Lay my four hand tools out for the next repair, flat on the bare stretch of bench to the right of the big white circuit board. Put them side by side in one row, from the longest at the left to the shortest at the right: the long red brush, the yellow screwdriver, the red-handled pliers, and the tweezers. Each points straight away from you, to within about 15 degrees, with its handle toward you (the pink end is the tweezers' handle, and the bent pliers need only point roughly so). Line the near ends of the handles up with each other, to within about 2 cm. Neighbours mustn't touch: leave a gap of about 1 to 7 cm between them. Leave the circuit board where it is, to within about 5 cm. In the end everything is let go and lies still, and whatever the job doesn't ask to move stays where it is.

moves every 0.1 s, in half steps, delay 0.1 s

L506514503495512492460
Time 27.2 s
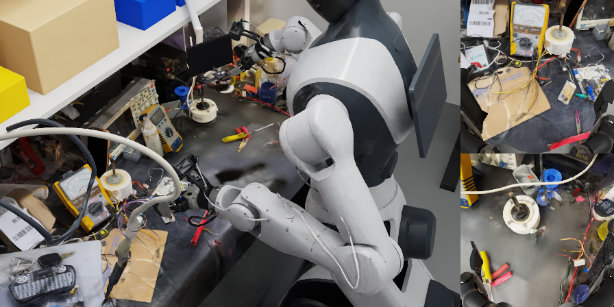C541 R499791689419557515519501598121e604786633 L459786543417525551553501585121e571760459

L513528507488526483460
L512532503484530481460
L512530503482528484460
L510530503483528486463
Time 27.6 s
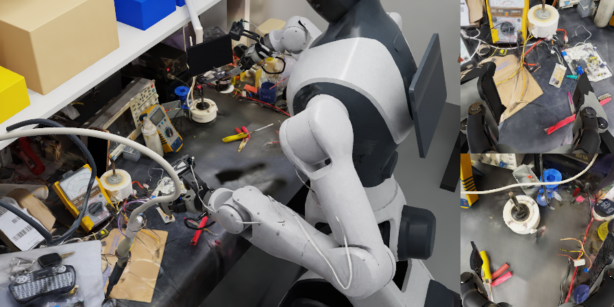C541 R499791689419557515519501598121e604786633 L462792545431539562567500574071e565758454

L511530505483530486478
L510532503481530486492
L510530503479528488500
L508530503479528490500
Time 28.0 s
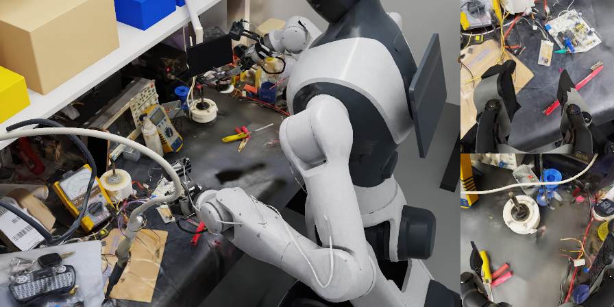C541 R499791689419557515519501598121e604786633 L466800546453556568583500556042e552755448

L511530507479530490500
L511530505479530490500
L511530507479530490500
L511532505477530492500
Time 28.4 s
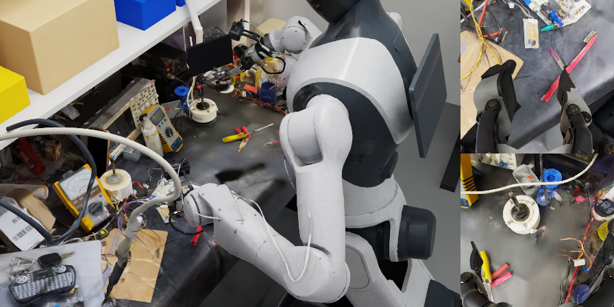C541 R499791689419557515519501598121e604786633 L469806547471568567592500539042e540753447

L511530507477530494500
L511530507476530496500
L511530507476530496500
L511528507478530496500
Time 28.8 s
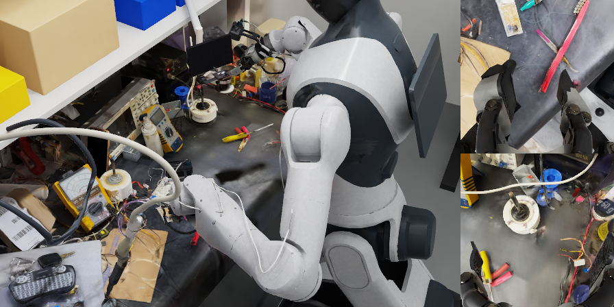C541 R499791689419557515519501598121e604786633 L473813547489581558598500518042e527753449

L511528507478530498500
L511530509478530500500
L513530511478530500500
L511528511478526502500
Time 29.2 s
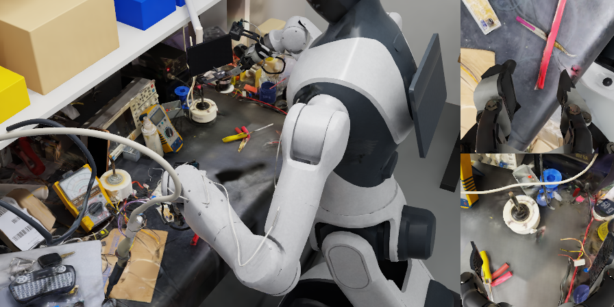C541 R499791689419557515519501598121e604786633 L476819548502590544600500495042e518756455

L509524511482522504500
L507520509486520503500
L505518506492512501500e473492511
L502516504496506500500e476486502
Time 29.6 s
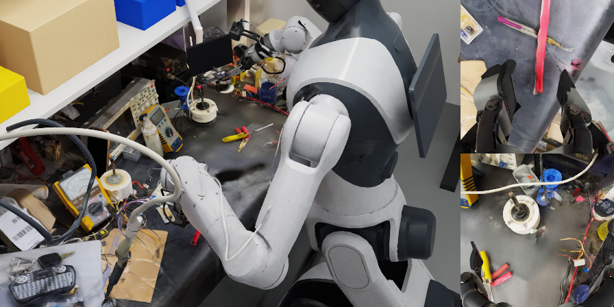C541 R499791689419557515519501598121e604786633 L478824549506594532598500480042e513759461

L498516496494504503500
L500514500496504500500
L502514502498504500500
L500514502e486492501
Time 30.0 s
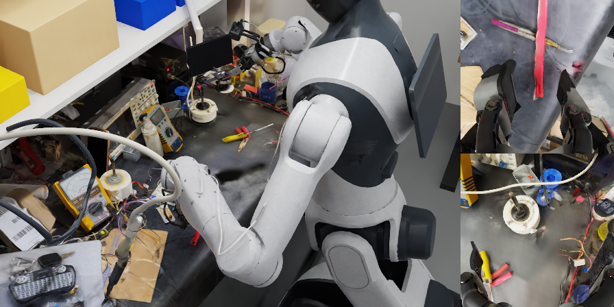C541 R499791689419557515519501598121e604786633 L478827549507595529597500477042e510758462

L502508502e486490499
L498502496
hold
hold
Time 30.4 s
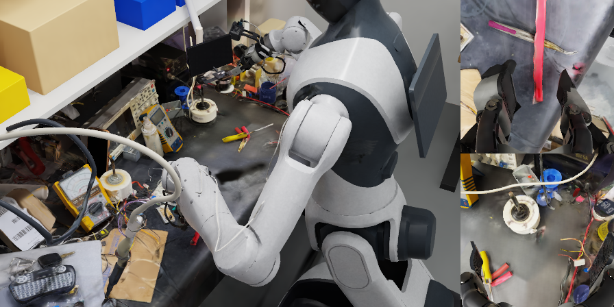C541 R499791689419557515519501598121e604786633 L478829550507595529597500476042e509757462

hold
L498506498498500500500
L498512496
L498516496
L500516498
L502516496
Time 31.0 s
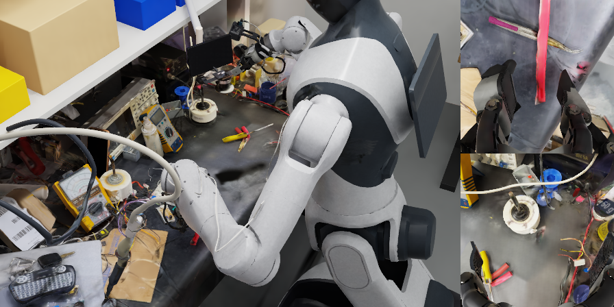C541 R499791689419557515519501598121e604786633 L477831549506596528597501476042e508757462

L504516498e492492499
L504510498498502500500e488490499
L498510496
L498512498
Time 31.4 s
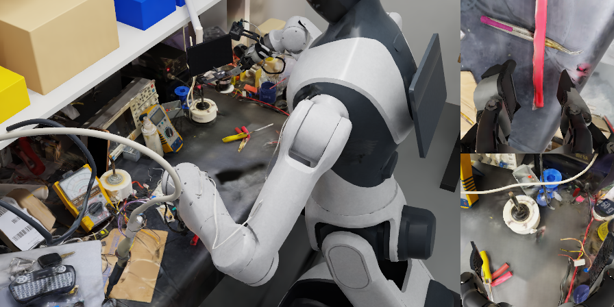C541 R499791689419557515519501598121e604786633 L478833548507596528597500476042e508756462

L500514500
L502512502
L504510502
L504508502
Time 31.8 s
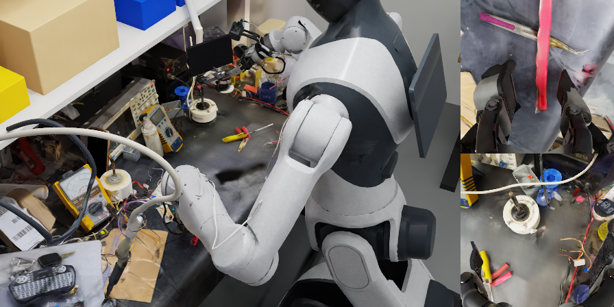C541 R499791689419557515519501598121e604786633 L477835548506596527597501476042e508757463

L504508502e492492499
L502508502e490490499
L498506498
L498506498
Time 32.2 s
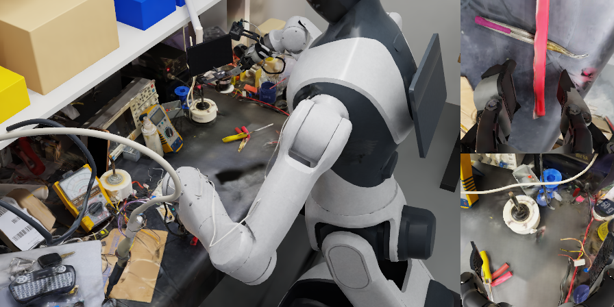C541 R499791689419557515519501598121e604786633 L478837549507596528597500475042e507756463

L500506498
L502508500
L502508500
L502508502
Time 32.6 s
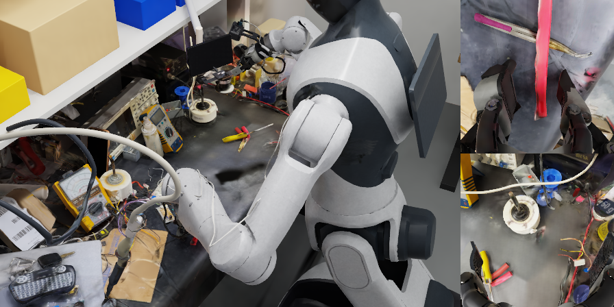C541 R499791689419557515519501598121e604786633 L477838548506596527597501475042e507756463

L502508502
L504508502e494494501
L500500500
L500500500
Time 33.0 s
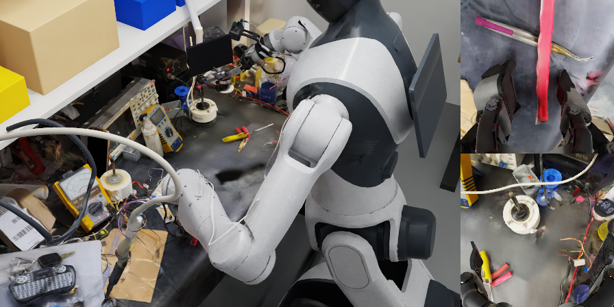C541 R499791689419557515519501598121e604786633 L477839549506596528597501476042e506756463

hold
hold
hold
hold
L506494499502500500479
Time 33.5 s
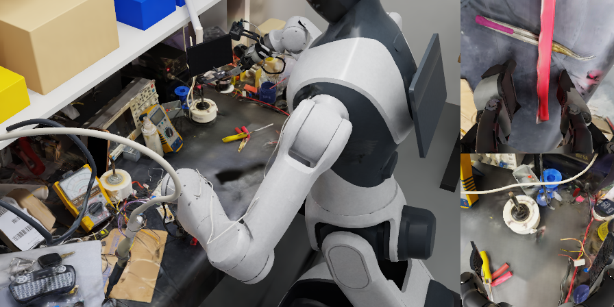C541 R499791689419557515519501598121e604786633 L477839549506596528597501476042e506756463

L508486499504498500479
L506488499502498500466
L500494500500500500476
L500498500500500500487
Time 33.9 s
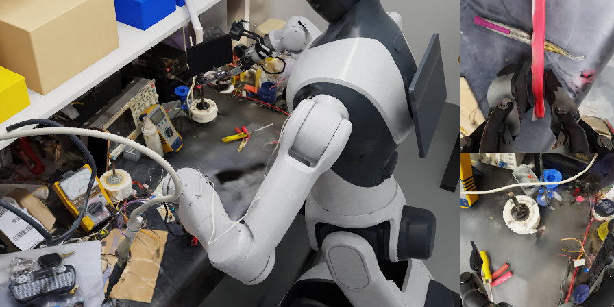C541 R499791689419557515519501598121e604786633 L478837549507596529597500476014e506755462

L498498500502500500487
L498498500502500500487
L498486498
L500472498
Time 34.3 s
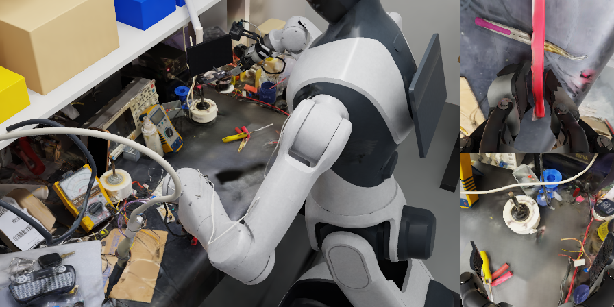C541 R499791689419557515519501598121e604786633 L478837549507595529597500476014e506754462

L498450502
L496438502
L494458505
L496486502
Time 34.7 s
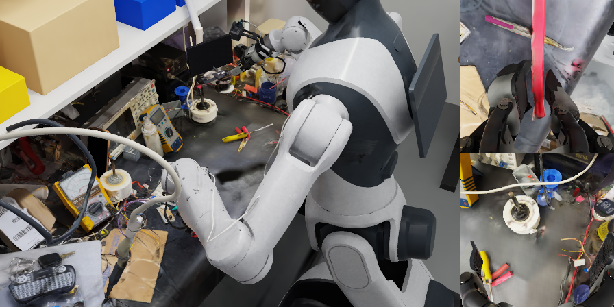C541 R499791689419557515519501598121e604786633 L478828548507595529597500476014e505751460

hold
hold
hold
hold
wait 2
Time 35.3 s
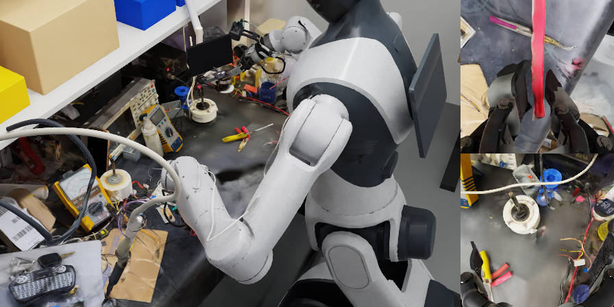C541 R499791689419557515519501598121e604786633 L478827549507595529597500476014e505752461

L507498529500484500490
L516496559500470500490
L523496554504482498490
L521498552504482500490
L520498560502470500490
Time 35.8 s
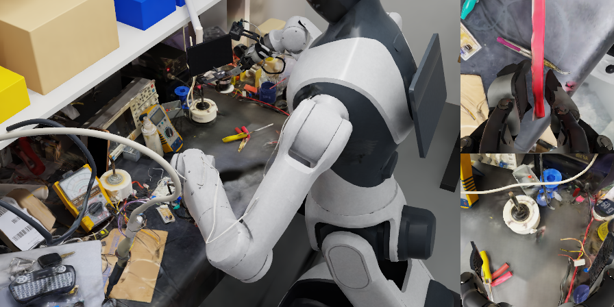C541 R499791689419557515519501598121e604786633 L480827557501595530600501493014e505756465

L525496552502480498490
L521498550502480498490
L518498561502470500490
L521498550502480500490e491516535
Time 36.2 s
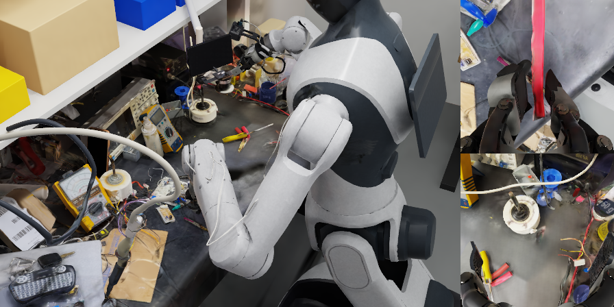C541 R499791689419557515519501598121e604786633 L483826567495595530599501513014e506763472

L521500550502480500490e488512537
L516498561502472500490
L519498550502482498490
L517498549502480500490
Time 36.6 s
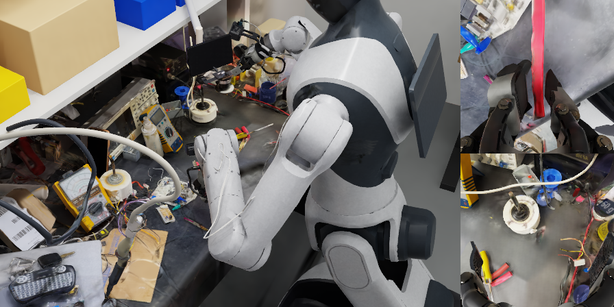C541 R499791689419557515519501598121e604786633 L487826578490595530595501531014e505768481

L516498559500470500490e492516561
L521498550502480498490e483504548
L515498551500480502490
L516498561500470502490
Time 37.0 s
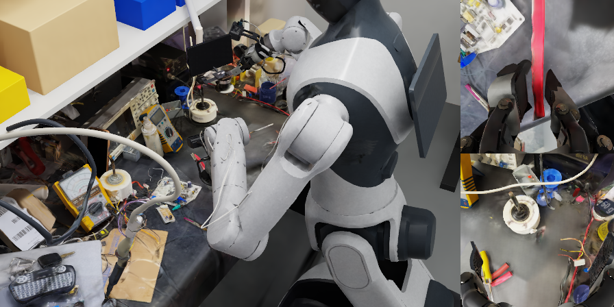C541 R499791689419557515519501598121e604786633 L489825588484595528588501548014e504770491

L521496552502482500490
L519498548502480500490e491498553
L518500559500470500490e493498571
L517496551500484502490
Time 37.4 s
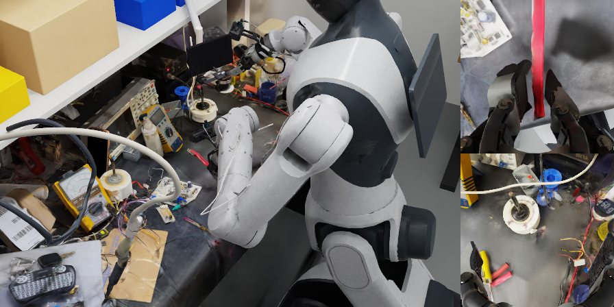C541 R499791689419557515519501598121e604786633 L492825598478594525576500565014e505772503

L517502551500480500490
L515510555500470500490
L519506550502482500490
L511522529500490500490
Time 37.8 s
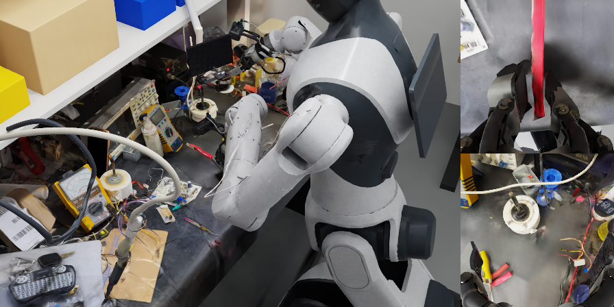C541 R499791689419557515519501598121e604786633 L496826610474594522563500577014e508774516

L504534518500490500490e549522523
L509536513498492500490e556526519
L513530511500494498490
L507518509
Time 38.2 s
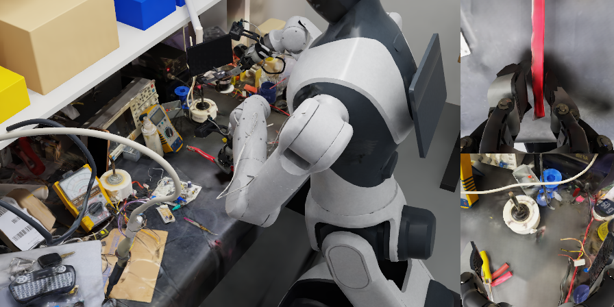C541 R499791689419557515519501598121e604786633 L496831613471594520559501581014e515776521

L502516504
L502516502e539514506
L504516500e547516505
L510518499
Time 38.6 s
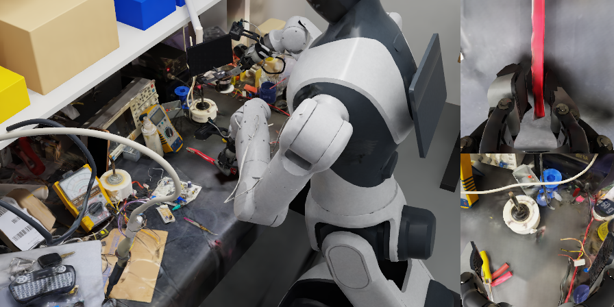C541 R499791689419557515519501598121e604786633 L497835613471593520559501581014e520778521

L504516500
L502516502
L502510502500500498516e527506507
L504504502498500498516e523506508
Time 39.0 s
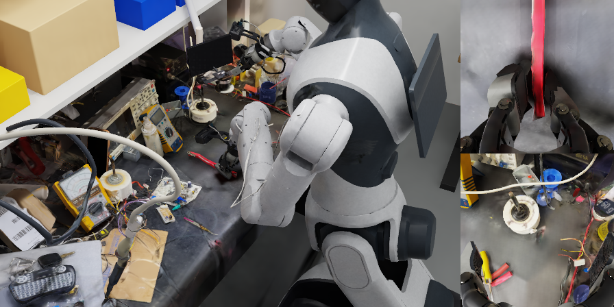C541 R499791689419557515519501598121e604786633 L496837613471593520559501581016e524780522

L506502501500498498513
hold
hold
hold
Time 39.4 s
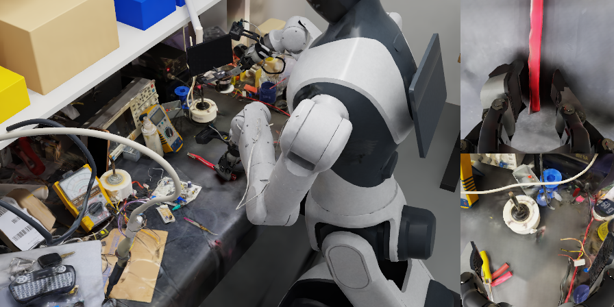C541 R499791689419557515519501598121e604786633 L497837614471594520558500581028e525780522

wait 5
L500476500
L500452500
L485438473500500498509
L474440444498500496509e354444446
L461462431496500498506e365444433
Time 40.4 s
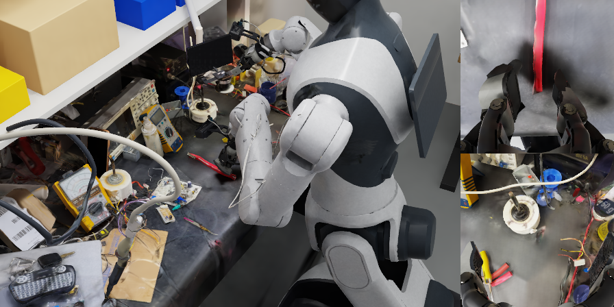C541 R499791689419557515519501598121e604786633 L498829610476595520557498582034e519778519

L451480426492502505500
L469494433494498499500
L473496434494498497500
L471496432496498496500
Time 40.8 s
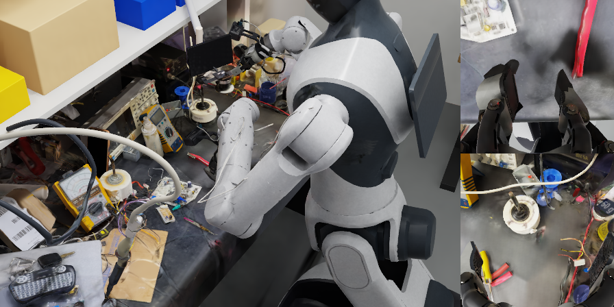C541 R499791689419557515519501598121e604786633 L491825596477596517557499582037e502771506

L472496434496496498500
L473500434496498496500
L473500432495498494500
L473500432496498496500
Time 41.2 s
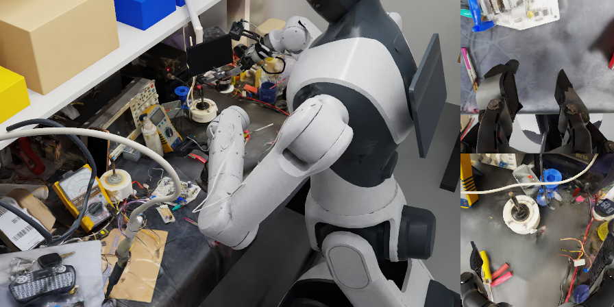C541 R499791689419557515519501598121e604786633 L486825583480597514556500583037e499768495

L473500434498498496500
L475502434497498494500
L476502438496498496500
L487500465
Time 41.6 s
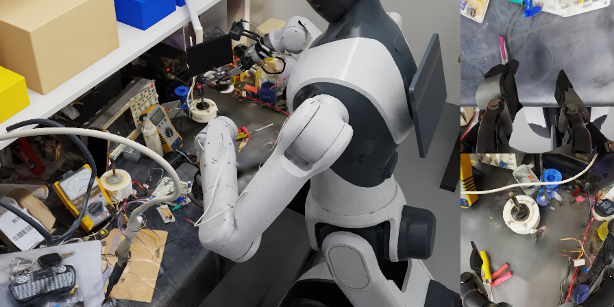C541 R499791689419557515519501598121e604786633 L480825570483598511555500583037e500765485

L489502473498498498500e490480477
L491504471e489478473
L485504465498500498500
L491504473
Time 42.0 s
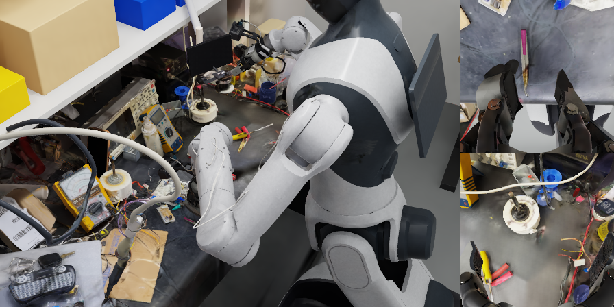C541 R499791689419557515519501598121e604786633 L478826564485598510554500584037e499762479

L492504479
L497508486
L497512492e491490495
L497514494e490488497
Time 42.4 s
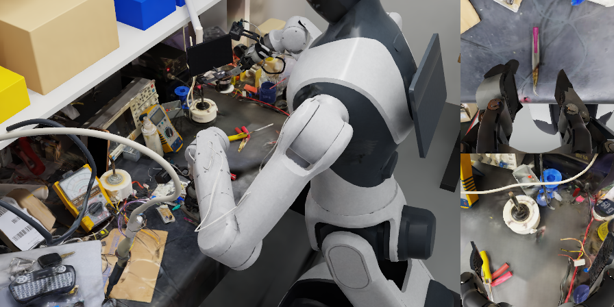C541 R499791689419557515519501598121e604786633 L477827561485598510555500584037e500761476

L495514490
L497514492
L499512494
L499506494
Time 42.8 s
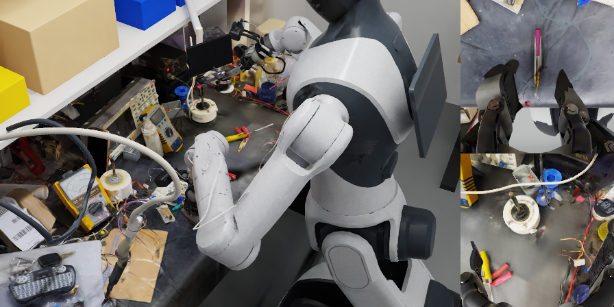C541 R499791689419557515519501598121e604786633 L476829560485598510554500584037e499760476

hold
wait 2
L502508498498500496500
L502512498
L502514500496500496500
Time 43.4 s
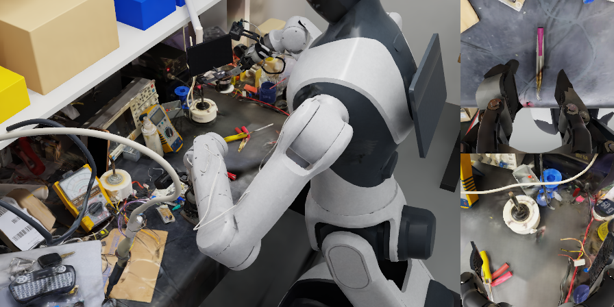C541 R499791689419557515519501598121e604786633 L476831559487599509554500584037e499760476

L504514502496500496500
L504514502498500496500
L502514500498500496500
L502512500e489494507
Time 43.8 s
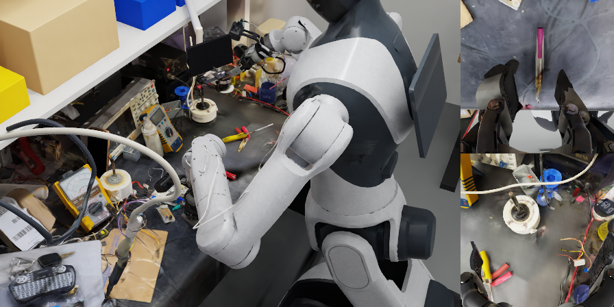C541 R499791689419557515519501598121e604786633 L477834559489599506554501584037e499761478

L502512502e490494505
L498514498
L500516498
L502512500
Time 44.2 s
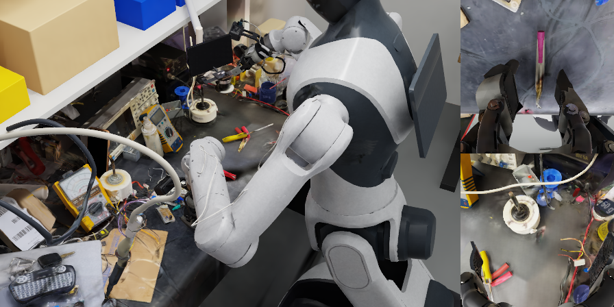C541 R499791689419557515519501598121e604786633 L477836559489599506554501584037e498760478

L502508502
L502508502
L502508502
L502508500
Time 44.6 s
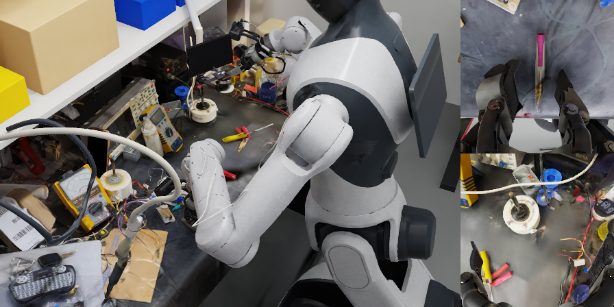C541 R499791689419557515519501598121e604786633 L477838559489599506554501584037e499761479

L502508500
L504508500
L504508502
L500500500
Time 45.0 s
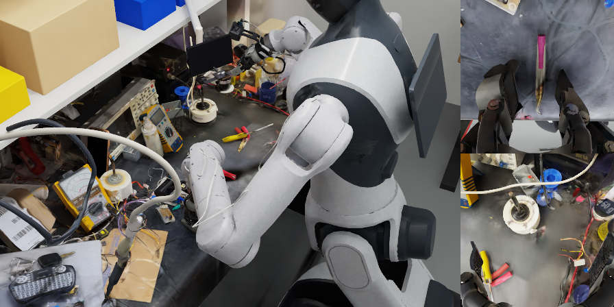C541 R499791689419557515519501598121e604786633 L477838559489599506554501584038e499761479

L500500500
L500498500
hold
hold
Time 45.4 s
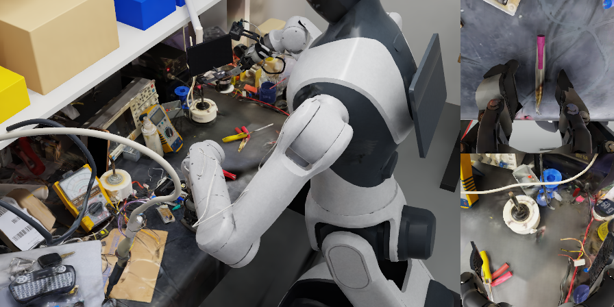C541 R499791689419557515519501598121e604786633 L477838559489599506554501584038e499761479

hold
L502500500500500500480
L504500502502500500480
L504498502502500500470
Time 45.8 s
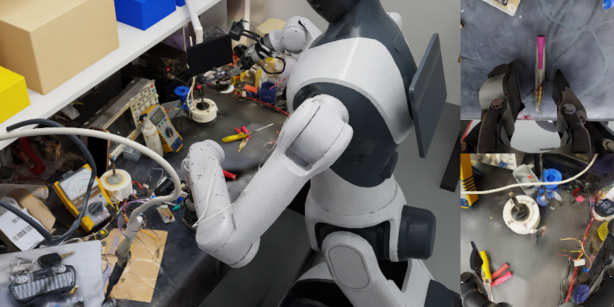C541 R499791689419557515519501598121e604786633 L477838559490599506554500584021e499761479

L502498500500500500479
L500500500500500502492
L498500500500500502493
L500500500500500500493
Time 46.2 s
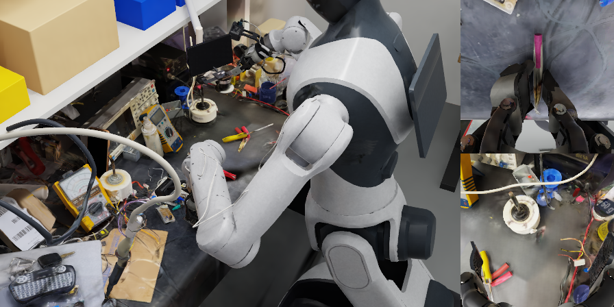C541 R499791689419557515519501598121e604786633 L477838559489599507554500584008e499761478

L500500498500500500493
L500486500
L500472500
L496452502
L496438500
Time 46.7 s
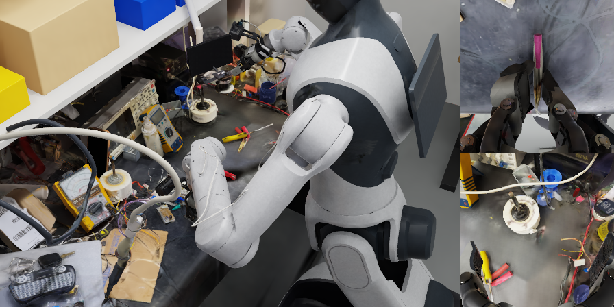C541 R499791689419557515519501598121e604786633 L478835559490599506554500584008e498760478

L494458503
L494486503
hold
hold
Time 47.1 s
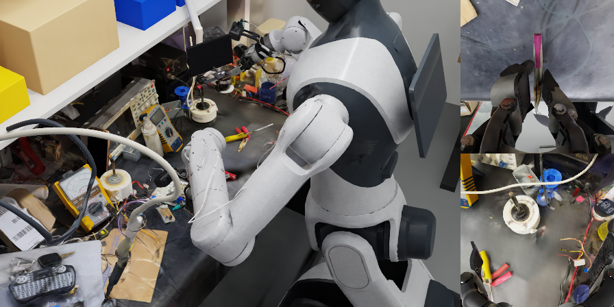C541 R499791689419557515519501598121e604786633 L478828559489599507554500584008e496757477

L509504485500516500493
L521508472500534500493
L529512463498538500493
L531512465498538498493
L529510467500538498493
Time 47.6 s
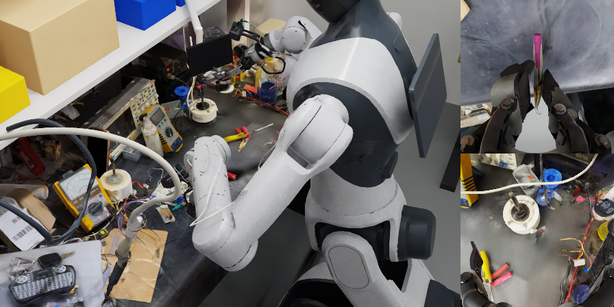C541 R499791689419557515519501598121e604786633 L481830554491599509572501569008e497755471

L527508469500538500493e497466468
L528506475500538500493e492466477
L526504479498540500493
L525502486500538500493
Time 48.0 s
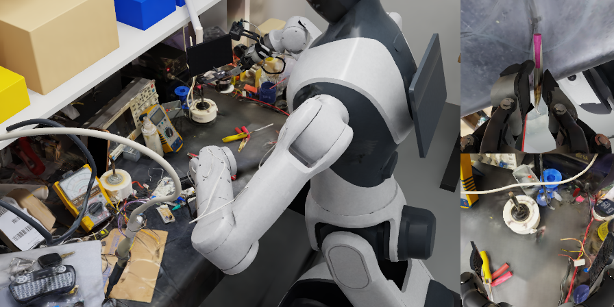C541 R499791689419557515519501598121e604786633 L488831548494599511591501542008e497749465

L523500492500538500493
L520500496500538500493
L520500502500540500493
L519500508500540500493
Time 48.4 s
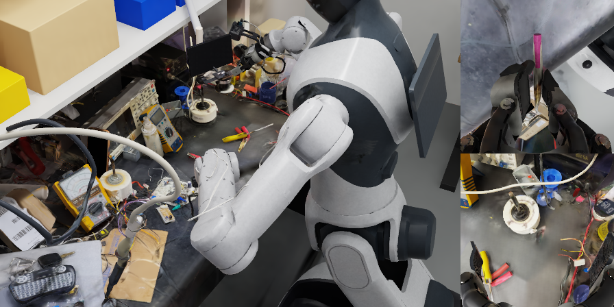C541 R499791689419557515519501598121e604786633 L492831547497599512598500518008e497747464

L519498514500538500493
L518498520500538500493
L519500526500540500493
L515498535500538500493
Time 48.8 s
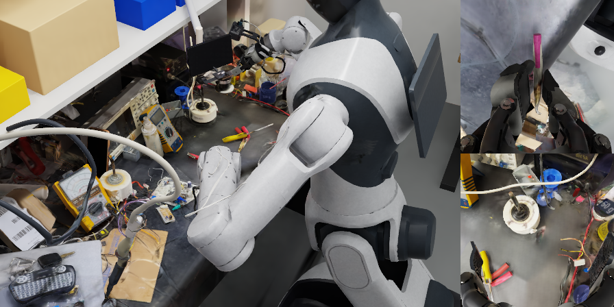C541 R499791689419557515519501598121e604786633 L496831550501599512599500489008e495747467

L514498541500538500493
L511494551500540500493
L512490559500538500493e468504561
L511486567502538500493e465500572
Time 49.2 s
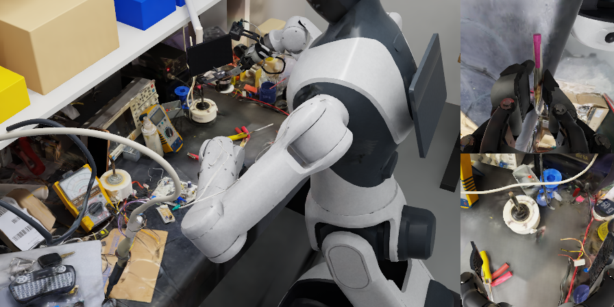C541 R499791689419557515519501598121e604786633 L499830558505599511592500461008e491750475

L507486572500540502493
L507486574500538502493
L509484575500538500493
L504490544500522500493e477482552
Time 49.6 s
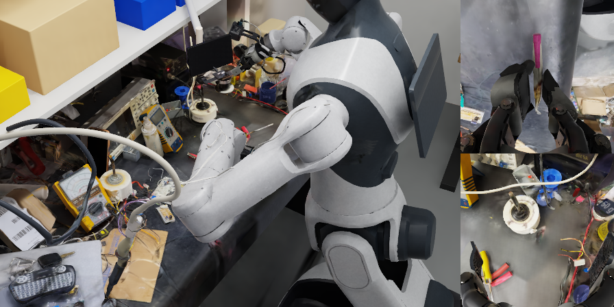C541 R499791689419557515519501598121e604786633 L501827572508599509577500437008e485750490

L502496546500524500493e477478556
L503500554498532502493
L504498546502522502493
L503516526502512500493
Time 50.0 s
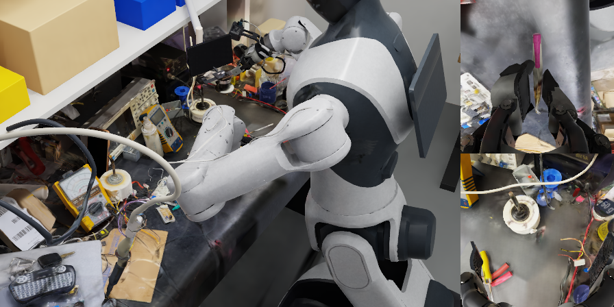C541 R499791689419557515519501598121e604786633 L502826583509599508563501422008e482748503

L502532518498510500493e495492533
L506534518498510498493e495490535
L499526514500508502493
L499516506
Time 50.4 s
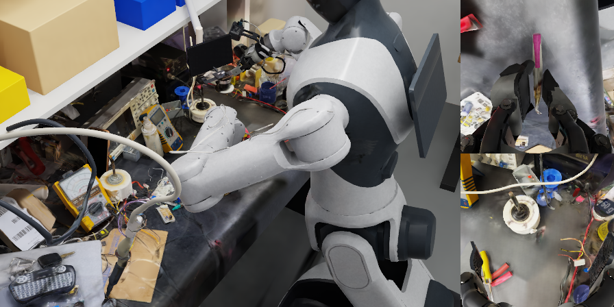C541 R499791689419557515519501598121e604786633 L503832587510599508558501419008e481747508

L504514502
L502516500e497494510
L502518500e497492512
L498514500
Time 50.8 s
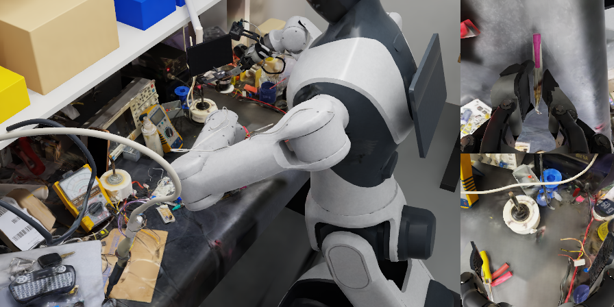C541 R499791689419557515519501598121e604786633 L503835587510599508557501418008e481747509

L498514502
L500516502
L502512500
L502506500498502498516
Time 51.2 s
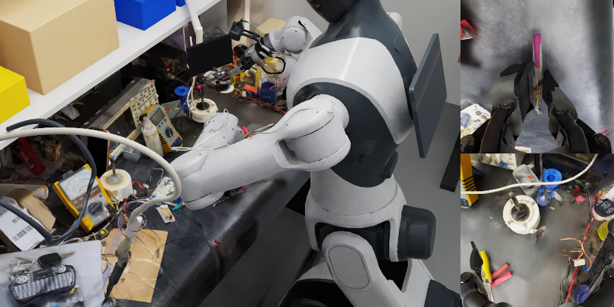C541 R499791689419557515519501598121e604786633 L502837587509599508558501418008e482747510

L502502502498502498516e497492508
L502500502500500500512
hold
hold
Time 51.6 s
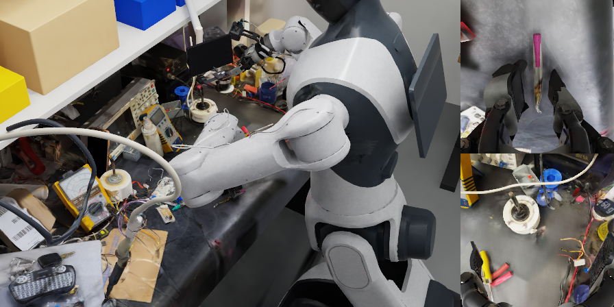C541 R499791689419557515519501598121e604786633 L503838587510599507557500418022e481747511

hold
hold
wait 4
R502522478499494488460 L500478496500498498500
R504542455495486474460 L501456490502496498500
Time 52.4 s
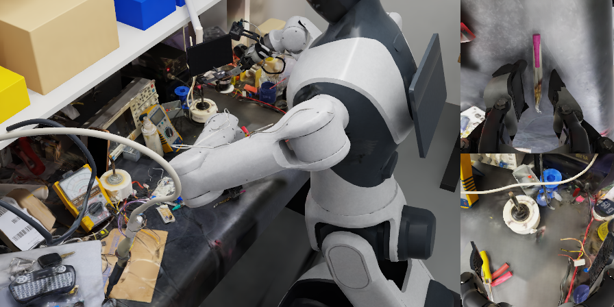C541 R500793688421560514518501598108e605786633 L503836586511599507557499418022e481746510

R499528466498488482460 L498464496
R497524472500490484460e513488533 L501476472506490495500
R502538462498488478468e516484541 L505476445507478489500
R505536465500488480484 L503482447505480491500
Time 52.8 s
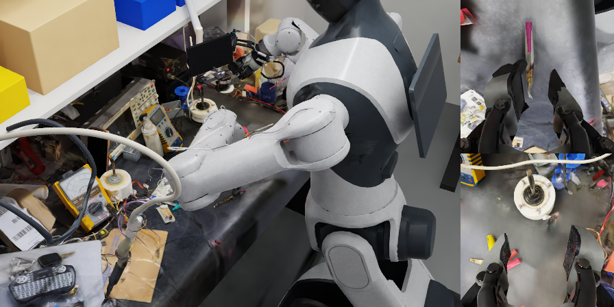C541 R500798681429570507511501599055e605785637 L503830582512599511563501422022e480744503

R503536466500488478500 L507486447507482491500
R502540460499486474500e500482544 L510486439511476489500
R499528468500490482500e509478549 L505492447507480493500
R503532470504488480500 L507492447507482493500
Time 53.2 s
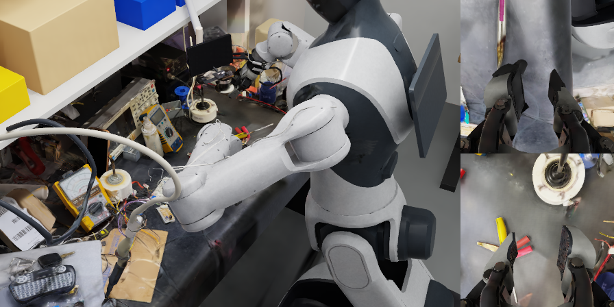C541 R500806673440580500503502600046e605783644 L504828571516597518574500433022e482741486

R504540459502486476500 L508488439511478491500
R501530468500490482500e492480541 L503492445507480493500
R499530468502490482500e491474551 L505492447509480493500
R505540465505486473500 L508488439513476493500
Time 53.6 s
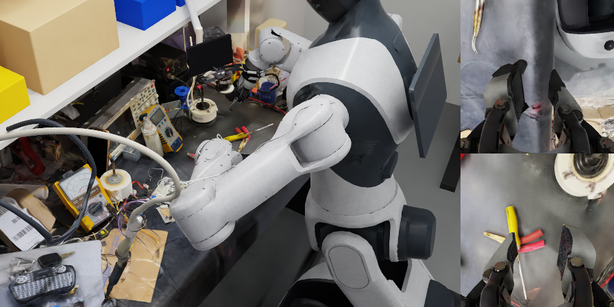C541 R501813665453588496495501600046e604780650 L505825561518594528583500444022e487737470

R501532468504488480500 L505494443507482493500
R497526472503490486500e479482530 L507494449507482493500
R501530468502490484500e477478536 L507492447510480495500
R504530478504490482500 L507494443506482495500
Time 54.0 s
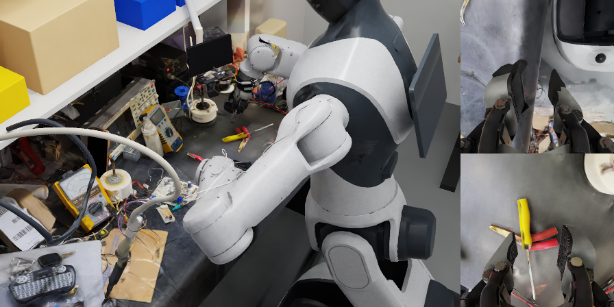C541 R501820658466594495487501599046e599777656 L506823550518591538590501457022e495730457

R501516486503494490500 L505496467504490498500
R497508492e492482525 L504498476504492498500
R497510494502498498500e495474533 L506496475506490497500
R502510502504498496500 L503498472504490498500
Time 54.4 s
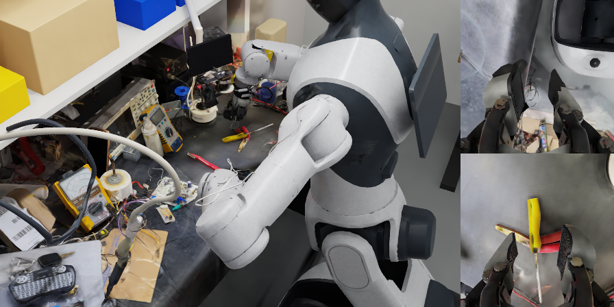C541 R501824655472596495484501599046e596774660 L506822544516589543594500465022e501724449

R500508500502498496500 L506498477502492498500
R500506498e494478525 L504498482502494500500
R500506496e495472531 L505498485504496500500
R503504506 L503498486502496498500
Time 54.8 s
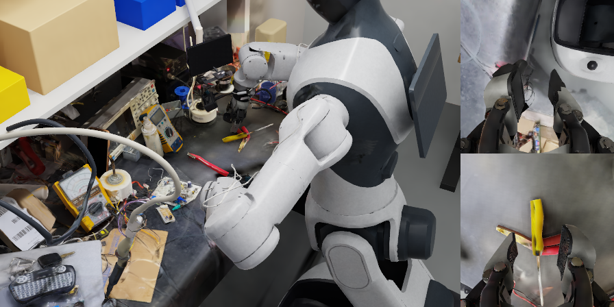C541 R501826654474596495483501599046e595771664 L507822539514587546595500470022e505721446

R502504502502498498500 L502498484502494498500
R500506498e492480519 L503498486502494498500
R500504500e492474525 L503500490
R503500508 L504500498
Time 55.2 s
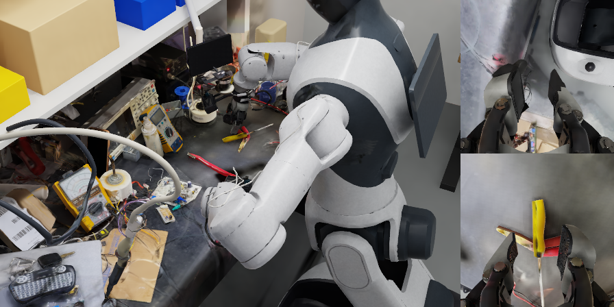C541 R502827653475597495482501598046e595768667 L507821537513587548596500474022e508718444

R501498506
hold
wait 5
R493522495498498504500
R487544489499494508500
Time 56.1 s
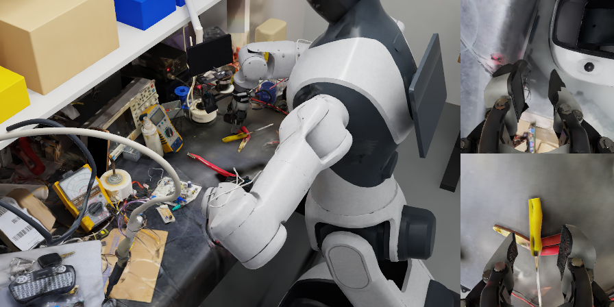C541 R501827654474597495482500598046e595766669 L507821537513587548597499474022e508718444

R497550490
R503540492
R502526496500500500485e499494506
R504518496500500500485e497490508
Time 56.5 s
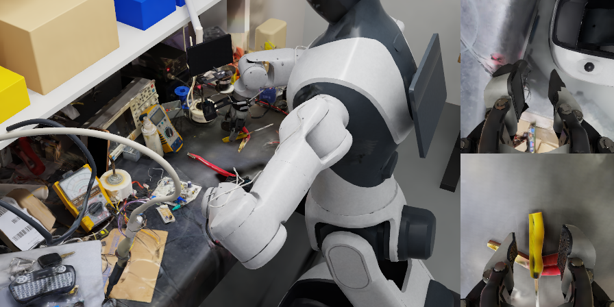C541 R500835653471596494480500598043e595768667 L507821537513587548597499474022e508718444

R502506504500500498460
R500502504500500498468
R500500502500498500482
R500500498500498500485
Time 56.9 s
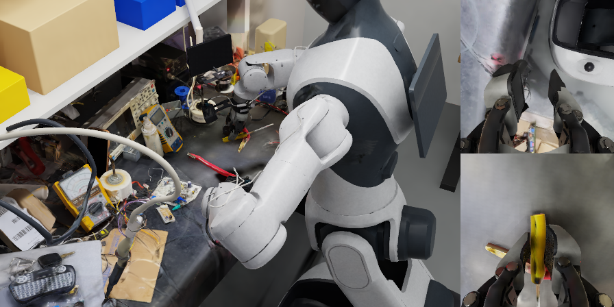C541 R500836653472596494480500598016e595766668 L507821537513587548597499474022e508718444

R500500500500500500485
R500500500500500500485
R500486500
R500472500
R498452500
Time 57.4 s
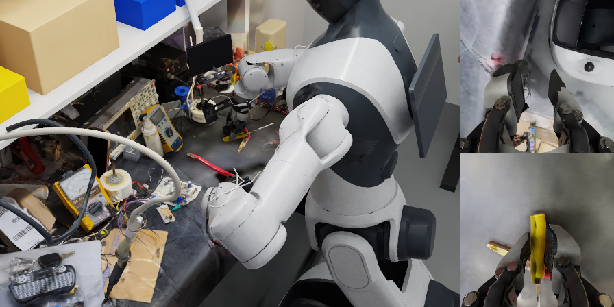C541 R500835652472596494479500598016e595766669 L507821537513587548597499474022e508718444

R496438502
R494458503
R494484505e499488510
Re501490508
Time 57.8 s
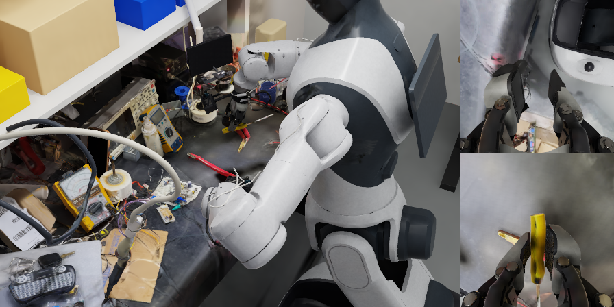C541 R500826652472596494479500598016e595764670 L507821537513587548597499474022e508718444

hold
hold
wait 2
R508504497504484504490
R513506493509470505490
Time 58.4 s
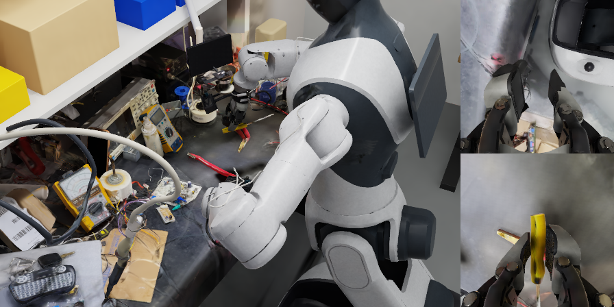C541 R500826653471596494477499597016e595763671 L507821537513587548597499474022e508718444

R521512490511464505490
R521512488509464507490
R523510490509464507490
R521510490509464505490
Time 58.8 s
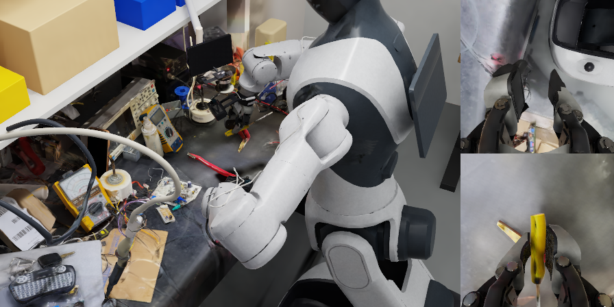C541 R502828650467594492453491588016e599760674 L507821537513587548597499474022e508718444

R519510490507464505490
R519508488507464507490
R519506490507464507490
R519506488505462508490
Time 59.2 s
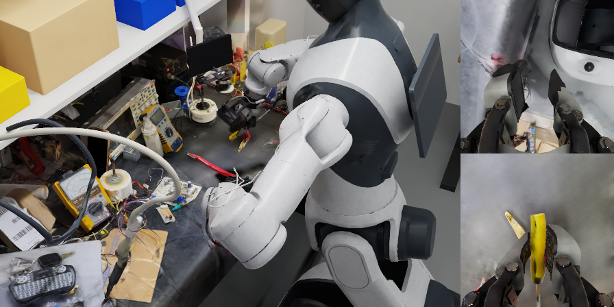C541 R505829648464593488432483572016e602757676 L507821537513587548597499474022e508718444

R517504488503462508490
R517504488503464508490
R515504488503464508490
R515504487501462506490
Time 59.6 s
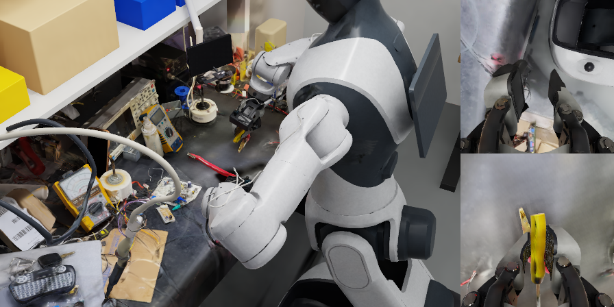C541 R507829645462590479417477550016e605753677 L507821537513587548597499474022e508718444

R513504489501462506490
R509502491501464506490
R509502489499464506490
R507500489499464506490
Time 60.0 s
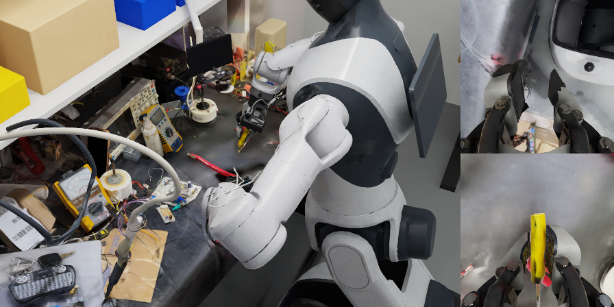C541 R510829641466588467407471521016e605751679 L507821537513587548597499474022e508718444

R505502489499464506490e481480514
R503500490499462506490e473478515
R503500494500462504490
R501498490498462504490
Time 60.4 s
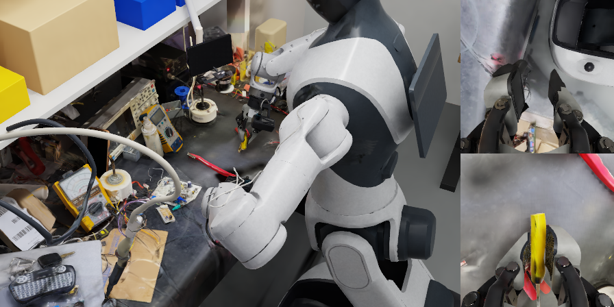C541 R511829638473586457405468495016e601748680 L507821537513587548597499474022e508718444

R498498484496462502490
R496498484496462502490
R492494485496462502490e449480509
R492494485498462502490e442478508
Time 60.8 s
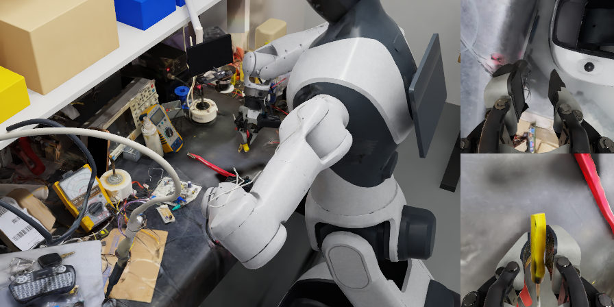C541 R512829634483584449410466473016e595747681 L507821537513587548597499474022e508718444

R491492487500462500490
R490490483498460500490
R490490483496460500490
R490492483496462500490
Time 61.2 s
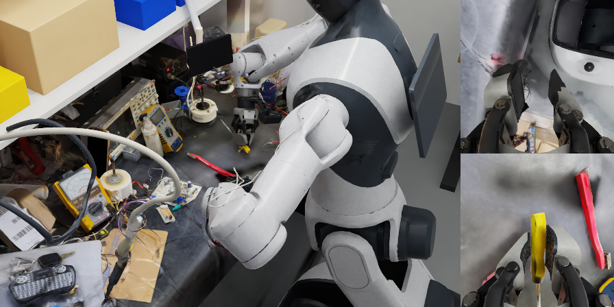C541 R511827630501582443423464447016e582744681 L507821537513587548597499474022e508718444

R490494483498462500490
R492494483498460500490
R492494483498460500490
R490496483498460498490
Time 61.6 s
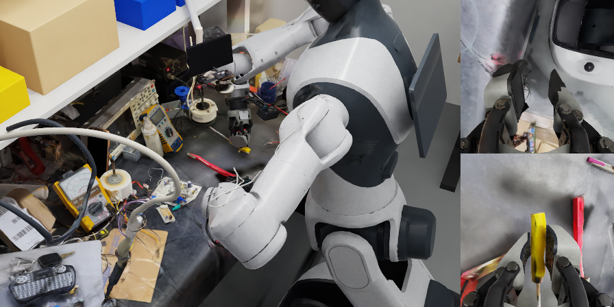C541 R511826627515581444439463430016e572743679 L507821537513587548597499474022e508718444

R490510483498466498490
R492522485500472500490e443492473
R497522490500480498490e456492478
R498518496502490498490
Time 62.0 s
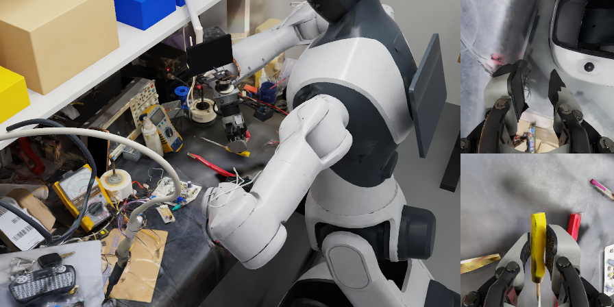C541 R510828624528580447456462419016e562742675 L507821537513587548597499474022e508718444

R498516498
R500516500
R502518500
R502518500
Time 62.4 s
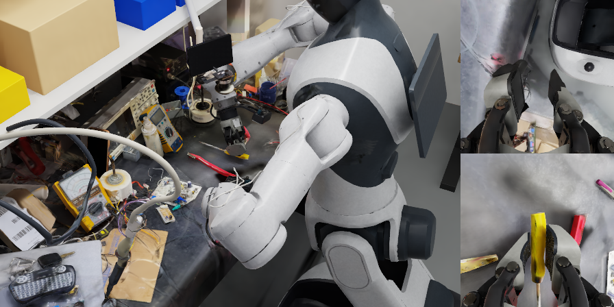C541 R509831624530580448458462418016e558742673 L507821537513587548597499474022e508718444

R502516498e489494495
R502512498e488490497
R500506502
hold
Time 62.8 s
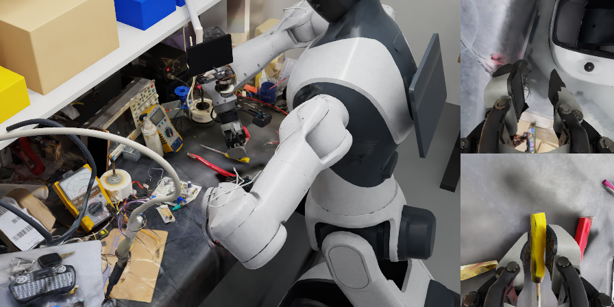C541 R510833624530580448458463417016e557742672 L507821537513587548597499474022e508718444

hold
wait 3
R498504498
R500506498
R502506498
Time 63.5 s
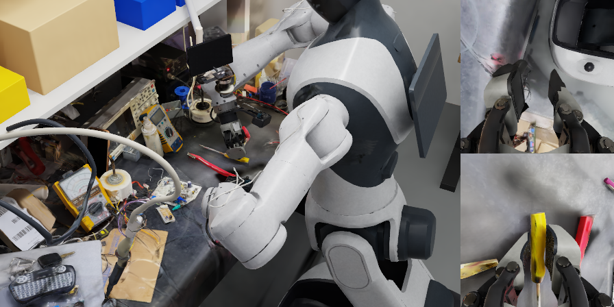C541 R509834624530580449458463417016e556742672 L507821537513587548597499474022e508718444

R502508500
R502508500
R504508498
R504508498e494492499
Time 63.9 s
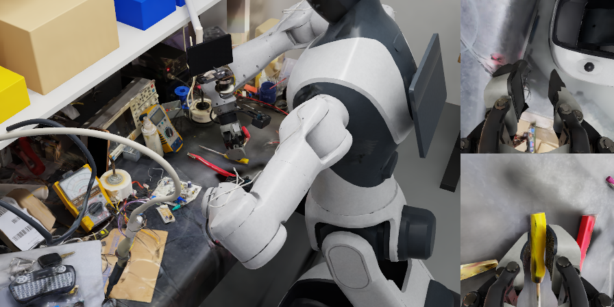C541 R509835624530580448458463417016e556742671 L507821537513587548597499474022e508718444

R502510500e492490499
R500508504
R500506502
R500506500
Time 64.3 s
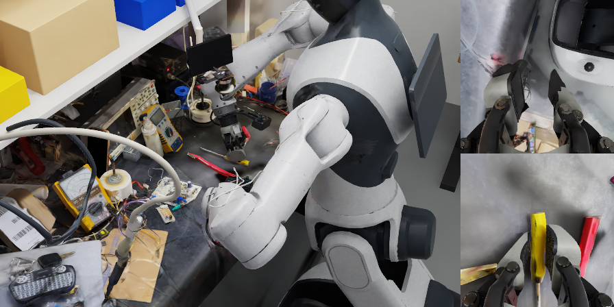C541 R509836624530580448458463417016e555741671 L507821537513587548597499474022e508718444

R500508500
R500500500
hold
hold
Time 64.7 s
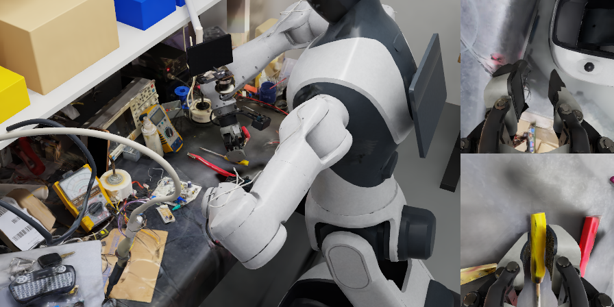C541 R509836624530580448458462417016e555742670 L507821537513587548597499474022e508718444

hold
R500500502500500500514
R500498502
R500498502500500500510
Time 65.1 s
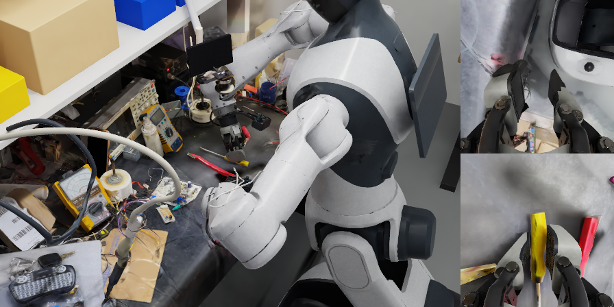C541 R509836624530580448458462417026e555741670 L507821537513587548597499474022e508718444

hold
hold
hold
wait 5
R500470500500500500531
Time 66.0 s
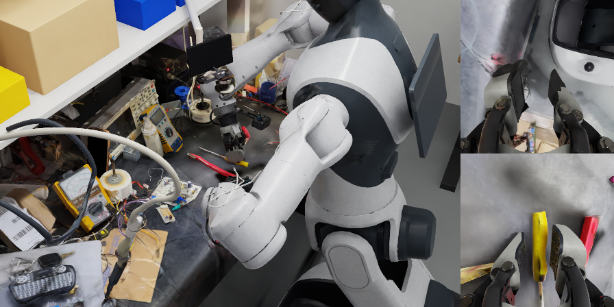C541 R509836624530580448458462417028e555740672 L507821537513587548597499474022e508718444

R500442500500500500531
R498438520506516499519
R500450540514530499500
R505474554518536498500
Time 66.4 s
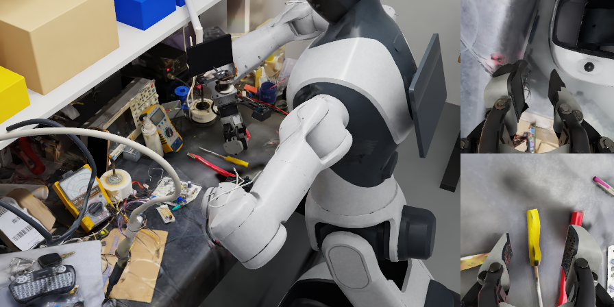C541 R509827626528582449451466419058e559736675 L507821537513587548597499474022e508718444

R505488552516536498500
R507496552516536496500
R507498550516536494500
R507500550515536492500
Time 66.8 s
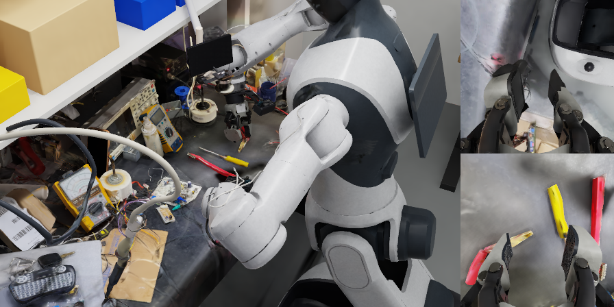C541 R510824637517587454431477431058e568733681 L507821537513587548597499474022e508718444

R507500550515536492500
R509502547515536490500e523486510
R508502545513536491500e517484508
R505500532509520493500
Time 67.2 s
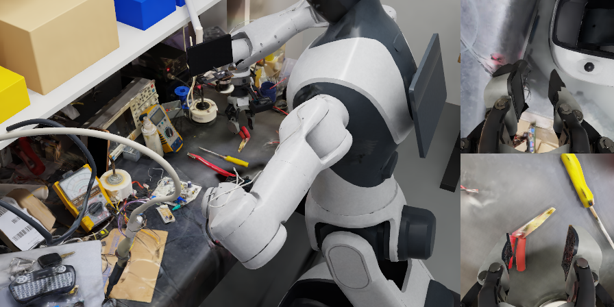C541 R511825647511591461414489451058e574731683 L507821537513587548597499474022e508718444

R505502526507516493500
R503504528507520493500
R503504532509518493500
R502502524508512495500
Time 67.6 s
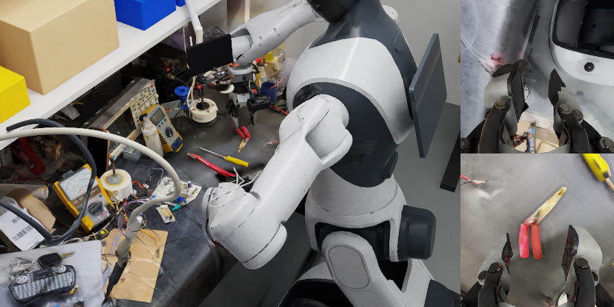C541 R512825653509593464407495464058e574727684 L507821537513587548597499474022e508718444

R501508514504508496500
R501512508502506498500
R503514506e482484496
R504514502502502498500e477478494
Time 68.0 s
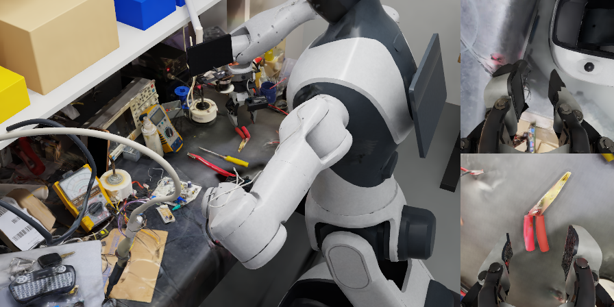C541 R512827655509593465405498470058e572724684 L507821537513587548597499474022e508718444

R501512510504502496500
R499512506502504498500
R500508502
R502506498e492492497
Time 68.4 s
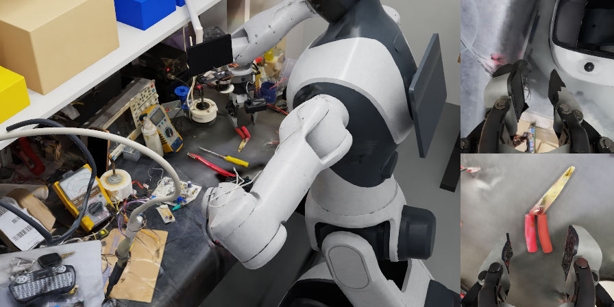C541 R512829657510594467404500471058e570722683 L507821537513587548597499474022e508718444

Re492490497
hold
hold
hold
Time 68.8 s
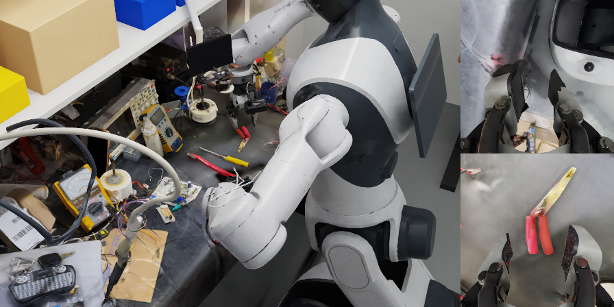C541 R512829657510594467404500471058e569722683 L507821537513587548597499474022e508718444

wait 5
R502504500
R502510500500498500500
R504514498
R504516498500496500500e475486490
R504516500e471480489
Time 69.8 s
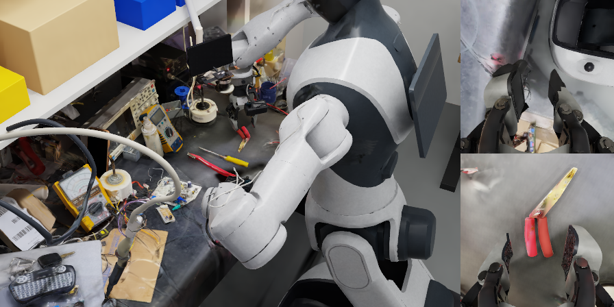C541 R512831657509594466404499471058e568722683 L507821537513587548597499474022e508718444

R503512506504496498500
R500510502
R502508498
R504512498
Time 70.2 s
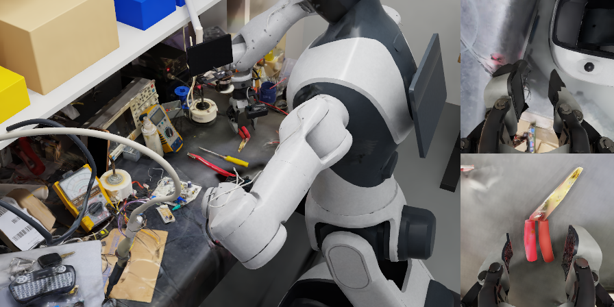C541 R512834657511594468405500469058e563720681 L507821537513587548597499474022e508718444

R502514500e479492490
R502514500e477490488
R500508504
R500506500
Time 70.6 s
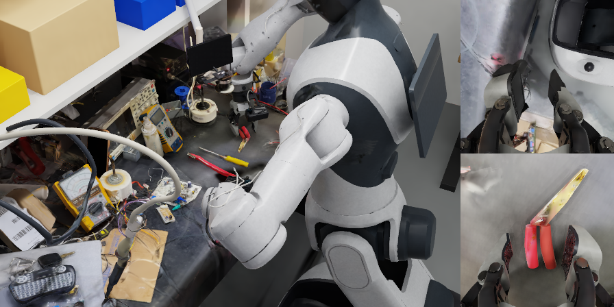C541 R513836657511594468405500469058e561719680 L507821537513587548597499474022e508718444

R500506500
R502508500
R502508500e485492491
R502508498e483490490
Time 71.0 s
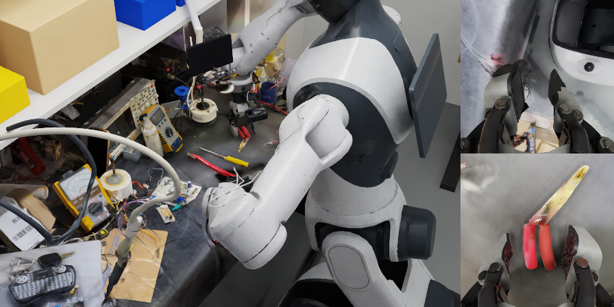C541 R513838657510594467405500469058e560719679 L507821537513587548597499474022e508718444

R500504502
R500504500
R500504500
R502506500
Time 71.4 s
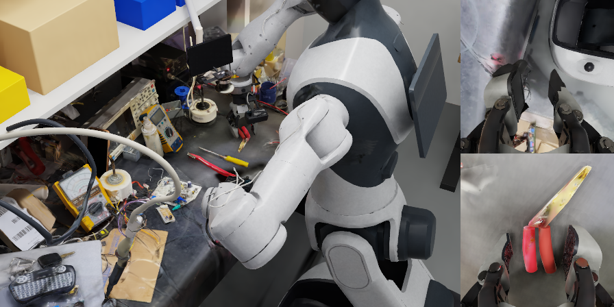C541 R512838657511594468405500469058e558719678 L507821537513587548597499474022e508718444

R502508498
R500500500
hold
R500498500
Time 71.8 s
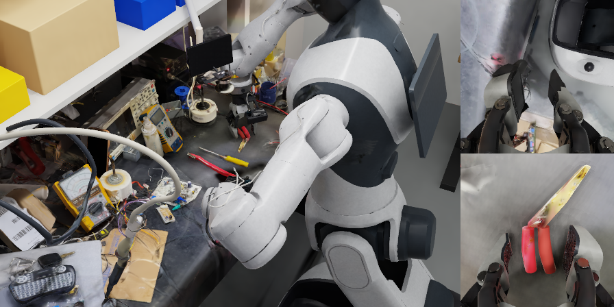C541 R512839657511594467405500469059e558719678 L507821537513587548597499474022e508718444

hold
R504496500500500500479
R506494499500498500479
R504494502500498500460
R502498502500500500460
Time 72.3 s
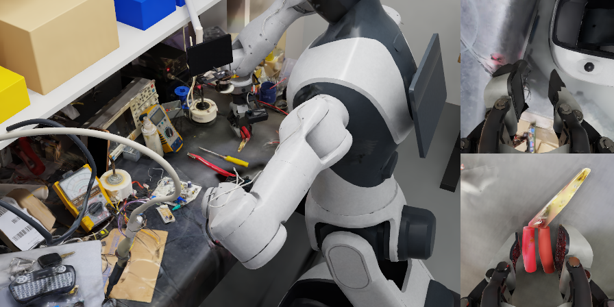C541 R513838657511594468405500468038e558718678 L507821537513587548597499474022e508718444

R502500500500500500464
R502498500500500500464
R502498500498500500464
R500484502
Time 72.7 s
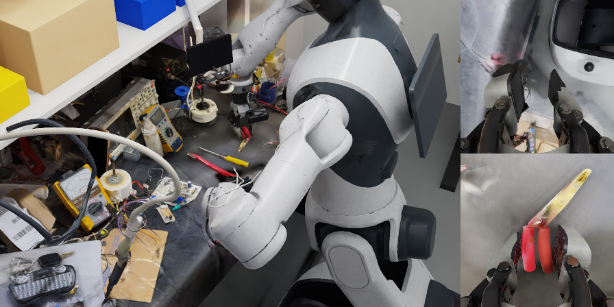C541 R513838656511594467405500468037e559717678 L507821537513587548597499474022e508718444

R500472502
R500452500
R498440500e510450503
R496460502e502464498
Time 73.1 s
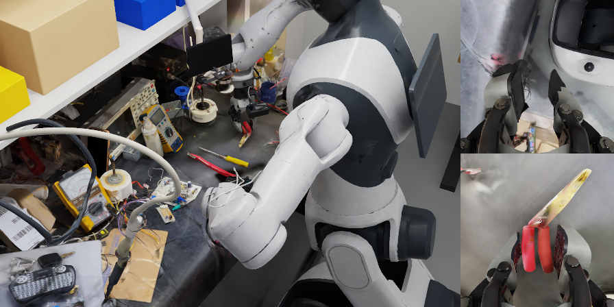C541 R513831657511594467405500469037e560714679 L507821537513587548597499474022e508718444

R496486502
hold
R500498496
R500498496
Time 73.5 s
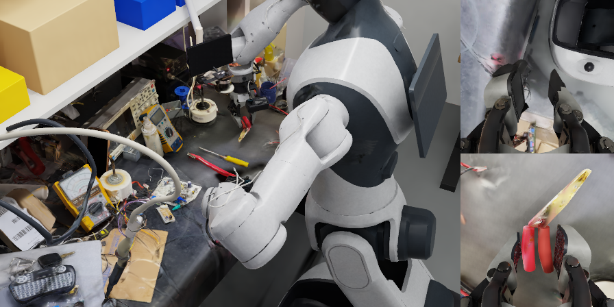C541 R513828657511594467405500468037e561710679 L507821537513587548597499474022e508718444

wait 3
R499500494500516500490
R499498490500534500490
R503498490500538500490
R503498488500538500490e523494510
R501496488500538500490e517490506
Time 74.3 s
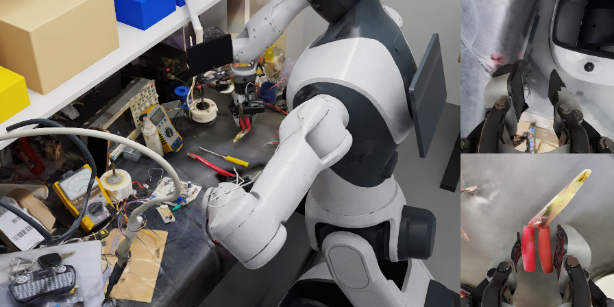C541 R512827654501594466400499495037e566710682 L507821537513587548597499474022e508718444

R501496492500536500490
R501498492500538500490
R503498492500538498490
R503498490500538498490
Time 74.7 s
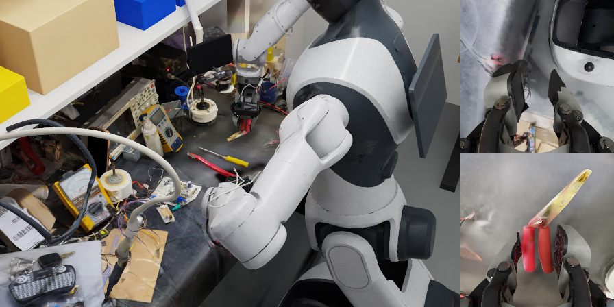C541 R512827653493594467402500519037e570709683 L507821537513587548597499474022e508718444

R501498490500538500490
R503498488500536500490
R503496488500536500490
R501496488500538500490
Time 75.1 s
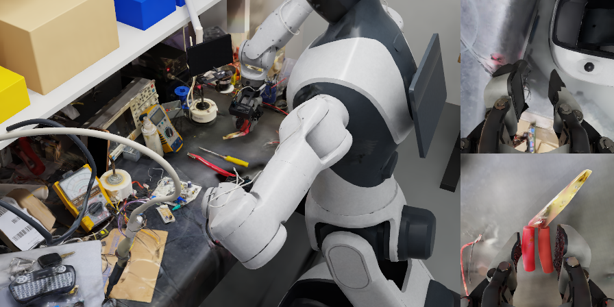C541 R512827651484594470411500546037e574710684 L507821537513587548597499474022e508718444

R501496490498538500490e531516511
R501496488498536500490e533518509
R503500486498538500490
R505500485498538500490
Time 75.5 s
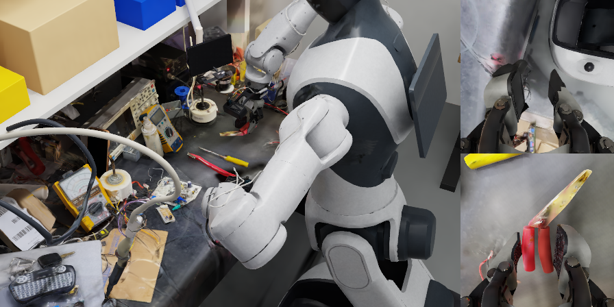C541 R511826649476594476428499569036e579711686 L507821537513587548597499474022e508718444

R505498485498538500490
R505498485500538498490
R502500484500536498490
R502500484498536500490
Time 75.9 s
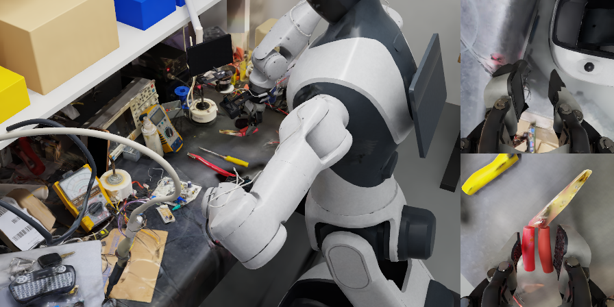C541 R511825647470594484451499587036e581714687 L507821537513587548597499474022e508718444

R505500485498536500490e512524503
R505498485498536500490e510526503
R504500483498538498490
R502500484498536498490
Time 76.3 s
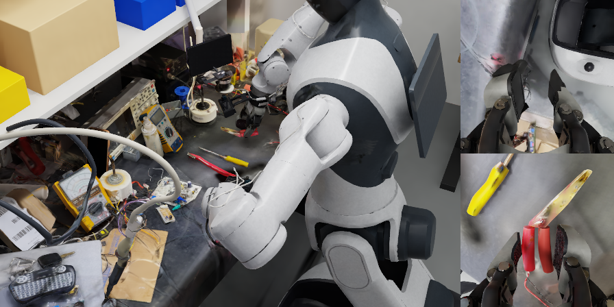C541 R511825645467594493477499597036e582717687 L507821537513587548597499474022e508718444

R500500482498536500490
R500504482500536500490
R502510480498534500490
R502526484498524500490e491542495
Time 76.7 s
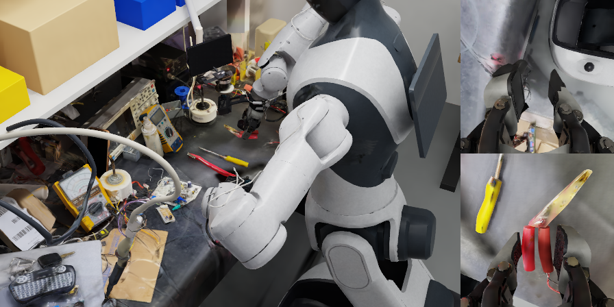C541 R511825643466594503505499600036e580722686 L507821537513587548597499474022e508718444

R505538489498514498490
R505540493498510498490
R504532496500506500490
R502518496
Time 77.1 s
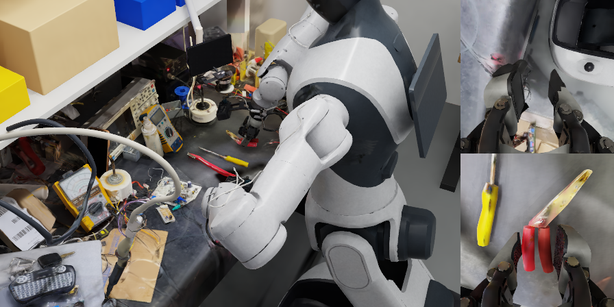C541 R511831642466594506516500599036e578728685 L507821537513587548597499474022e508718444

R502514496
R500514500
R502518500
R502516498
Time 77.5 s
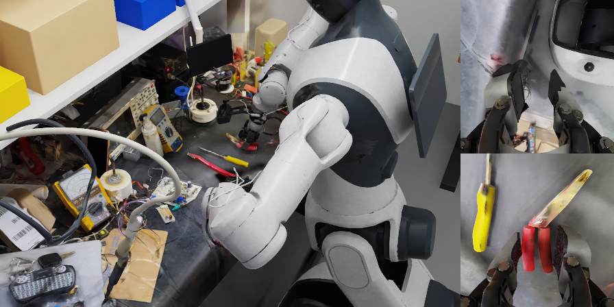C541 R511835642466594506517499599036e577730685 L507821537513587548597499474022e508718444

R502516498
R500516498
R500512500
R500506498500500498516
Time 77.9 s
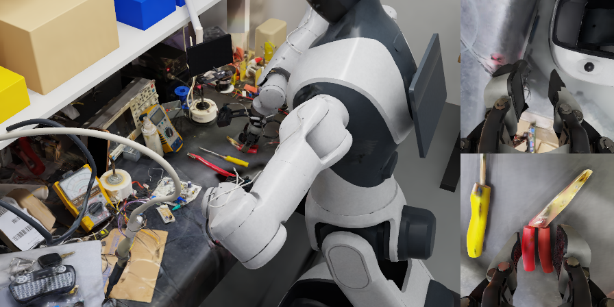C541 R512837642466594506517499599036e577732684 L507821537513587548597499474022e508718444

R500502498500500500516
R500500498500500500514
hold
hold
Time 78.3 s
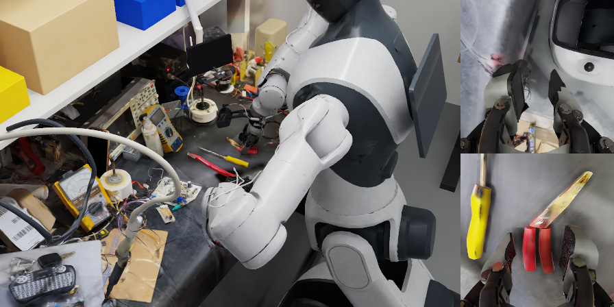C541 R511837641466594506517499599051e576732684 L507821537513587548597499474022e508718444

hold
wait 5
R500474500500500500486
R500448500500500500486
R489436473500488502491
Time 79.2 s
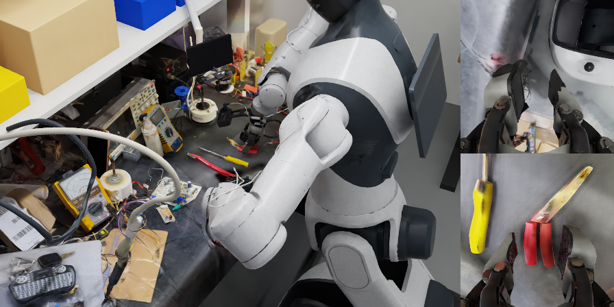C541 R512835641467594506517499599043e576730684 L507821537513587548597499474022e508718444

R485436445500476502500
R483460427500470502500
R481482426500470502500
R488494437498474500500
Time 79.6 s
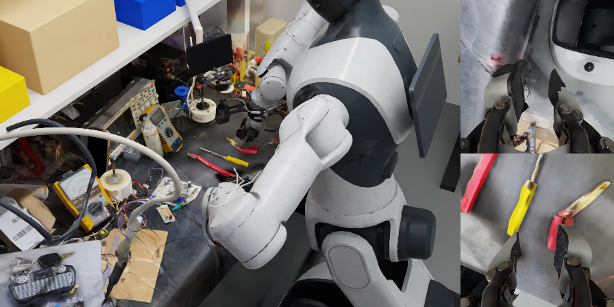C541 R509825628466594500499499600038e571725683 L507821537513587548597499474022e508718444

R488496439498474502500
R488498435500472502500
R488500439500474500500
R486498439500474500500
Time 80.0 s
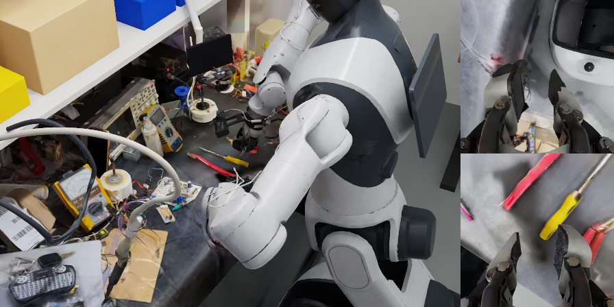C541 R508824617466594494483500599038e563725680 L507821537513587548597499474022e508718444

R485498433502472500500e455510472
R488498439500474502500e461512474
R490502435498476500500
R488502435500474500500
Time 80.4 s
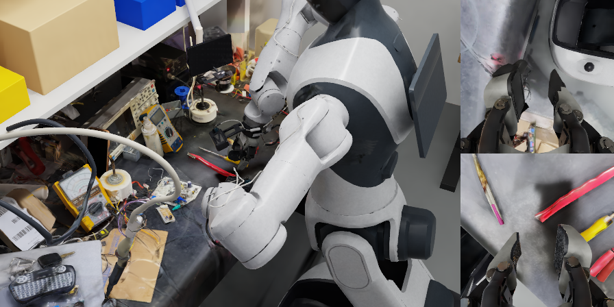C541 R505824604468594487464500593038e553726674 L507821537513587548597499474022e508718444

R488500439500474502500
R489502449500478502500
R490504459500482500500
R493504465500486500500
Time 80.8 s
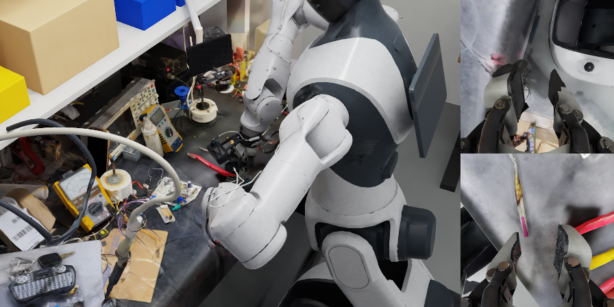C541 R503825594470594483450500587038e547727669 L507821537513587548597499474022e508718444

R493502471500488500500e486512483
R496502476500490500500e491512487
R496508484
R499512490
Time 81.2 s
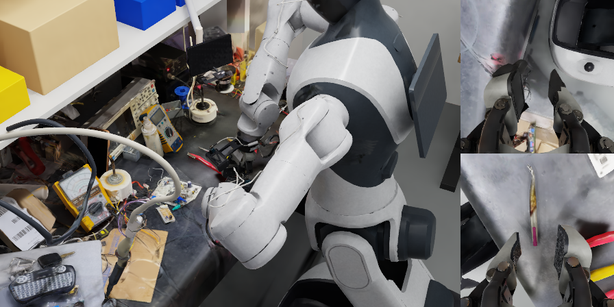C541 R502826589471594481444500583038e544728665 L507821537513587548597499474022e508718444

R499514492500498500500
R499514494
R499514494500496500500
R502512496
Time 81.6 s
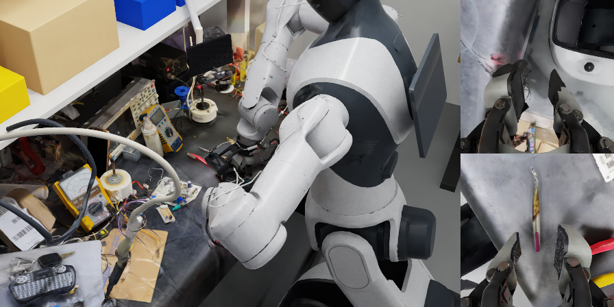C541 R502828587472594480443500582038e543730664 L507821537513587548597499474022e508718444

R502506498
hold
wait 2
R498506498
R498512498
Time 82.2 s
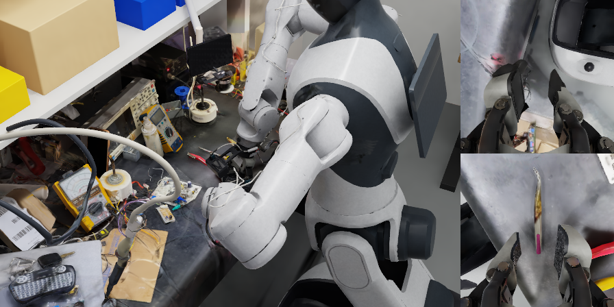C541 R502829587472594480443500582038e542730663 L507821537513587548597499474022e508718444

R500514498
R502514498500498500500
R500514496
R500516498
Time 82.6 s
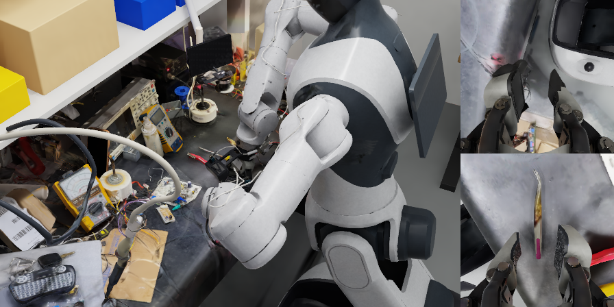C541 R501832587472594480442500581038e542732663 L507821537513587548597499474022e508718444

R500514496
R502512498500498500500
R502512498
R500514500
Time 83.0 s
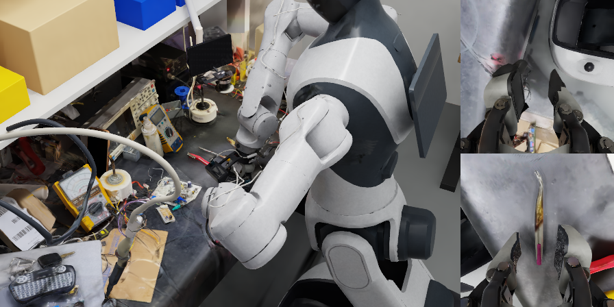C541 R501834586472594480441500581038e542733662 L507821537513587548597499474022e508718444

R500514500
R502512500
R502508500
R502506498
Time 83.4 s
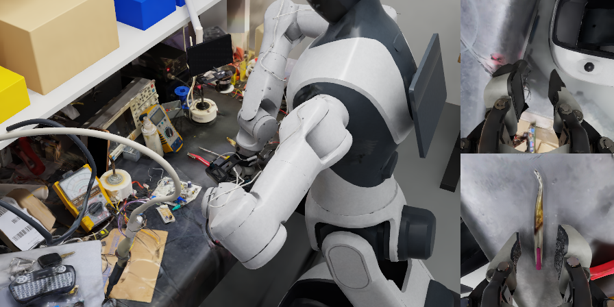C541 R501837586472594480441500581038e541735661 L507821537513587548597499474022e508718444

R500506498
R500508500
R500508500
R502506500
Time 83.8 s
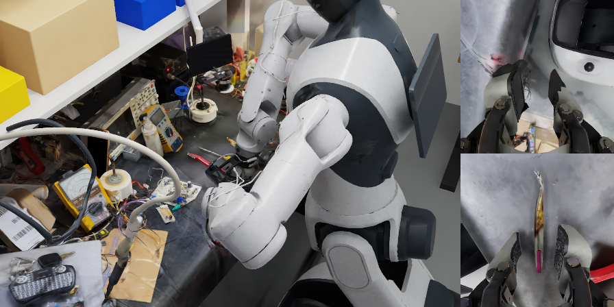C541 R501838586472594480441500581038e541735661 L507821537513587548597499474022e508718444

R502506500
R500500500
hold
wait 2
R502500500500500500480
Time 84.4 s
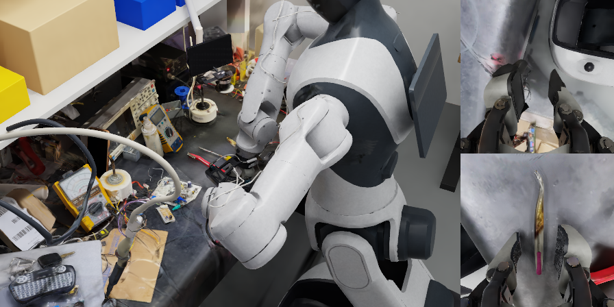C541 R501838586471594480441500581038e541736661 L507821537513587548597499474022e508718444

R504500502502500498480
R502500502502500500471
R498498502500500500480
R498498500500500500493
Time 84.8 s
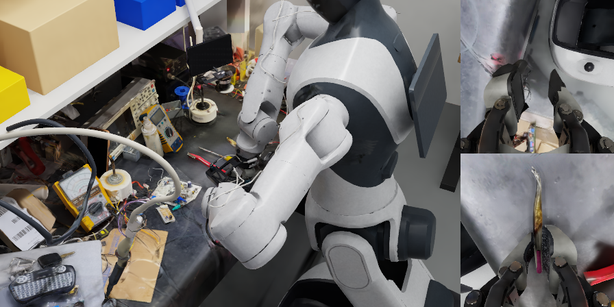C541 R502838586472594480441500581008e541735660 L507821537513587548597499474022e508718444

R498498500500502500493
R498498500500502500493
R500484498
R500472500
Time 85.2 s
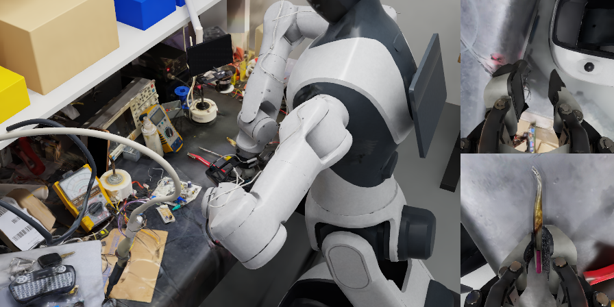C541 R502838586472594480441500581008e541735661 L507821537513587548597499474022e508718444

R498452500
R498440502
R496460500
R496486500
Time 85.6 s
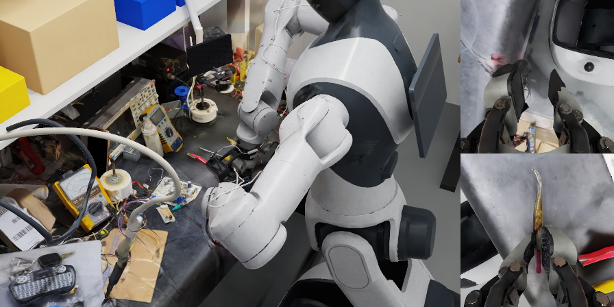C541 R502829586472594480441500581008e542730663 L507821537513587548597499474022e508718444

hold
hold
R507498531500514500493
R514496561500526500493
R513498555500522500493
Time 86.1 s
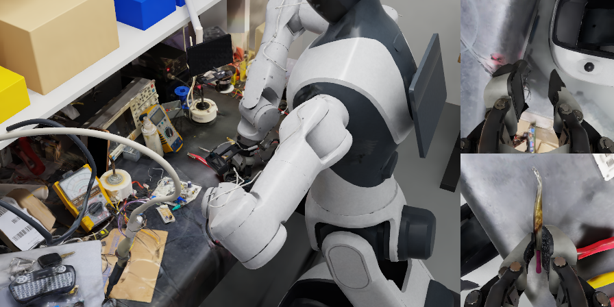C541 R502827591470594483449499586008e545729666 L507821537513587548597499474022e508718444

R513498555500524500493
R516498563498528500493
R515500553498522498493
R515500555500524498493
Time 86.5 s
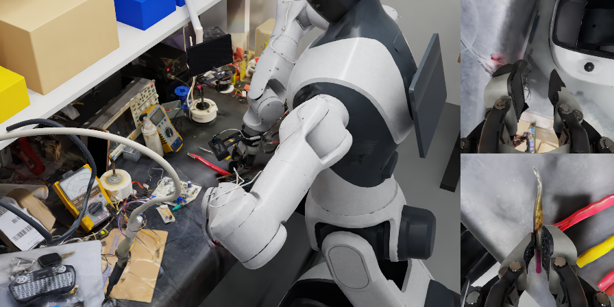C541 R505827601468594487462500592008e552730673 L507821537513587548597499474022e508718444

R516498563500530500493e560514534
R515498551500524500493e553516529
R517500553498524498493
R516498563498528500493
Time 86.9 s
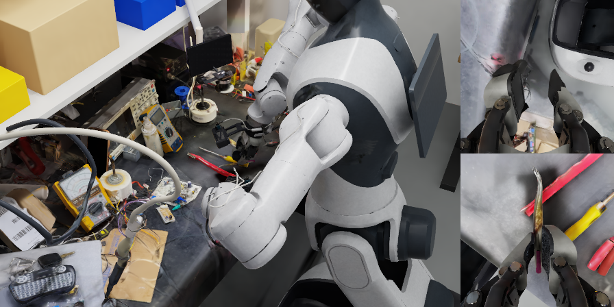C541 R508826613466594493480500598008e563731679 L507821537513587548597499474022e508718444

R513498555500524500493
R515498553500524498493
R516498563500528500493
R513500555500524500493
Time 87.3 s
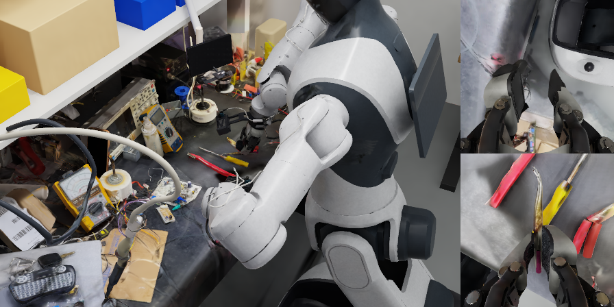C541 R510826624465594499497500600008e571731682 L507821537513587548597499474022e508718444

R515500553500524498493
R516496563500528500493
R513498553500524500493e551506509
R515500555500524500493e551506507
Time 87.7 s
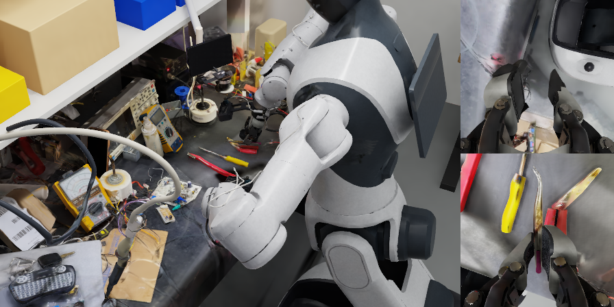C541 R513825636466594505515500599008e581731685 L507821537513587548597499474022e508718444

R518500565498530500493
R517500555500524500493
R515506555500524500493
R516512559500526498493
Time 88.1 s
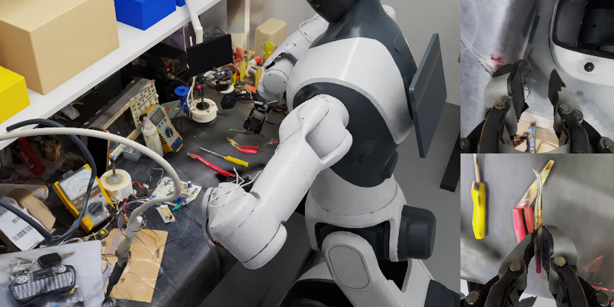C541 R516825646467594511531500595008e590732686 L507821537513587548597499474022e508718444

R516512557502524498493
R509522535500514500493
R506534520500508500493
R507536513500506498493
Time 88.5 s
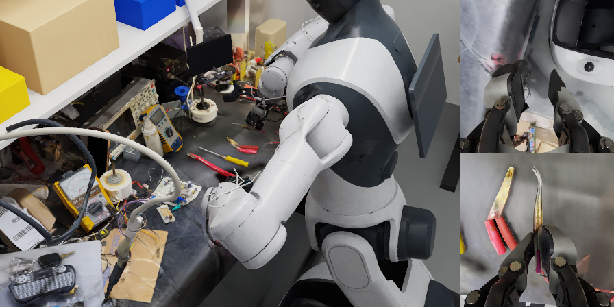C541 R517828655469594515544500590008e594732686 L507821537513587548597499474022e508718444

R505528508500504498493
R502516504
R502514500
R500516498
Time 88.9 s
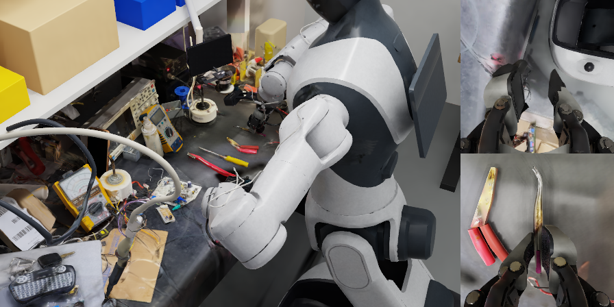C541 R518833657470594516546499589008e593734686 L507821537513587548597499474022e508718444

R500516498
R500516496
R500516496
R502516498
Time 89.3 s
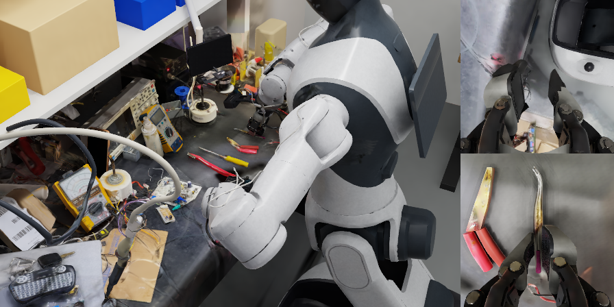C541 R518836657470594516546499589008e593735686 L507821537513587548597499474022e508718444

R502510498
R502504498500502500516
R500502498500500500516
R500502498498500500512
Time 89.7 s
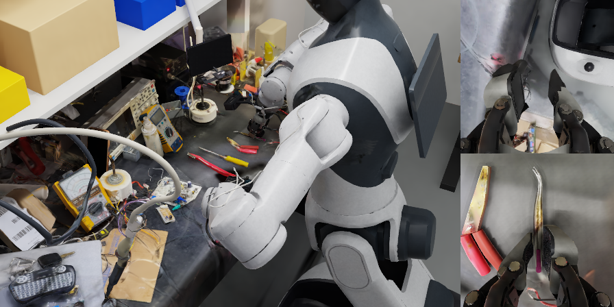C541 R518837657470594517547499588015e592736685 L507821537513587548597499474022e508718444

hold
hold
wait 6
R500474500
R500448498
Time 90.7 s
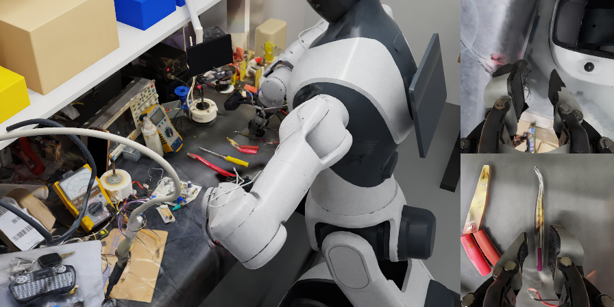C541 R519837657470594516547500588022e592735685 L507821537513587548597499474022e508718444

R498418484502500502540
R503404468502500502540
R507404447500498502540
R509396447506496503540e413344494
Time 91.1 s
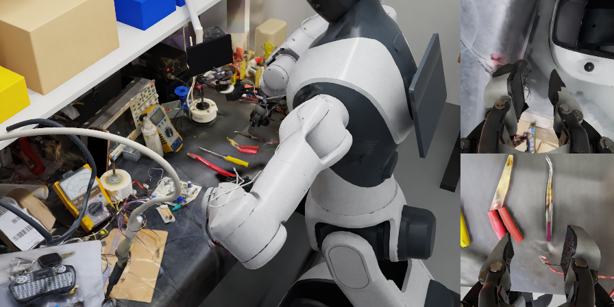C541 R520824651471595514548502588061e591726687 L507821537513587548597499474022e508718444

R505422469508496503540e443390492
R501460494508496501538e475444492
R498488502502498502522
R498498502500498500509
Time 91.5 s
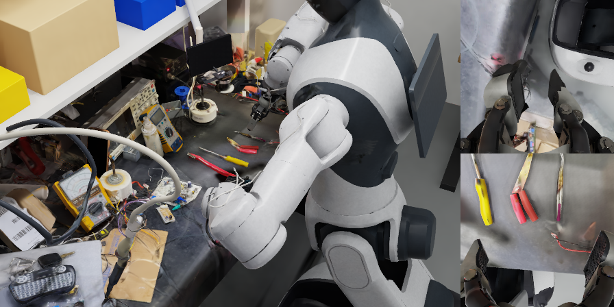C541 R521813646470594516547500588114e582710686 L507821537513587548597499474022e508718444

hold
hold
hold
hold
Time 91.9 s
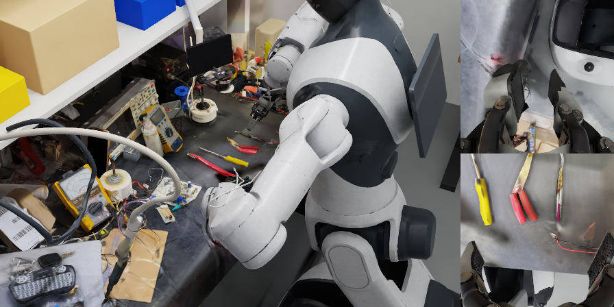C541 R521813646470594516547500588119e582709686 L507821537513587548597499474022e508718444

hold
hold
hold
hold
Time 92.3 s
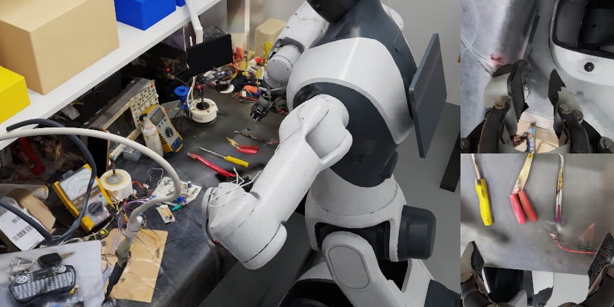C541 R521813646470594516546500589119e582709686 L507821537513587548597499474022e508718444

hold
hold
hold
hold
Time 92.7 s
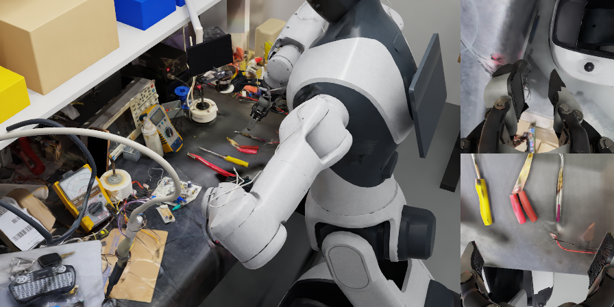C541 R521813646470594516546500589119e582709686 L507821537513587548597499474022e508718444

hold
hold
hold
hold
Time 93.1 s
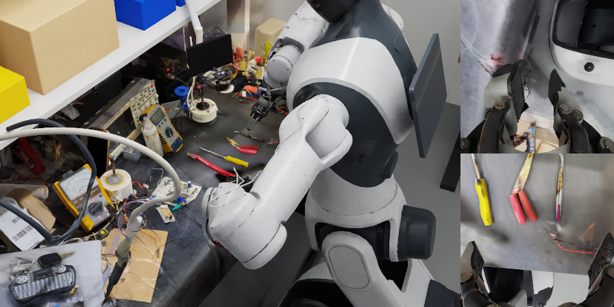C541 R521813646470594516546500589119e582709686 L507821537513587548597499474022e508718444

done
